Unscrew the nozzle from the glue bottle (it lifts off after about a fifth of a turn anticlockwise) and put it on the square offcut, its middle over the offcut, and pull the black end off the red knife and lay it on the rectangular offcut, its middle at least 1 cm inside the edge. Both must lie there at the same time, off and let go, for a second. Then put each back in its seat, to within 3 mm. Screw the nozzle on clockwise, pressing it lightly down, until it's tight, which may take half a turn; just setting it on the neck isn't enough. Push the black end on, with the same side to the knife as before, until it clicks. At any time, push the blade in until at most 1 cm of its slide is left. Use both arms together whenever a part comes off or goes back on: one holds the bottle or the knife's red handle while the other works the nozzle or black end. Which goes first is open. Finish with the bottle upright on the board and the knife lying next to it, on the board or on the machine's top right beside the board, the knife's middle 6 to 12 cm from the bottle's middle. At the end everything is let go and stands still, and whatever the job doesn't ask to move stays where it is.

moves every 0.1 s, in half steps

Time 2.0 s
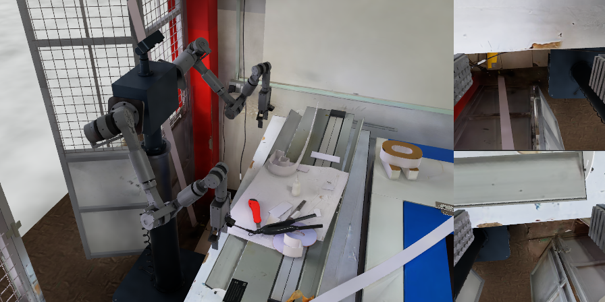C534 R489795530498600497464496407082e440764538 L544793738499600500463499407082e512772756

R512500515500494494482 L504498483497506497472
R524502530502488489483 L509500473494508496472
R546506560505478479489 L520498444489518493481
R563506583506468470500 L528496419486526490500
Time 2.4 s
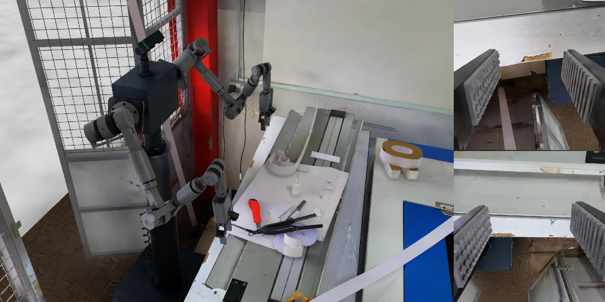C534 R497795539511599499476502403062e439767543 L548793729503600493453496412050e512771755

R572506595506464466500 L532494407482530487506
R575508598506462466500 L533494405482530487500e510492498
R576508602508462465500 L535494404482530487500e511492500
R572508601508462465500 L533496405482532487500
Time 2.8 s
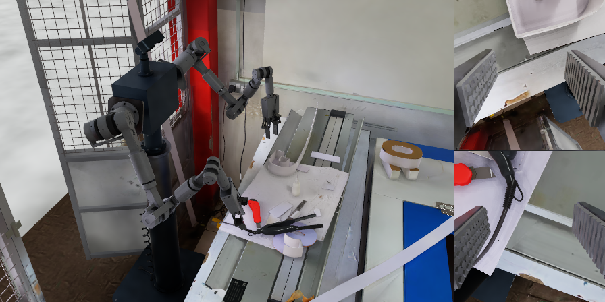C534 R514796561537592511508509401063e436773553 L555791706509597477431490429052e514769752

R572510601506462466500e469526526 L533494405482532485500
R572510601507464467500e472522521 L533494405482532485500
R574510601506462466500 L535496404481530488500
R573508599506462466500 L535496404482530487500
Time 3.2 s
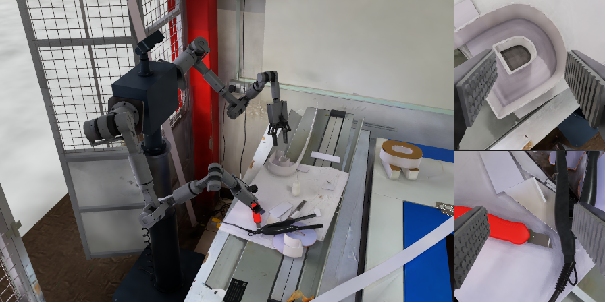C534 R532796583556578529540506408063e430778559 L563789684512591460414489450052e516767749

R573512599509466467500 L535494404482532487500
R574514596509468467500 L536494403481532488500
R575522594510478471500e494506524 L535496406482530487500
R577532591516488473500e497504527 L535496404482530487500
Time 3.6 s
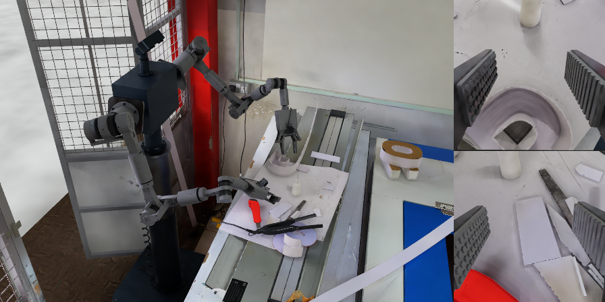C534 R549799604566559547558500419063e428780565 L570788661508583444403494476052e519763744

R571538589516494475500 L533494406482530487500
R571540580518500479500 L534496413483528489500
R550532560514500486500e513494519 L524498438489520493500
R530524540511500494500e515492494 L515500460494512496500
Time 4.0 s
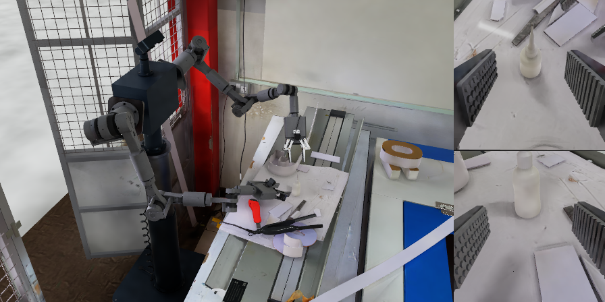C534 R561806620572543554560501420063e429780572 L576787644503576435400500496052e523758739

R513514517 L509502484497504497500e509490501
R503506501 L504504500e505498509
L500508506
L501506504
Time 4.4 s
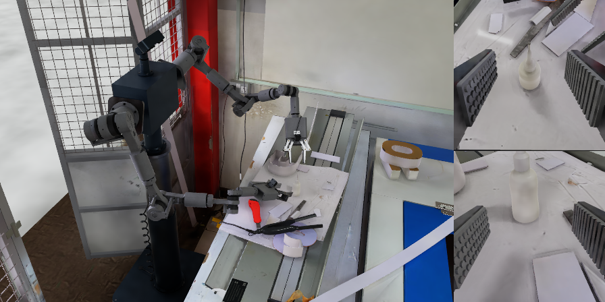C534 R563807621573542554560501420063e430780572 L576785641502574433400501498052e524757738

L501504504
L502504506
L501504502
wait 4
R508508510500500500495 L500510496503500501495
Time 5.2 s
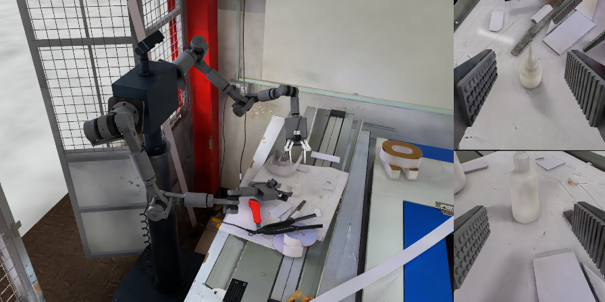C534 R563807621573542554559501420063e431779572 L576786641502575433400501498052e524757738

R516514515499500498495 L501520491503502501495
R530524529500498500495e532482499 L500536483502502499495
R539536543500498500495e546472504 L502552476504500500490
R541534540 L498554473504502500490
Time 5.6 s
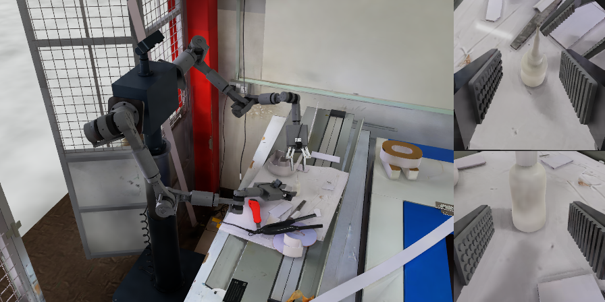C534 R570814628572542555561500420056e437775574 L577796639501576435400499497040e523757736

R538528539 L498546473502502499491
R533522532 L497536475
R529518526e540470511 L498526477
R521508518501498502495e532474501 L499518485500500500495e506492498
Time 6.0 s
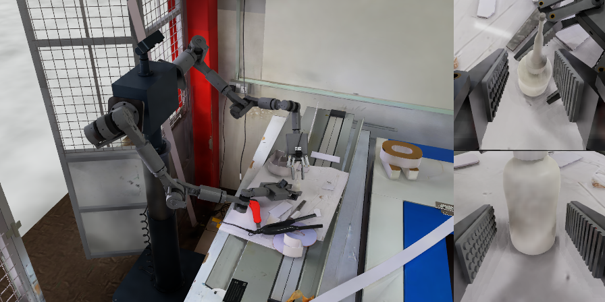C534 R577818634572542555561501420054e445770579 L577803633501576436400500498035e521757732

R514502510498498501495 L498512490500500500495e508492504
R506502504500500500490 L499510496503500501490
R501502502500500500490 L502502499502500499490
R501500502500500500490 L500498500500500500490
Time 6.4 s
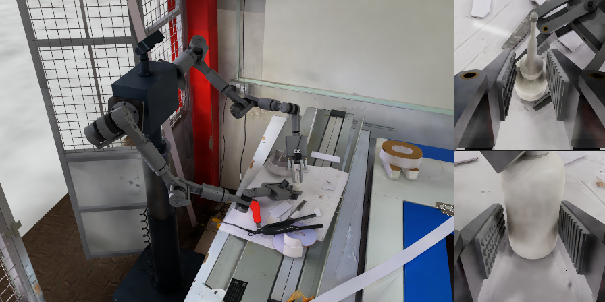C534 R578819634572542555561500421040e447768579 L576804632501577436400500498022e522756732

R500500500500500500490 L498500501500500500490
R500500500500500500490 L500500500500500500490
R500500500500500500495 L499500498500500500490
R500500500500500500490 L500500500500502500492
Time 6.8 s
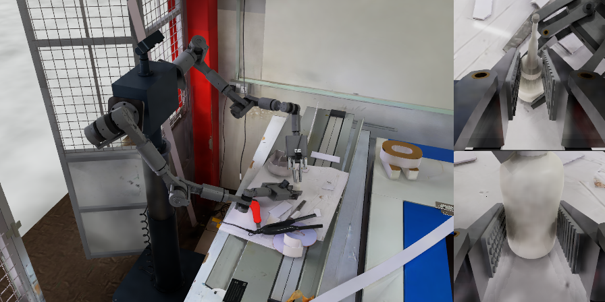C534 R578819634572542555561500420036e447768579 L576804632501577436400499498016e522756732

R500500500500500500495 L500500500500502500495
R500500500500500500495 L502500499499500498495
R500500500500500500495 L500500500500500500505
R500500500500500500505
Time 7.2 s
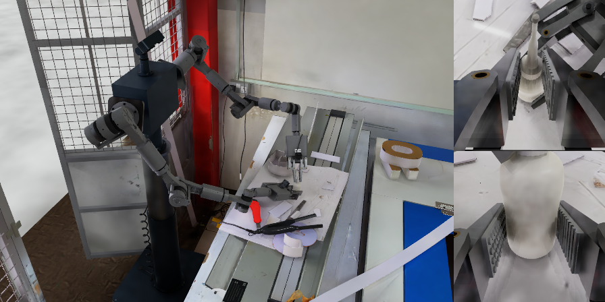C534 R578819634572542555561500420036e447768579 L576804632501577436400500498016e522756732

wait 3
L500502500500490500500
L500500500500482500500
L499498498500468500500
L500502500500452500500
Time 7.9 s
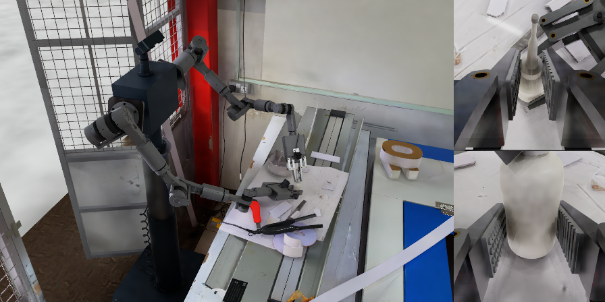C534 R579818634572542555560501420036e448768579 L577803631514577438402500478016e517761733

L496502500498448501500
L496504500498446501500e464530501
L495504498500446500500e472516493
L499502503501446497500
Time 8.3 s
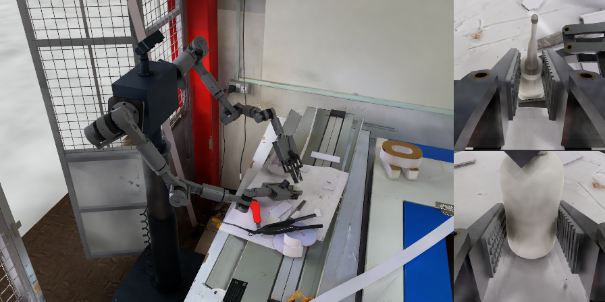C534 R579818634572542555560501420036e448768579 L577803632539577449420500439016e509767731

L497500499500446500500
L497500497500446500500e483488455
L494498496500446500500e495476453
L499496498502446499500
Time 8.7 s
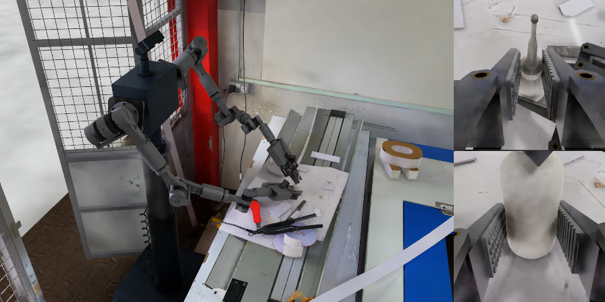C534 R578819634572542555561500420036e448768579 L578804632557577470453500412016e504765721

L498494494500448500500
L499496496500450500500
L500492494499466498500
L503490497501478497500
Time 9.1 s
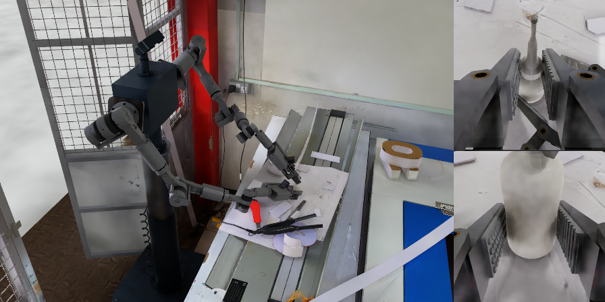C534 R578819634572542555560500420036e448768579 L578803632563577490484500401016e505756710

L502490499501488497500
L503484497
L500480500e531480508
L500470500e538474511
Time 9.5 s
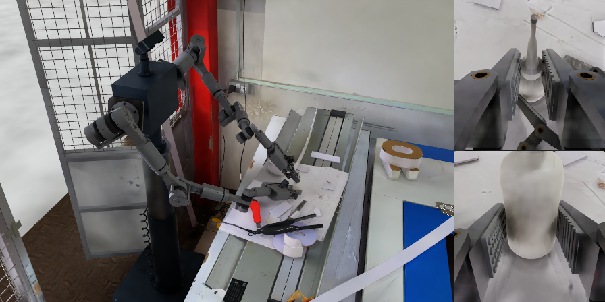C534 R578819635572542556561500421036e448768579 L577802633563577493488501401016e508753709

L508470504
L504480499
L502490499
Le513492506
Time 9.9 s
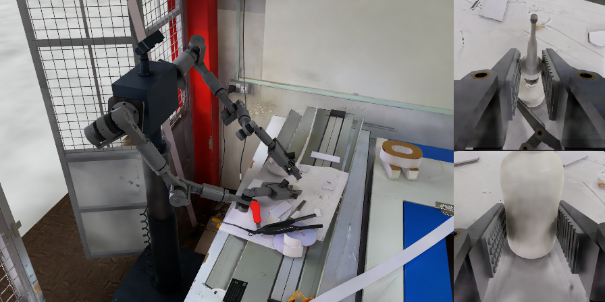C534 R578819635572542556561500421036e448768579 L578798633564577493488501401016e511750709

Le513492506
hold
hold
hold
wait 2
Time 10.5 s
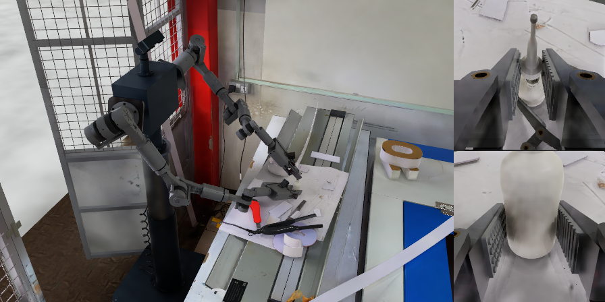C534 R578819635572542556561500421036e448768579 L578798634564577493488501401016e512749710

R500500500500500500529 L517502504
R500500500500500500529 L531502510
R497498497500500500522 L563502521
R492496495500500500506 L590504529e546470526
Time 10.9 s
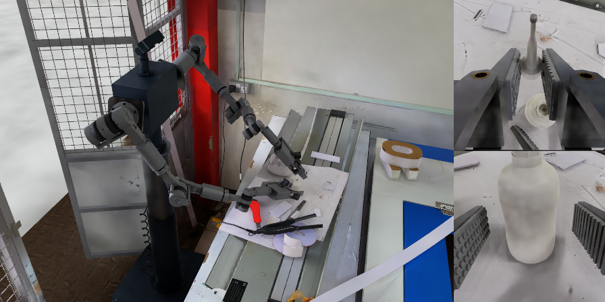C534 R578817635572541556561500421064e447769578 L588799636563577493488501401016e516748712

R477488483e476518451 L597512532500506500500e550472537
R461480470e461524429 L601516535502512499500
R445476454492494501500 L587534532500522500500
R433472446489488504500 L572544527500532500500
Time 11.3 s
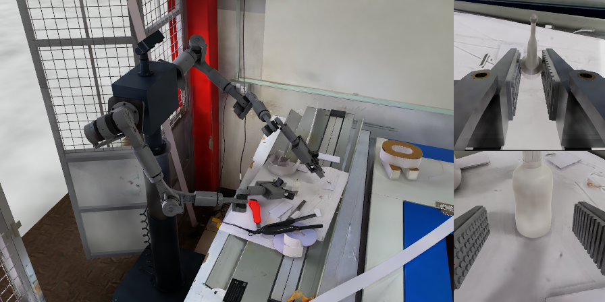C534 R568812628570544557563500423064e441771564 L607802640562576483473500404016e524744720

R427476442476474509500 L563554526500536500500
R427482435463462514500 L558558525500536500500
R429486435456452519500 L542554521501526502500
R432480433454448519500 L529548515500516500500
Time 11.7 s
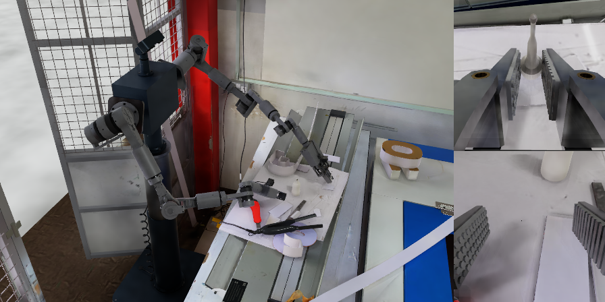C534 R550810616543568559585492448064e446760544 L619814645557576469451501413016e527747729

R436476432454448519500 L514538510500508500500
R430478439454448519500 L503530503
R435478441456450519500 L500518500
R439478446458452518500 L498508501
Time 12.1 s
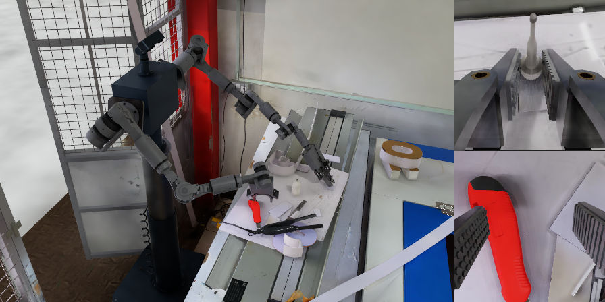C534 R534807603509590543599496488064e459741539 L620819646556576467449500414016e526747729

R458484462471466513500e537452520 L498502501500500500526
R476488475481478507500e522474519 L498500501500500500526
R486496492491490503500 L501500502502500499520
hold
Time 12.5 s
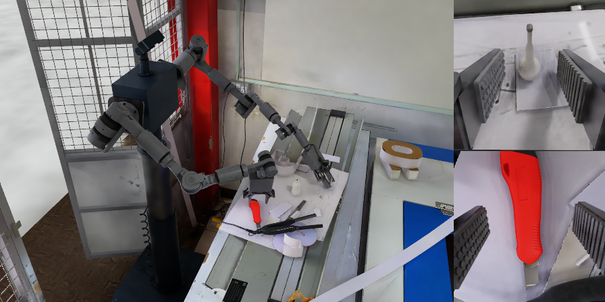C534 R529805598499595531600500503064e464735541 L620819646555577467449500414041e526748729

hold
hold
hold
R499508498498500501494 L493492505
R499516496497500499494 L488482507
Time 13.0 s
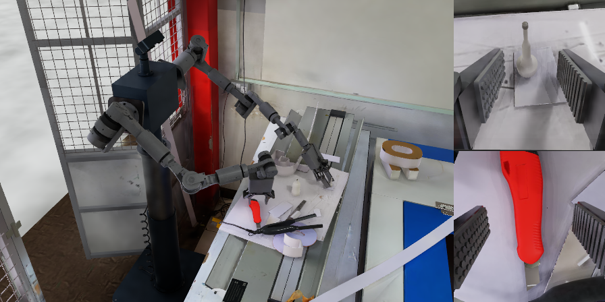C534 R529806598499595531600500502061e464735542 L618818645555577467449500414041e527748731

R495528493496500500495 L478464515
R495540491492500501500 L465450521
R493544494492500501500 L459442526
R496542500494500500500 L452438526
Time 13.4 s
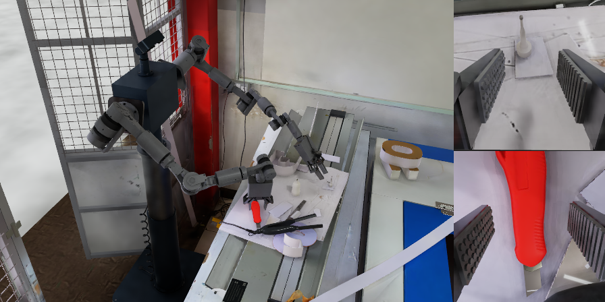C534 R529814596500597526600500502057e464737543 L609808650555577468448501414041e529750741

R497536503 L442432528
R498530505 L435428531
R498524505 L436430530
R498518505 L440434529
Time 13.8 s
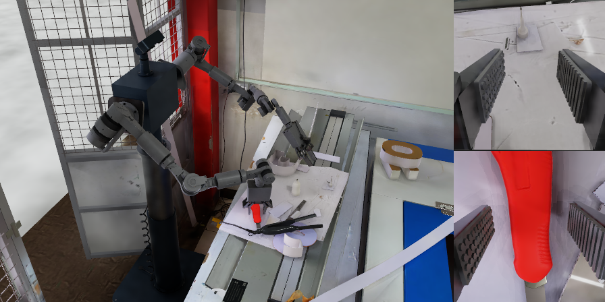C534 R528820597500597525600500502057e463740545 L595793656555577468448501414041e530751750

R500510504500498500460 L456452521
R501506502500498500460 L470468511e496508508
R500502500500500500460 L485484506e494508502
R500500500500500500460 L496498500
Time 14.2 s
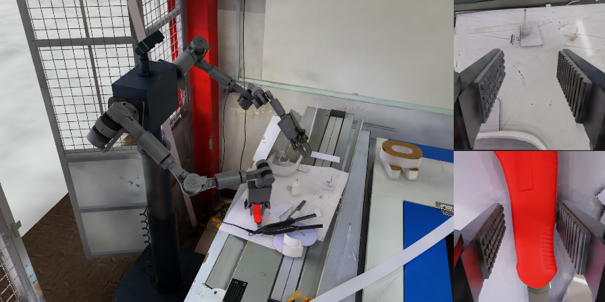C534 R528821598500597525600500503041e463740546 L591786660556577468449501414041e530751752

R500500500500500500460
R500500500500500500460
hold
R500488500 L485494499498498505500
R500476500 L469490497496496508500
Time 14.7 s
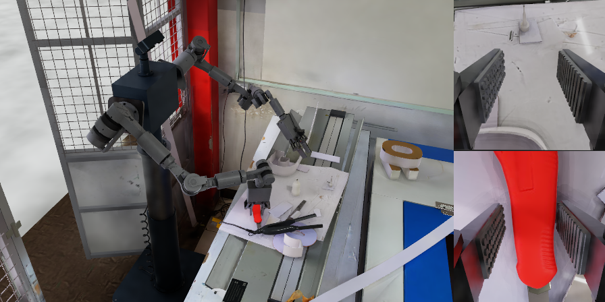C534 R528820598499597524600500503041e463740545 L589787660554578468450499413041e530751752

R499460513512502498490 L444478493492494514500
R499448526522504496490 L419470490489492521500
R495458543539508496490 L408466489489492523500
R493466562554512497490 L405462486489492523500
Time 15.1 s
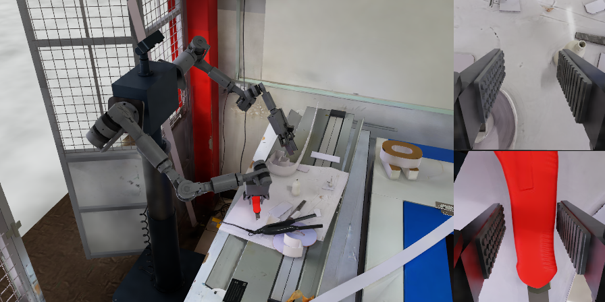C534 R527810606503589546600497499041e458744540 L571781659543583466457486411041e529753747

R490472570561512497490 L405462486488490526500
R486476571564512495490 L403462487488490526500
R484478572566514495490e425596528 L404464489488490524500e476514451
R485480574564514495490e430594552 L403462487488492524500e472514448
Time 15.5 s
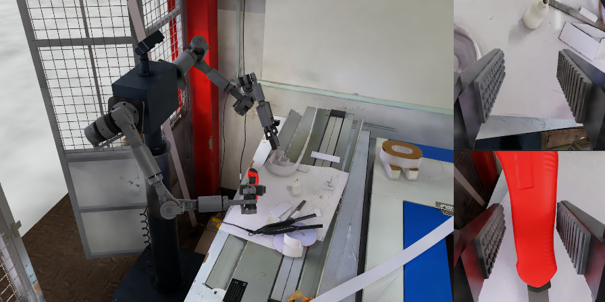C534 R525804622513556582599496487041e444761542 L550774657530588462469471409041e525754738

R487480573563512498490 L403466487488492524500
R490476570563512496490 L410464487488492524500
R492482552544510498490 L434474490492494518500
R494492534528506500490 L459482492495496510500
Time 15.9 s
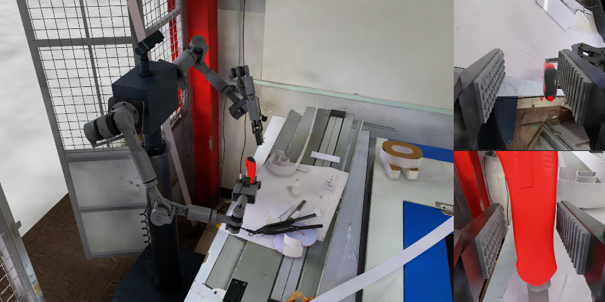C534 R523800635520521596598500479041e434774554 L533767655519588457479461410041e521755730

R497494516515502499490 L480492497e506492500
L496498500e512492510
hold
hold
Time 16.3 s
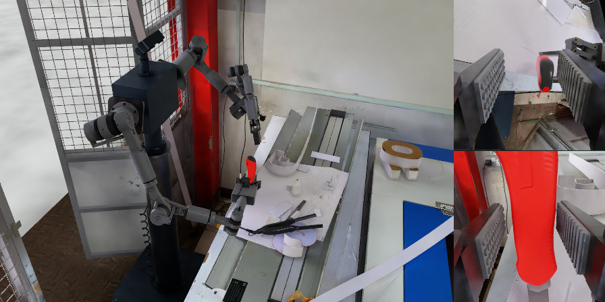C534 R523799636521517596598501478041e434775556 L531767655517588456480460411041e522755729

hold
R501502497 L499504496
R501508497 L495508493
R500514494 L487514488
R499518492 L483520483e501504508
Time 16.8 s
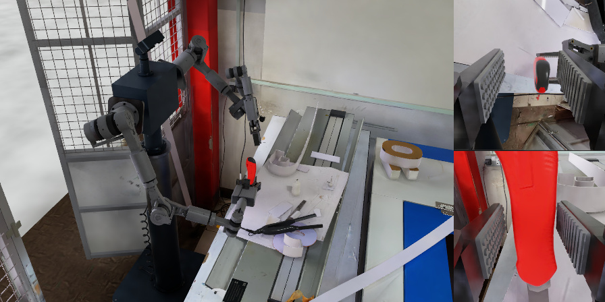C534 R523801635521517596598501478041e434774557 L530768652518588456480459411041e521755729

R498520490 L482526481e502504512
R500520489 L483528483
R500524489 L480528482
R498524490 L480526482
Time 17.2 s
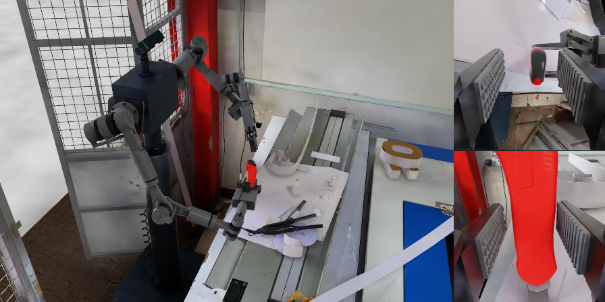C534 R523804633521516596598500479041e436774557 L527773648518588456480460411041e520756730

R498522490 L482524481e501502508
R501520491 L482524481e506498511
R502516493 L489518489
R500510496 L492512495
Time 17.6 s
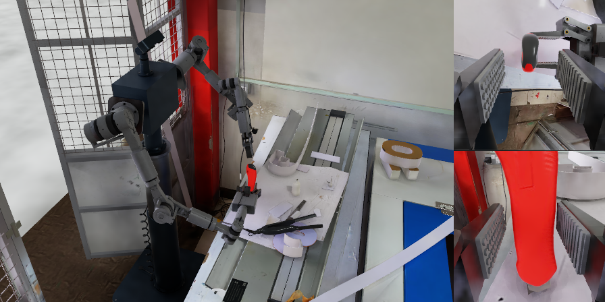C534 R523807631521516596598500478041e437773557 L523778645518588456479460411041e519757730

R499506498 L497506497
Le507498508
Le507496508
hold
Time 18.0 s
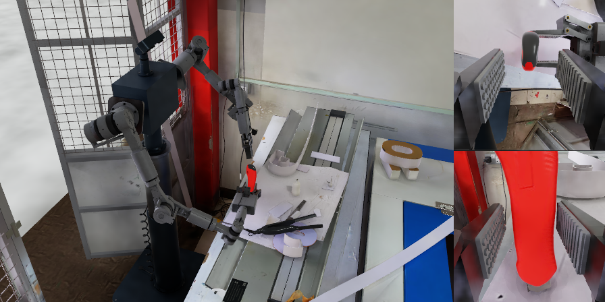C534 R523808631521516596598500478041e437773557 L522779644517588456480460411041e520757731

hold
hold
L500508496499502498492
L502516493499504498492
L503528490499506498494
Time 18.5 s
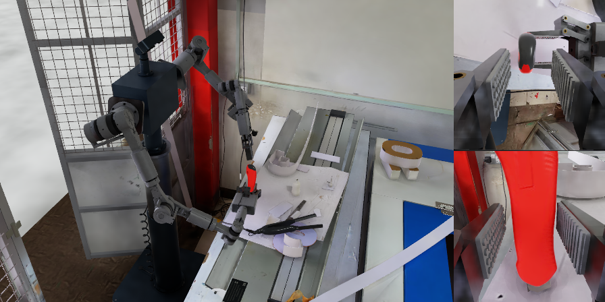C534 R523808631521516596598500478041e437773557 L522781643518587455477459412032e520757732

L506536487501506497500
L506536487e508500516
L506532487500502500500e510496515
L506522493501502497468
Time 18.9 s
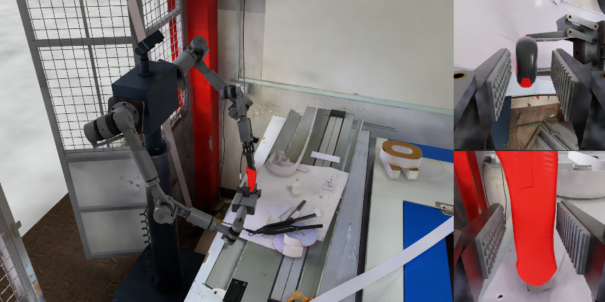C534 R523808631521516596598500478041e437773557 L524787640517587455475459412026e520758735

L503512497502500499468
L501506497500500500479
L500502500500500500484
L498502501500500500484
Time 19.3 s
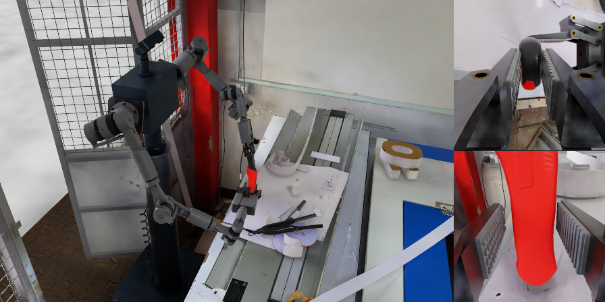C534 R524808631522516596598500478041e437773557 L525788639518587455475460412016e520758735

L500500500500500500484
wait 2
L501498502
L501494502
L500486506
L501480508
L505478509
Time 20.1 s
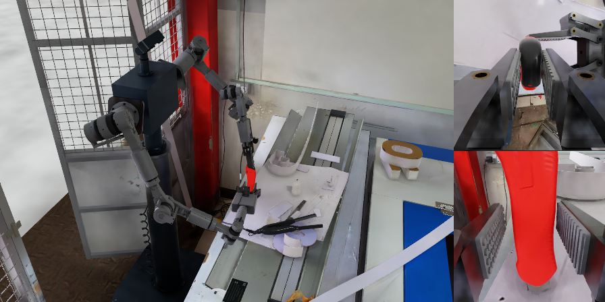C534 R523807632520515597598499479041e437773557 L523787641517588456474460412016e521758735

L507476508e521480505
L513480506e521478505
L520484503
L517488500
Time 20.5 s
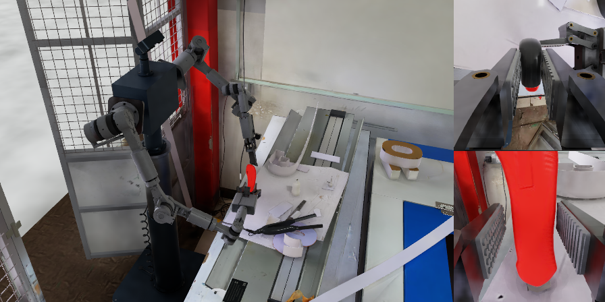C534 R523808632521516596598500479041e437773557 L527783642517588456475461412016e524754736

L515492499
L508496499
hold
hold
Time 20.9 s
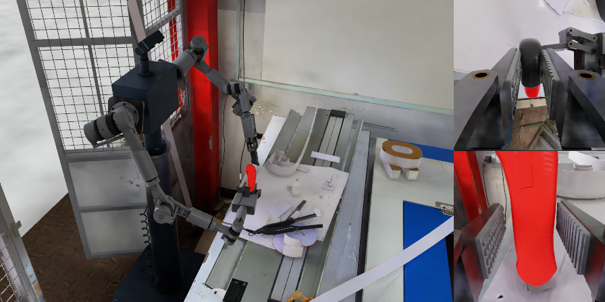C534 R523808632521516596598500479041e437773557 L528783642518588456475461412016e525753735

hold
L511502489
L523506476
L547510455
L567514434
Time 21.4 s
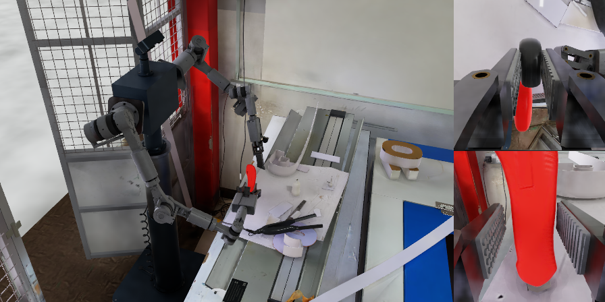C534 R523808632521516596598500479041e437773557 L536785635518588456475461412016e526751733

L574526436504508492490
L570534436506518487490
L555550447510530481490
L549562458515540471490
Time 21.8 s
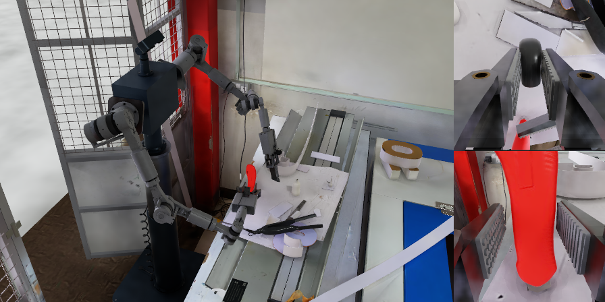C534 R523808632521516596598500479041e437773557 L551792622521588456454469417016e527745726

L544570462516546468490
L540572464516548468490
L536572472517544470490
L532566471514540474490
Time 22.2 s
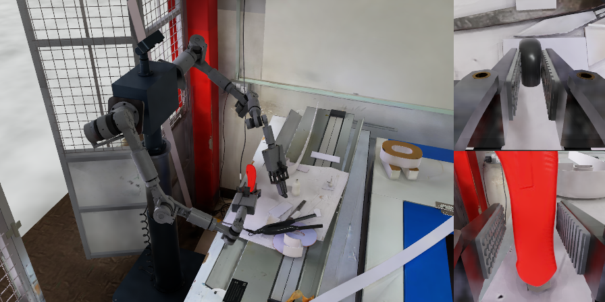C534 R523808632521516596598500479041e437773557 L559808614526587458423492437016e525744721

L521556482508526482490
L512550493505512490490
L503538497502506495490
L500530500e500496496
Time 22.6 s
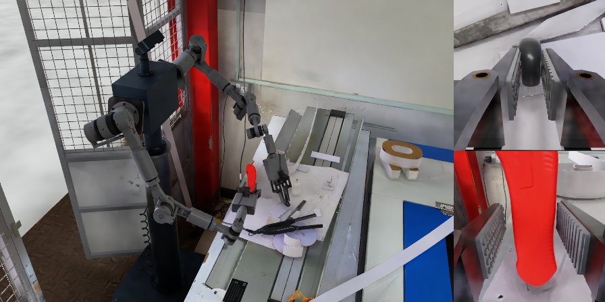C534 R523808632521516596598500479041e437773557 L561817611528586458416500445016e522745718

L498518501e506490498
L503506503
L503502501502500499526
L500500500500500500526
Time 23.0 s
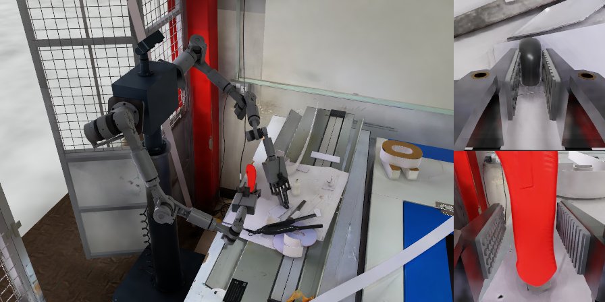C534 R523808632521516596598500479041e437773557 L561819611528587458416500445025e523744718

L500500500500500500524
L500502500501500502507
hold
hold
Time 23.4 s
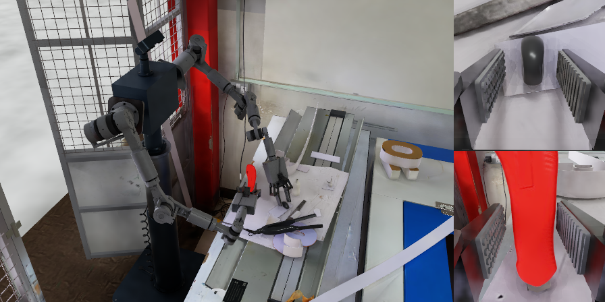C534 R523808632521516596598500479041e437773557 L561820612527587459416500445040e523744718

hold
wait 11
L501500502500500500460
L501500502500500500460
L500500500500500500471
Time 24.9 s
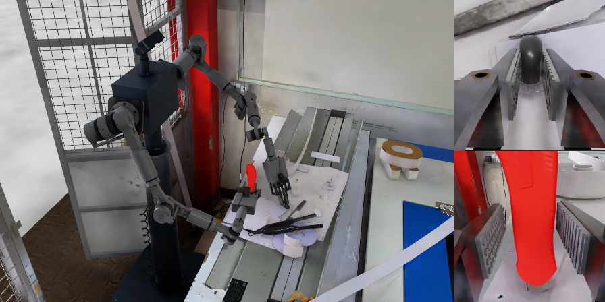C534 R523808631521516596598500479041e437773557 L561819612527587459416500445016e523744718

L499500498500500500484
L500500500500500500484
L501500502500500500484
L500488500
L500478500
L492454507
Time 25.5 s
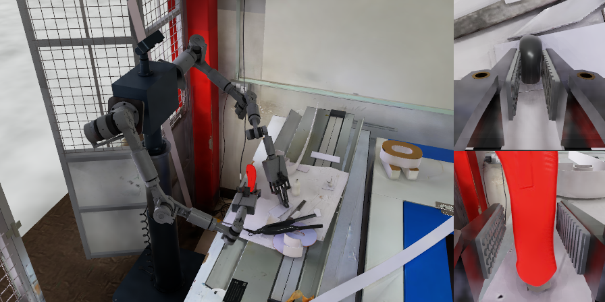C534 R523808631521516596598500479041e437773557 L560816612527587459416500446016e524743718

L486432514
L477418524
L468410533
L461408538
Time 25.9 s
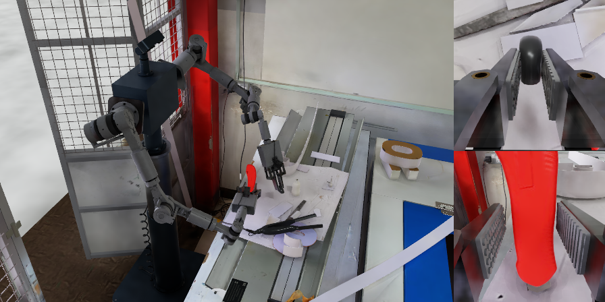C534 R523808631521516596598500479041e437773557 L553799618526587459416500446016e530738724

L458406541
L458420541496490506490
L458434541493482511490
L457458544490470519490
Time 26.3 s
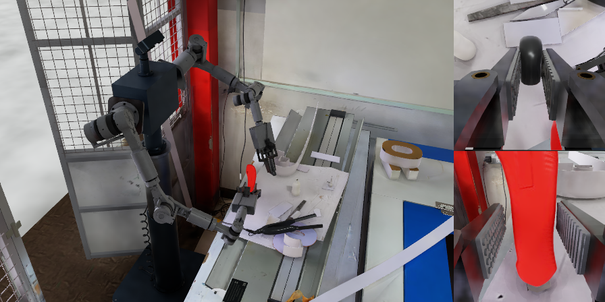C534 R523808631521516596598500479041e437773557 L544782627526587459423493437016e533736729

L458478543484458527490
L455488546484454532490
L455492546485450533490
L457498539486456531490e471554515
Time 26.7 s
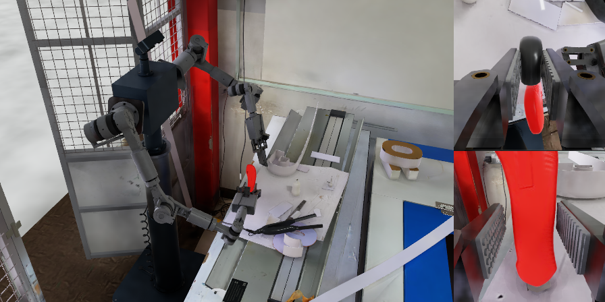C534 R523808631521516596598500479041e437773557 L535780637521588457455470416016e531743734

L459502534486462526490e468556512
L462510518490474519490
L469522509495486510490
L479518501498494505490
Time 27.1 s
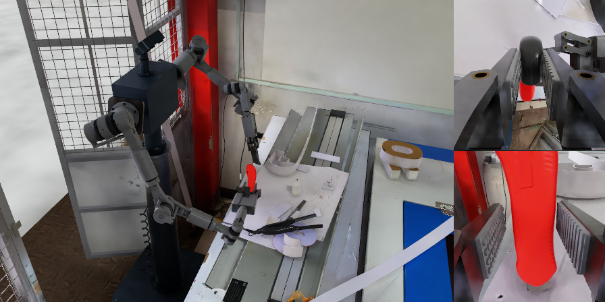C534 R523808631521516596598500479041e437773557 L528782641518587455474460412016e526752736

L487516499
L493508498
hold
hold
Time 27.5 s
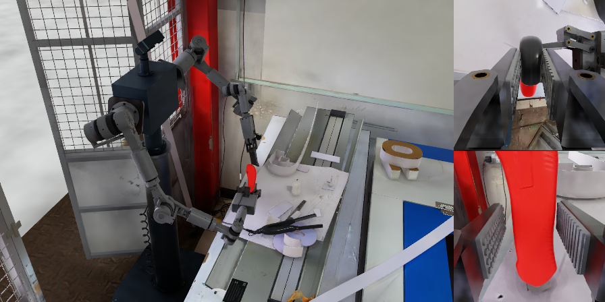C534 R523808631521516596598500479041e437773557 L527783641518588455474460412016e525753736

hold
L496502501
L492506501
L485512499
L481518501
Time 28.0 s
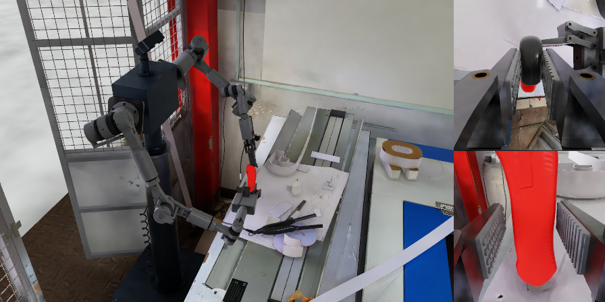C534 R523808631521516596598500479041e437773557 L525785641518588455475460412016e524754736

L483518500
L487514499
L493510498
L495506498
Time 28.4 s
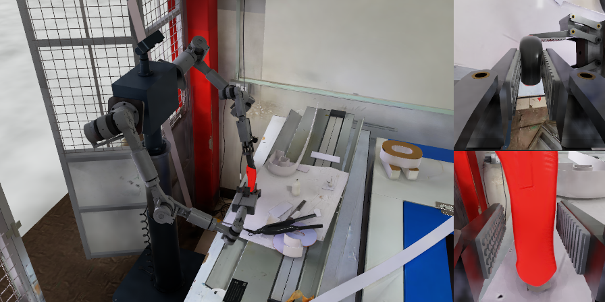C534 R523808631521516596598500479041e437773557 L523787641519587455475460412016e522756736

L497504499
L499506498
L499508496
L497510497e505496502
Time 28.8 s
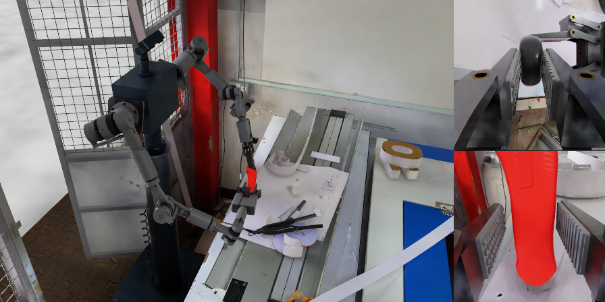C534 R524808631521516596598500478041e437773557 L524788640519587455475460412016e522756736

L497510497e505494502
L500506500
L497504499
L497504499
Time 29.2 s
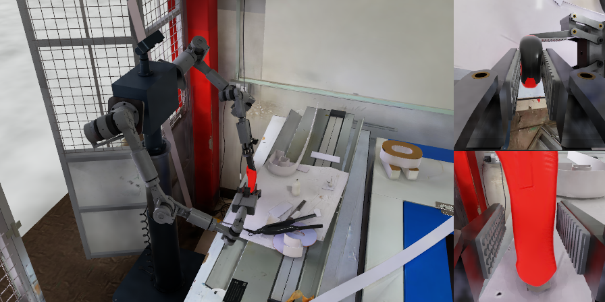C534 R524808631521516596598499478040e437773557 L524789640519587454475459412016e523756737

L498504501
hold
hold
hold
hold
L496502501
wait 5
L498502501502500499530
L498502501502500499530
L494498502501502502527
L498490505500500500509
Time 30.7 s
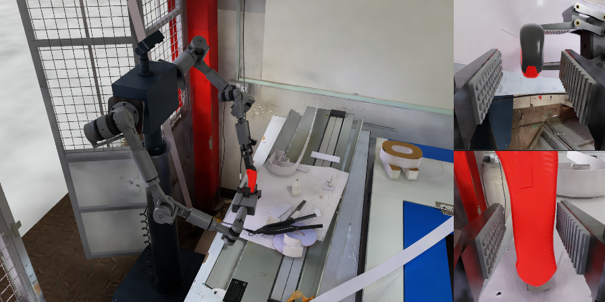C534 R524808631522516596598500478040e437773557 L522790640518588455474460412045e523756737

L502476512
L504462518
R500494500497500499490 L535464519502504493500
R502488499 L566470518504504488500
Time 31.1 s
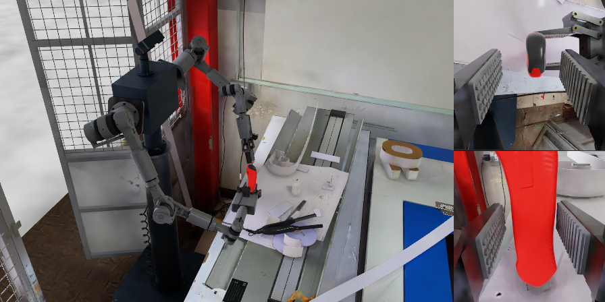C534 R524808631522517596598500478040e436773556 L526784644519588456471462412045e526753738

R511488500486506507490 L598482517506504483500
R522490502473512514490 L617494510508506480500
R533502503462516518490 L625498509507504478500e521480522
R540508504451520523490 L626500511507504478500e515484518
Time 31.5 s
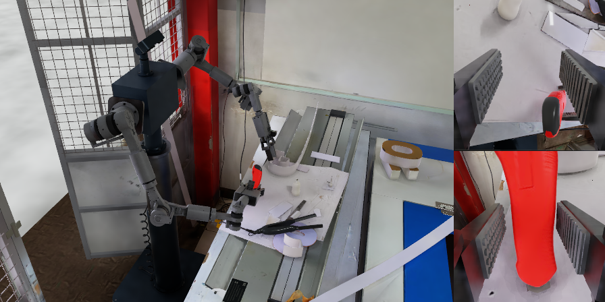C534 R529809631527543586594508466040e436772552 L551782646531586459462472412045e532746743

R542512504447522524490 L622502512508506480500
R544510505446520522490 L624504512509506479500
R547508506447520524490e595434537 L619518511510504481500
R551506505447522524490e604424568 L615532511508504482500
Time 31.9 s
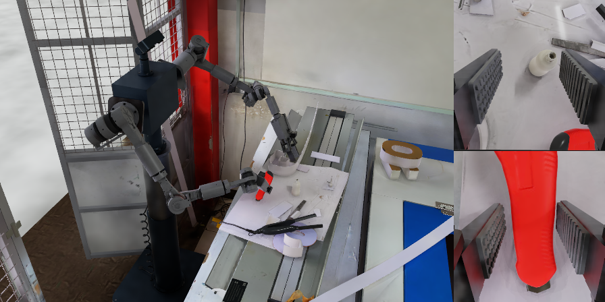C534 R539813630527579555584508447040e451759554 L577784647542583462455483413045e535743746

R550504513449520523490 L613546511508504482500e495508504
R547510510449520523490 L607556513510504481500e490514497
R536510512461516517490 L602560511509502484500
R527514516473510512490 L597562509510504486500
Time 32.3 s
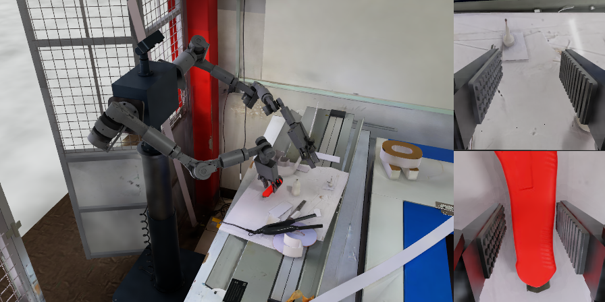C534 R547817632519596523575501434040e469742574 L602796650552578466450495413045e534744746

R512520510488504507490 L571558508507502489500
R503520507 L548556508504500492500
R501518502 L523542504
R498510501 L504528500
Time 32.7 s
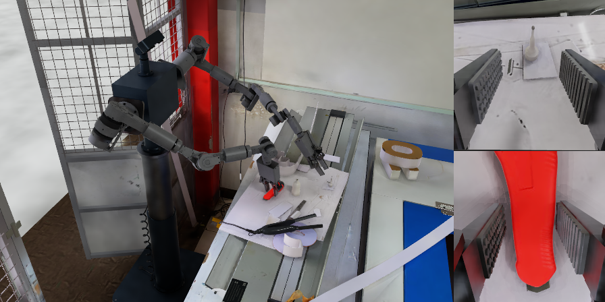C534 R549820633517597519575500433040e471737580 L611806651555577467450499413045e533746744

R498504501 L500514500
Re505490502
Re505490502
hold
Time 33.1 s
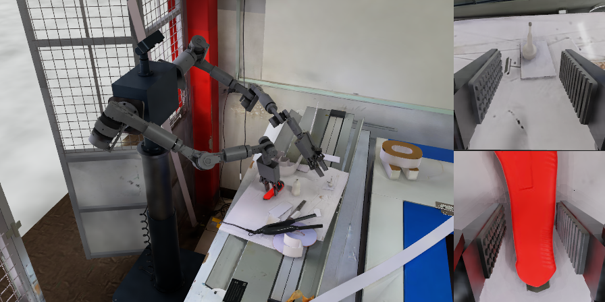C534 R549820633518597519575500434040e471737580 L611807651555577467450499414045e532746744

hold
hold
hold
R500498500498500501523 L505506496502500499495
R499498498498500501523 L511514494502500499495
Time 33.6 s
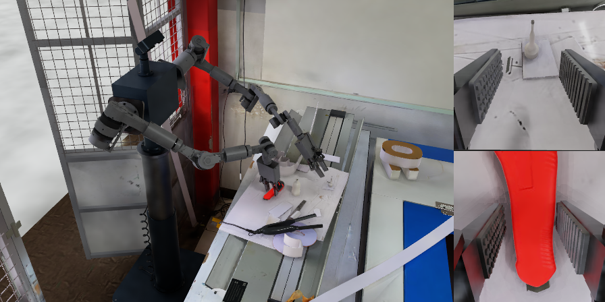C534 R549821633517597519575500433046e472737580 L612808651555577468450500414042e532746742

R500498500500500500522 L519526489500500500495
R500498500500502500509 L527538486500500500495
R497486499 L527536486
R496474495 L522530483
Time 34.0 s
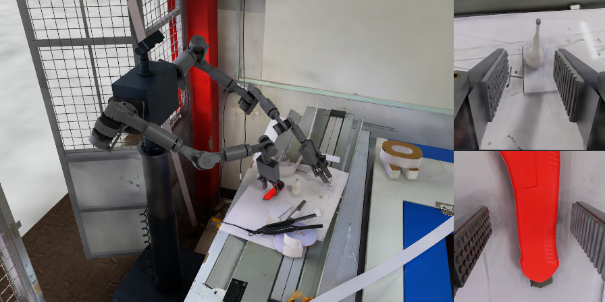C534 R548819633517597518574500433061e471738578 L617816649556577468450500414035e530746736

R502462489508502493500 L519528487
R507454485515504484500 L517526487
R521470475526508471500e452564394 L514518491500500500495
R532482477537510461500e425586391 L506510493500500500495
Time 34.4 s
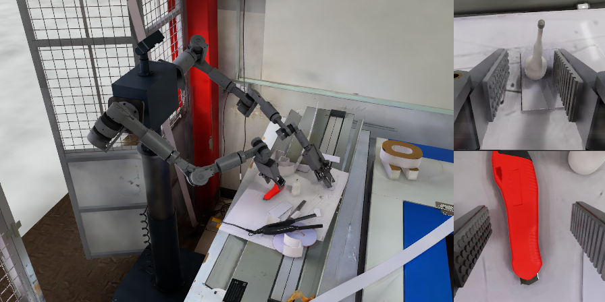C534 R552810631535588533572498430061e464747563 L621820646556577468450500414032e528746729

R532496471542512457500 L502504495500500500490
R533502473543512454500 L501500497500500500490
R530508472540512457500 L500500500500500500490
R528508472541512461500 L500500500500500500490
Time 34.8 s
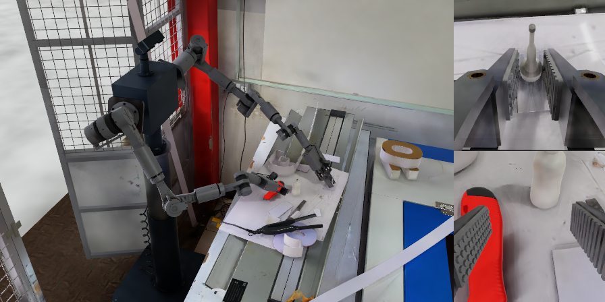C534 R561808626564556553565497424061e443766551 L621820645556576468450500414018e527745728

R518508480531510474500 L500500500500500500490
R508512486518508485500 L500500500500500500491
R503506497508504493500 L500500500500500500492
R497506499 L500500500500500500495
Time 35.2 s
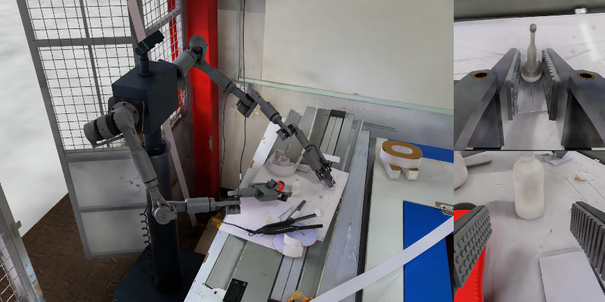C534 R563810623572542555561500421061e434773552 L621820645556576468450500414016e527745728

L500500500500500500505
hold
hold
R510504509500500500495 L500488500
R516510515500500500495 L500478500
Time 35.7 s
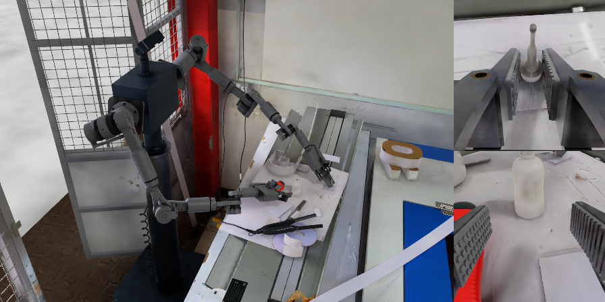C534 R564811624572543555561500421059e436773554 L620819645555577467449500414016e528745728

R529516527502498499495 L497458499
R543524535 L493440498
R543526535 L478432491
R541520536 L458428484
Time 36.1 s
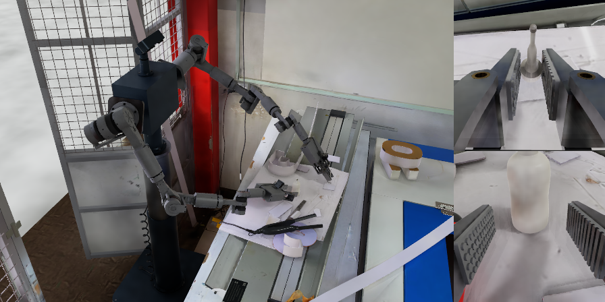C534 R572816630572542556562499421056e442771565 L616808644555577468450501414016e531742732

R533516531 L444432480500496500500
R526512524 L431438476500492500500
R519508516501500502495 L426456472500474500500
R511504513501500502495 L418474469500456500500
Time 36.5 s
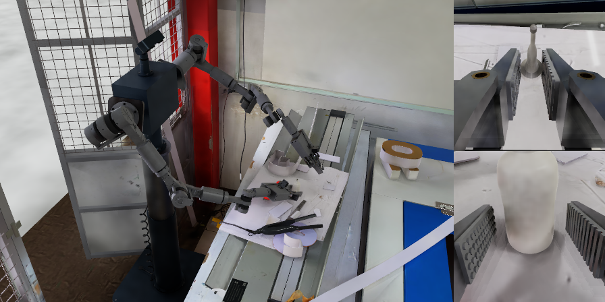C534 R577819634572542556561500421053e448767573 L602796641560577478465500406016e530741728

R507500506500500500490 L419488466499458498500
R501500504500500500490 L424498467499462498500
R500500500500500500490 L436504472500478500500
R500500500500500500490e504496488 L447508479500492500500
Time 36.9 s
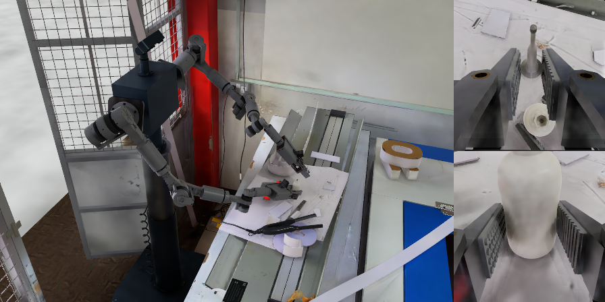C534 R578819635572542556561501421038e449767574 L586796634563577492487500401016e521741712

R501498502500500500490e503494486 L469506486
R500500500500500500495 L479506491
R500500500500500500490 L490502497e506490498
R500500500500500500495 Le509488501
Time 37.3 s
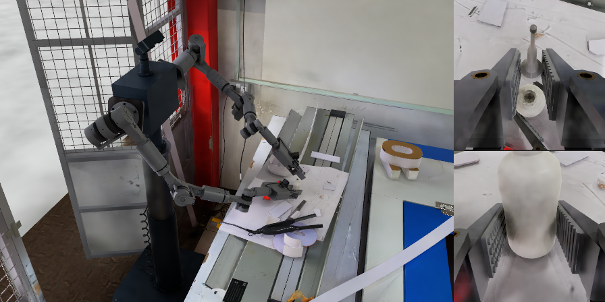C534 R578818635572542556561501421036e449766573 L582797633563577493488501401016e520741711

R500500500500500500495
R500500500500500500495
R500500500500500500505
hold
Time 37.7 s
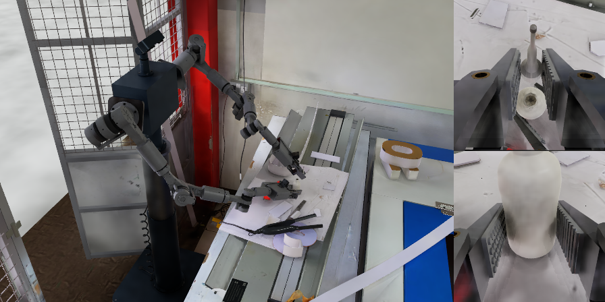C534 R578819635572542556561501421036e449766573 L583797633564577493488501401016e520741711

L494502500
L489504500
L481510501
L475512503
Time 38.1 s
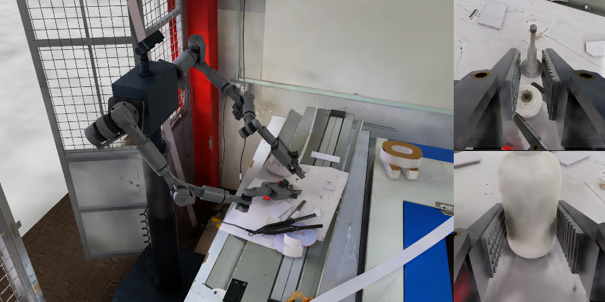C534 R578819635572542556561501421036e449766573 L581796633564576492488500401016e520741711

L480516503e506496504
L486520503e508492504
L496518501
L500520500
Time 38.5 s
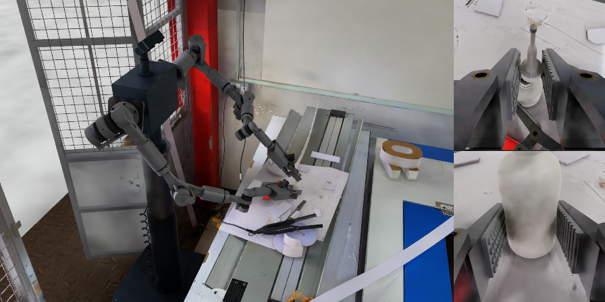C534 R578819635571542556561501421036e449766573 L579799633565576492488500401016e521741712

L500516500
L501510502
L496508501e506490500
L497506503e506490500
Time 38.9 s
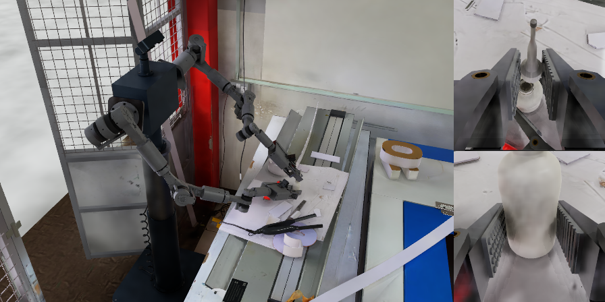C534 R578819635571542556561500421036e449766573 L580800633566575492488500401016e521740712

L501504502
L496506501
L497506503
L497506503
L496504501
L498506501
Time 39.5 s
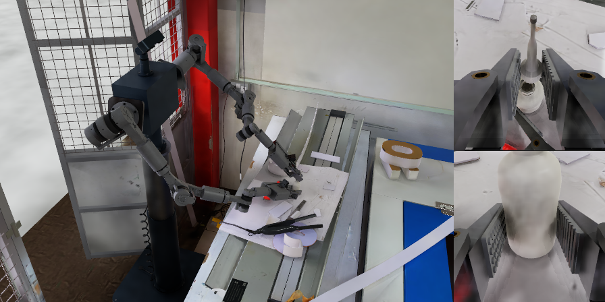C534 R578819635571542556561500421036e449766573 L580800633566575492488500401016e522740713

L498506501
L496504501
L496504501
L497506503
L496506501
L496504501
L496500501
L498494501
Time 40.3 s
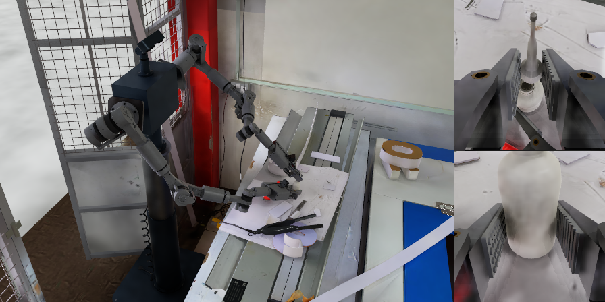C534 R578819635571542556561500421036e449766573 L579800633565575492488500401016e522740713

L498484501
L498476501
L508474499e516472498
L514476497e516468496
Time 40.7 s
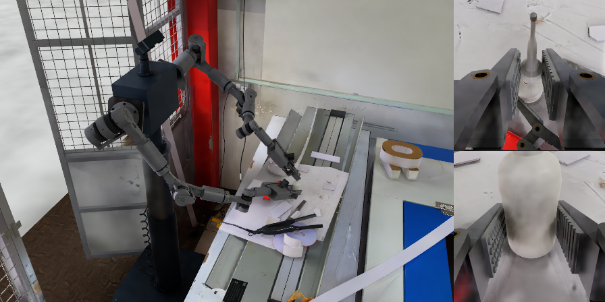C534 R578819635571542556561500421036e449766573 L578798633563577493488500401016e523738712

L521484499
L523494498
L516498498
L512500498
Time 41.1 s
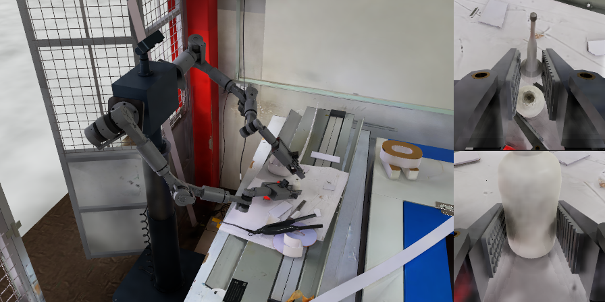C534 R578819635571542556561500421036e449766573 L582796633564577492488500401016e524735712

L506500500
Le504490499
Le504490499
hold
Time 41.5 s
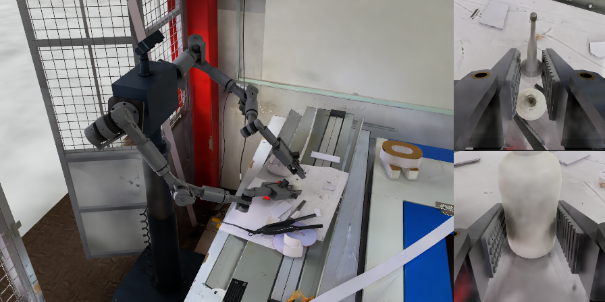C534 R578819635571542556561500421036e449766573 L583797633564577493488500401016e525734712

hold
hold
L494502500
L487504500
L479508501
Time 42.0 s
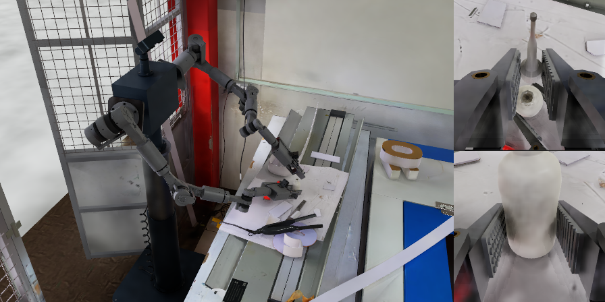C534 R578819635571542556561500421036e449766573 L581796632564576492488500401016e525734712

L475512503
L480518503
L485520501e500498500
L494520500e501494497
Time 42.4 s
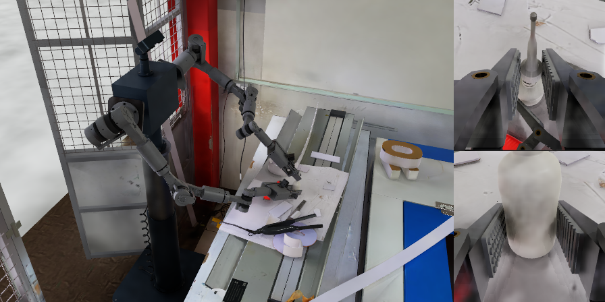C534 R578819635571542556561501421036e449766573 L578800633564576493488501401016e524735713

L503518501
L500514500
L498510501
L500506500
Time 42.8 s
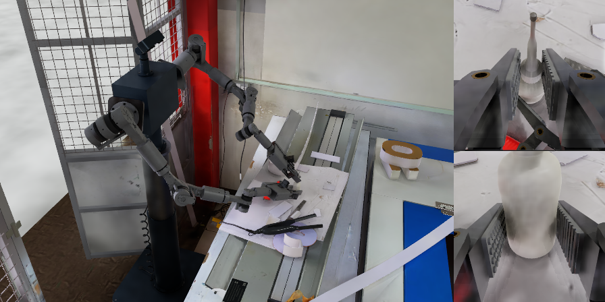C534 R578819635572542555561501420036e449766573 L578802633564576492488500401016e524736712

hold
hold
hold
L500500500501500497500
L500500500500500494500
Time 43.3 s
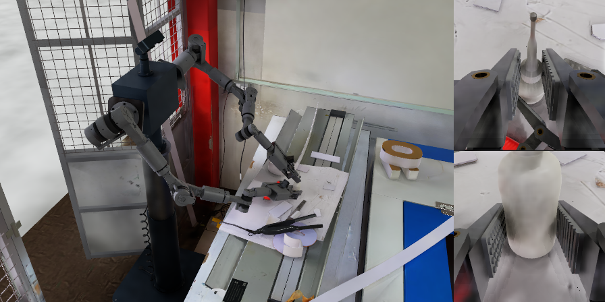C534 R578819635572542555561501420036e449766572 L578802633565576492488500401016e524736712

L500504500499500492500
L498504501
hold
hold
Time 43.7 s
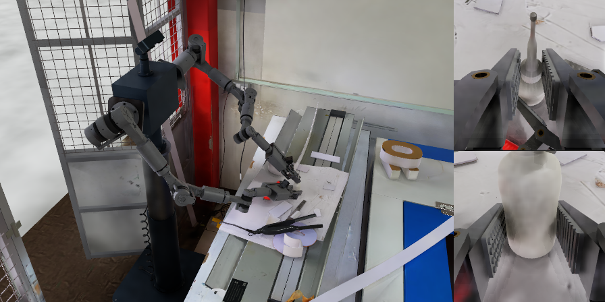C534 R578819634572542555561501420036e449766572 L578803633567574492488501401016e523737713

hold
L500502500499506498500
L502502499499510498500
L503506503501514497500
L501508502500520496500
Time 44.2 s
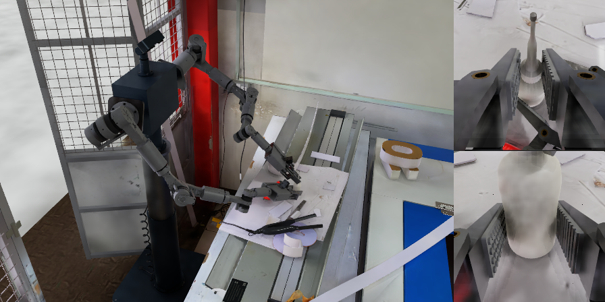C534 R578819634572542555560501420036e449766572 L578803632568572486479501402016e525738717

L499508503499516496500
L501508504499508498500
L501506504
L499504503
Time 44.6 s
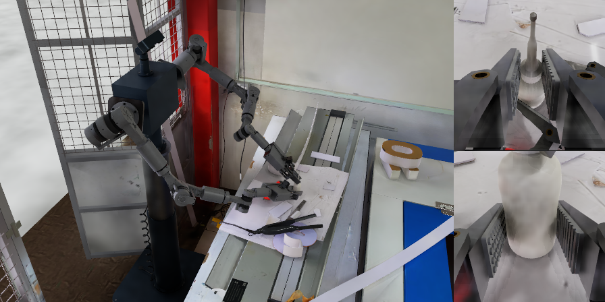C534 R578819634572542555560501420036e449766572 L578803632568570481472500404016e528739721

hold
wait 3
L500504500500508500500
L500504500500516500500
L500504504500530500500
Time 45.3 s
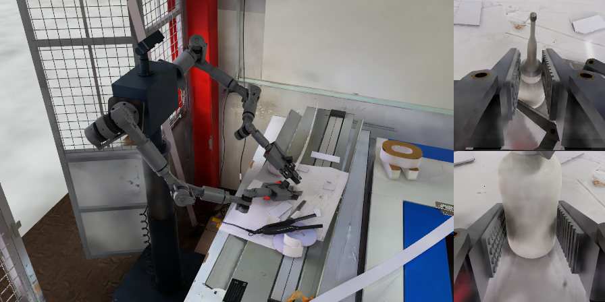C534 R579819634572542555560501420036e449766572 L578803632566570474463500407016e530739726

L500504504502542499500
L503504507502548499500
L505504509500550500500
L506504511502550499500
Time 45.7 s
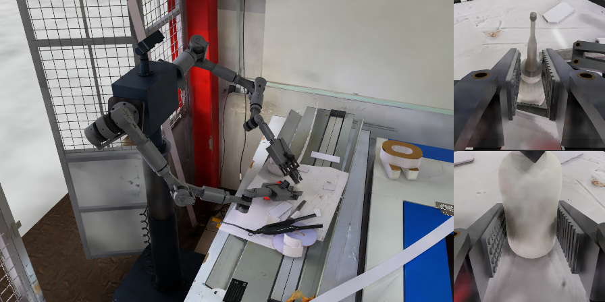C534 R579819633572542555560501420036e449766572 L578803631552570451431500428016e538736744

L505502509502550499500
L508502510502550499500e522466560
L507500506502550499500e522454543
L504500505500548500500
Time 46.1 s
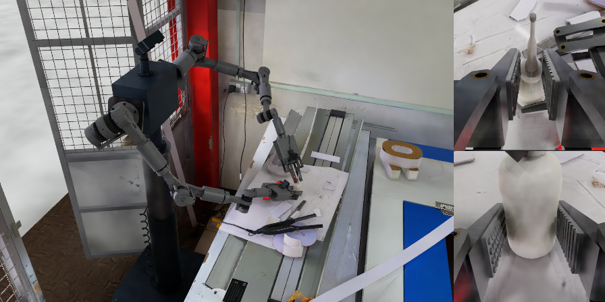C534 R579819634572542555560501420036e449766572 L577803631528570435408500461016e543726755

L507498506499546498500
L503504507504534499500
L510496503502520499500
L516496503501522497500e496522500
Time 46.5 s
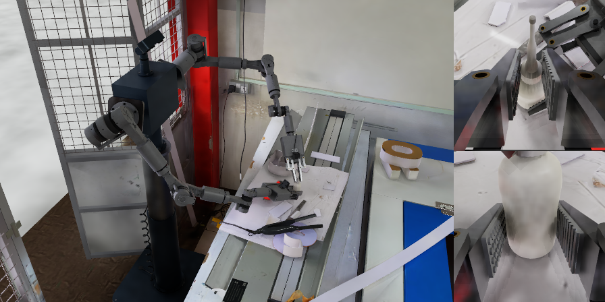C534 R578819634572542555560501420036e449766572 L577803631512571430401501485016e546711751

L501500502500518500500e489560517
L490498497497526503500
L496502500501536502500
L499502496500536500500
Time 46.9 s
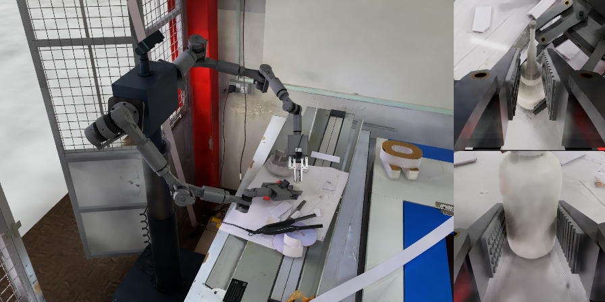C534 R578819634572542555560501420036e449766572 L576802632495571430400500507016e544723749

L496502495497534499500
L496502495497526499500
L498502494500516500500
L500502500502508499500
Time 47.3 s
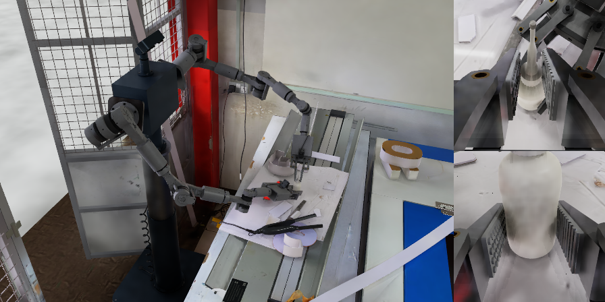C534 R578819634572542555560501420036e449766572 L576802631484570431403500523016e541727739

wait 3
L500500500
L500498500
L501496502
L500492500
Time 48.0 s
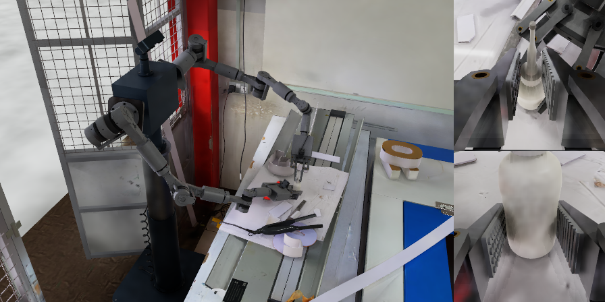C534 R578819634572542555560501420036e449766572 L576802631484571432403500523016e541726739

L500494500
L500494500
hold
hold
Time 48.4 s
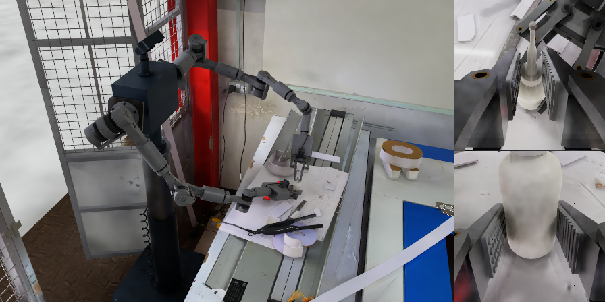C534 R578818635572542555561501420036e449766572 L576802632484571432403500523016e541726739

hold
hold
R500498500500500500529 L500502500500500500540
R499500498500500500529 L501506502500500500540
R497500497500500500522 L500502504500500500535
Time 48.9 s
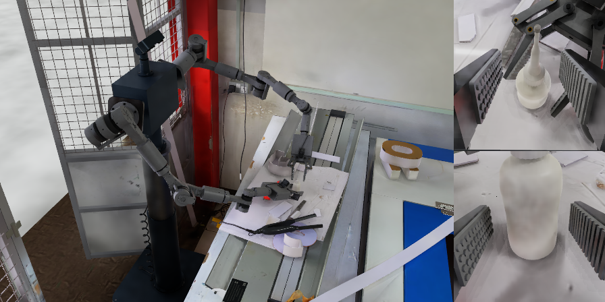C534 R578818635572542556561500421061e449766572 L576802632484571432403501524050e541726740

R495498498500500500506 L500496504500500500515
R488492490 L506478521
R479488482 L510460539
R468474471 L513444553
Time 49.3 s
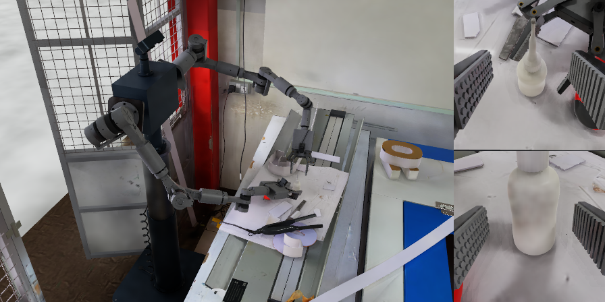C534 R575815633572542556561501421064e446767566 L577797638484572432403501524058e543723747

R457462465 L519434563
R454462462 L516450549
R456458463e474490414 L513468534
R469466473e483488436 L506484515
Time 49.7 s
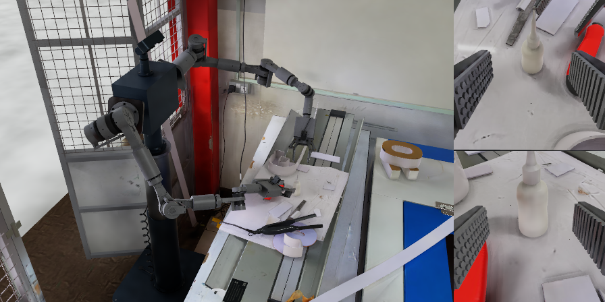C534 R566806626572542556561501421064e440768549 L581789649484572433403501524058e546718758

R480478482 L501496504e498508507
R490490491 Le499510503
R497498497
hold
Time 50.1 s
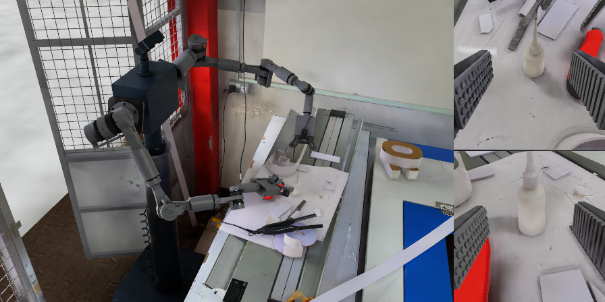C534 R564804624572541556561500421064e439767545 L581786648485571432403502524058e546718758

hold
hold
hold
hold
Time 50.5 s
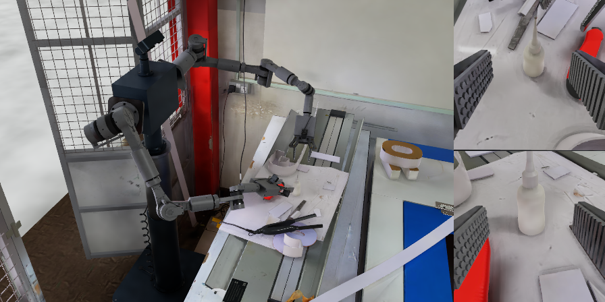C534 R564804624572541556561500421064e439767545 L581787648484572432403502524058e546718758

hold
hold
hold
hold
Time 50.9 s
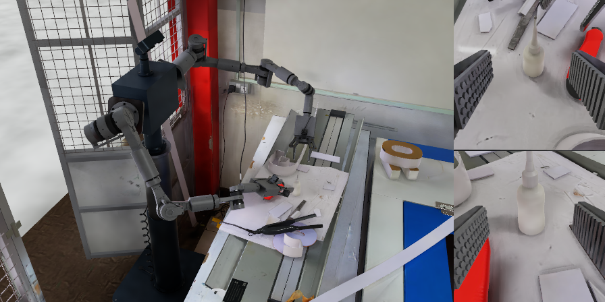C534 R564804624572541556561500421064e439767545 L581787648484572432403502524058e546718758

hold
hold
hold
hold
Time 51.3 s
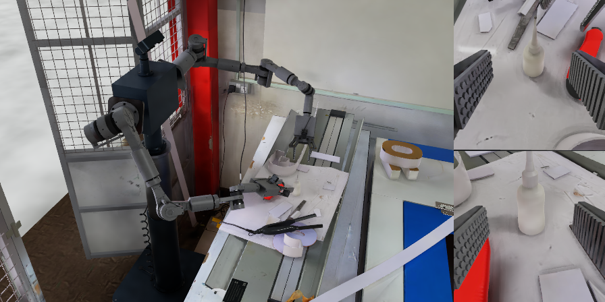C534 R564804624572542556561500421064e439767545 L581787648484572432403501524058e546718758

done
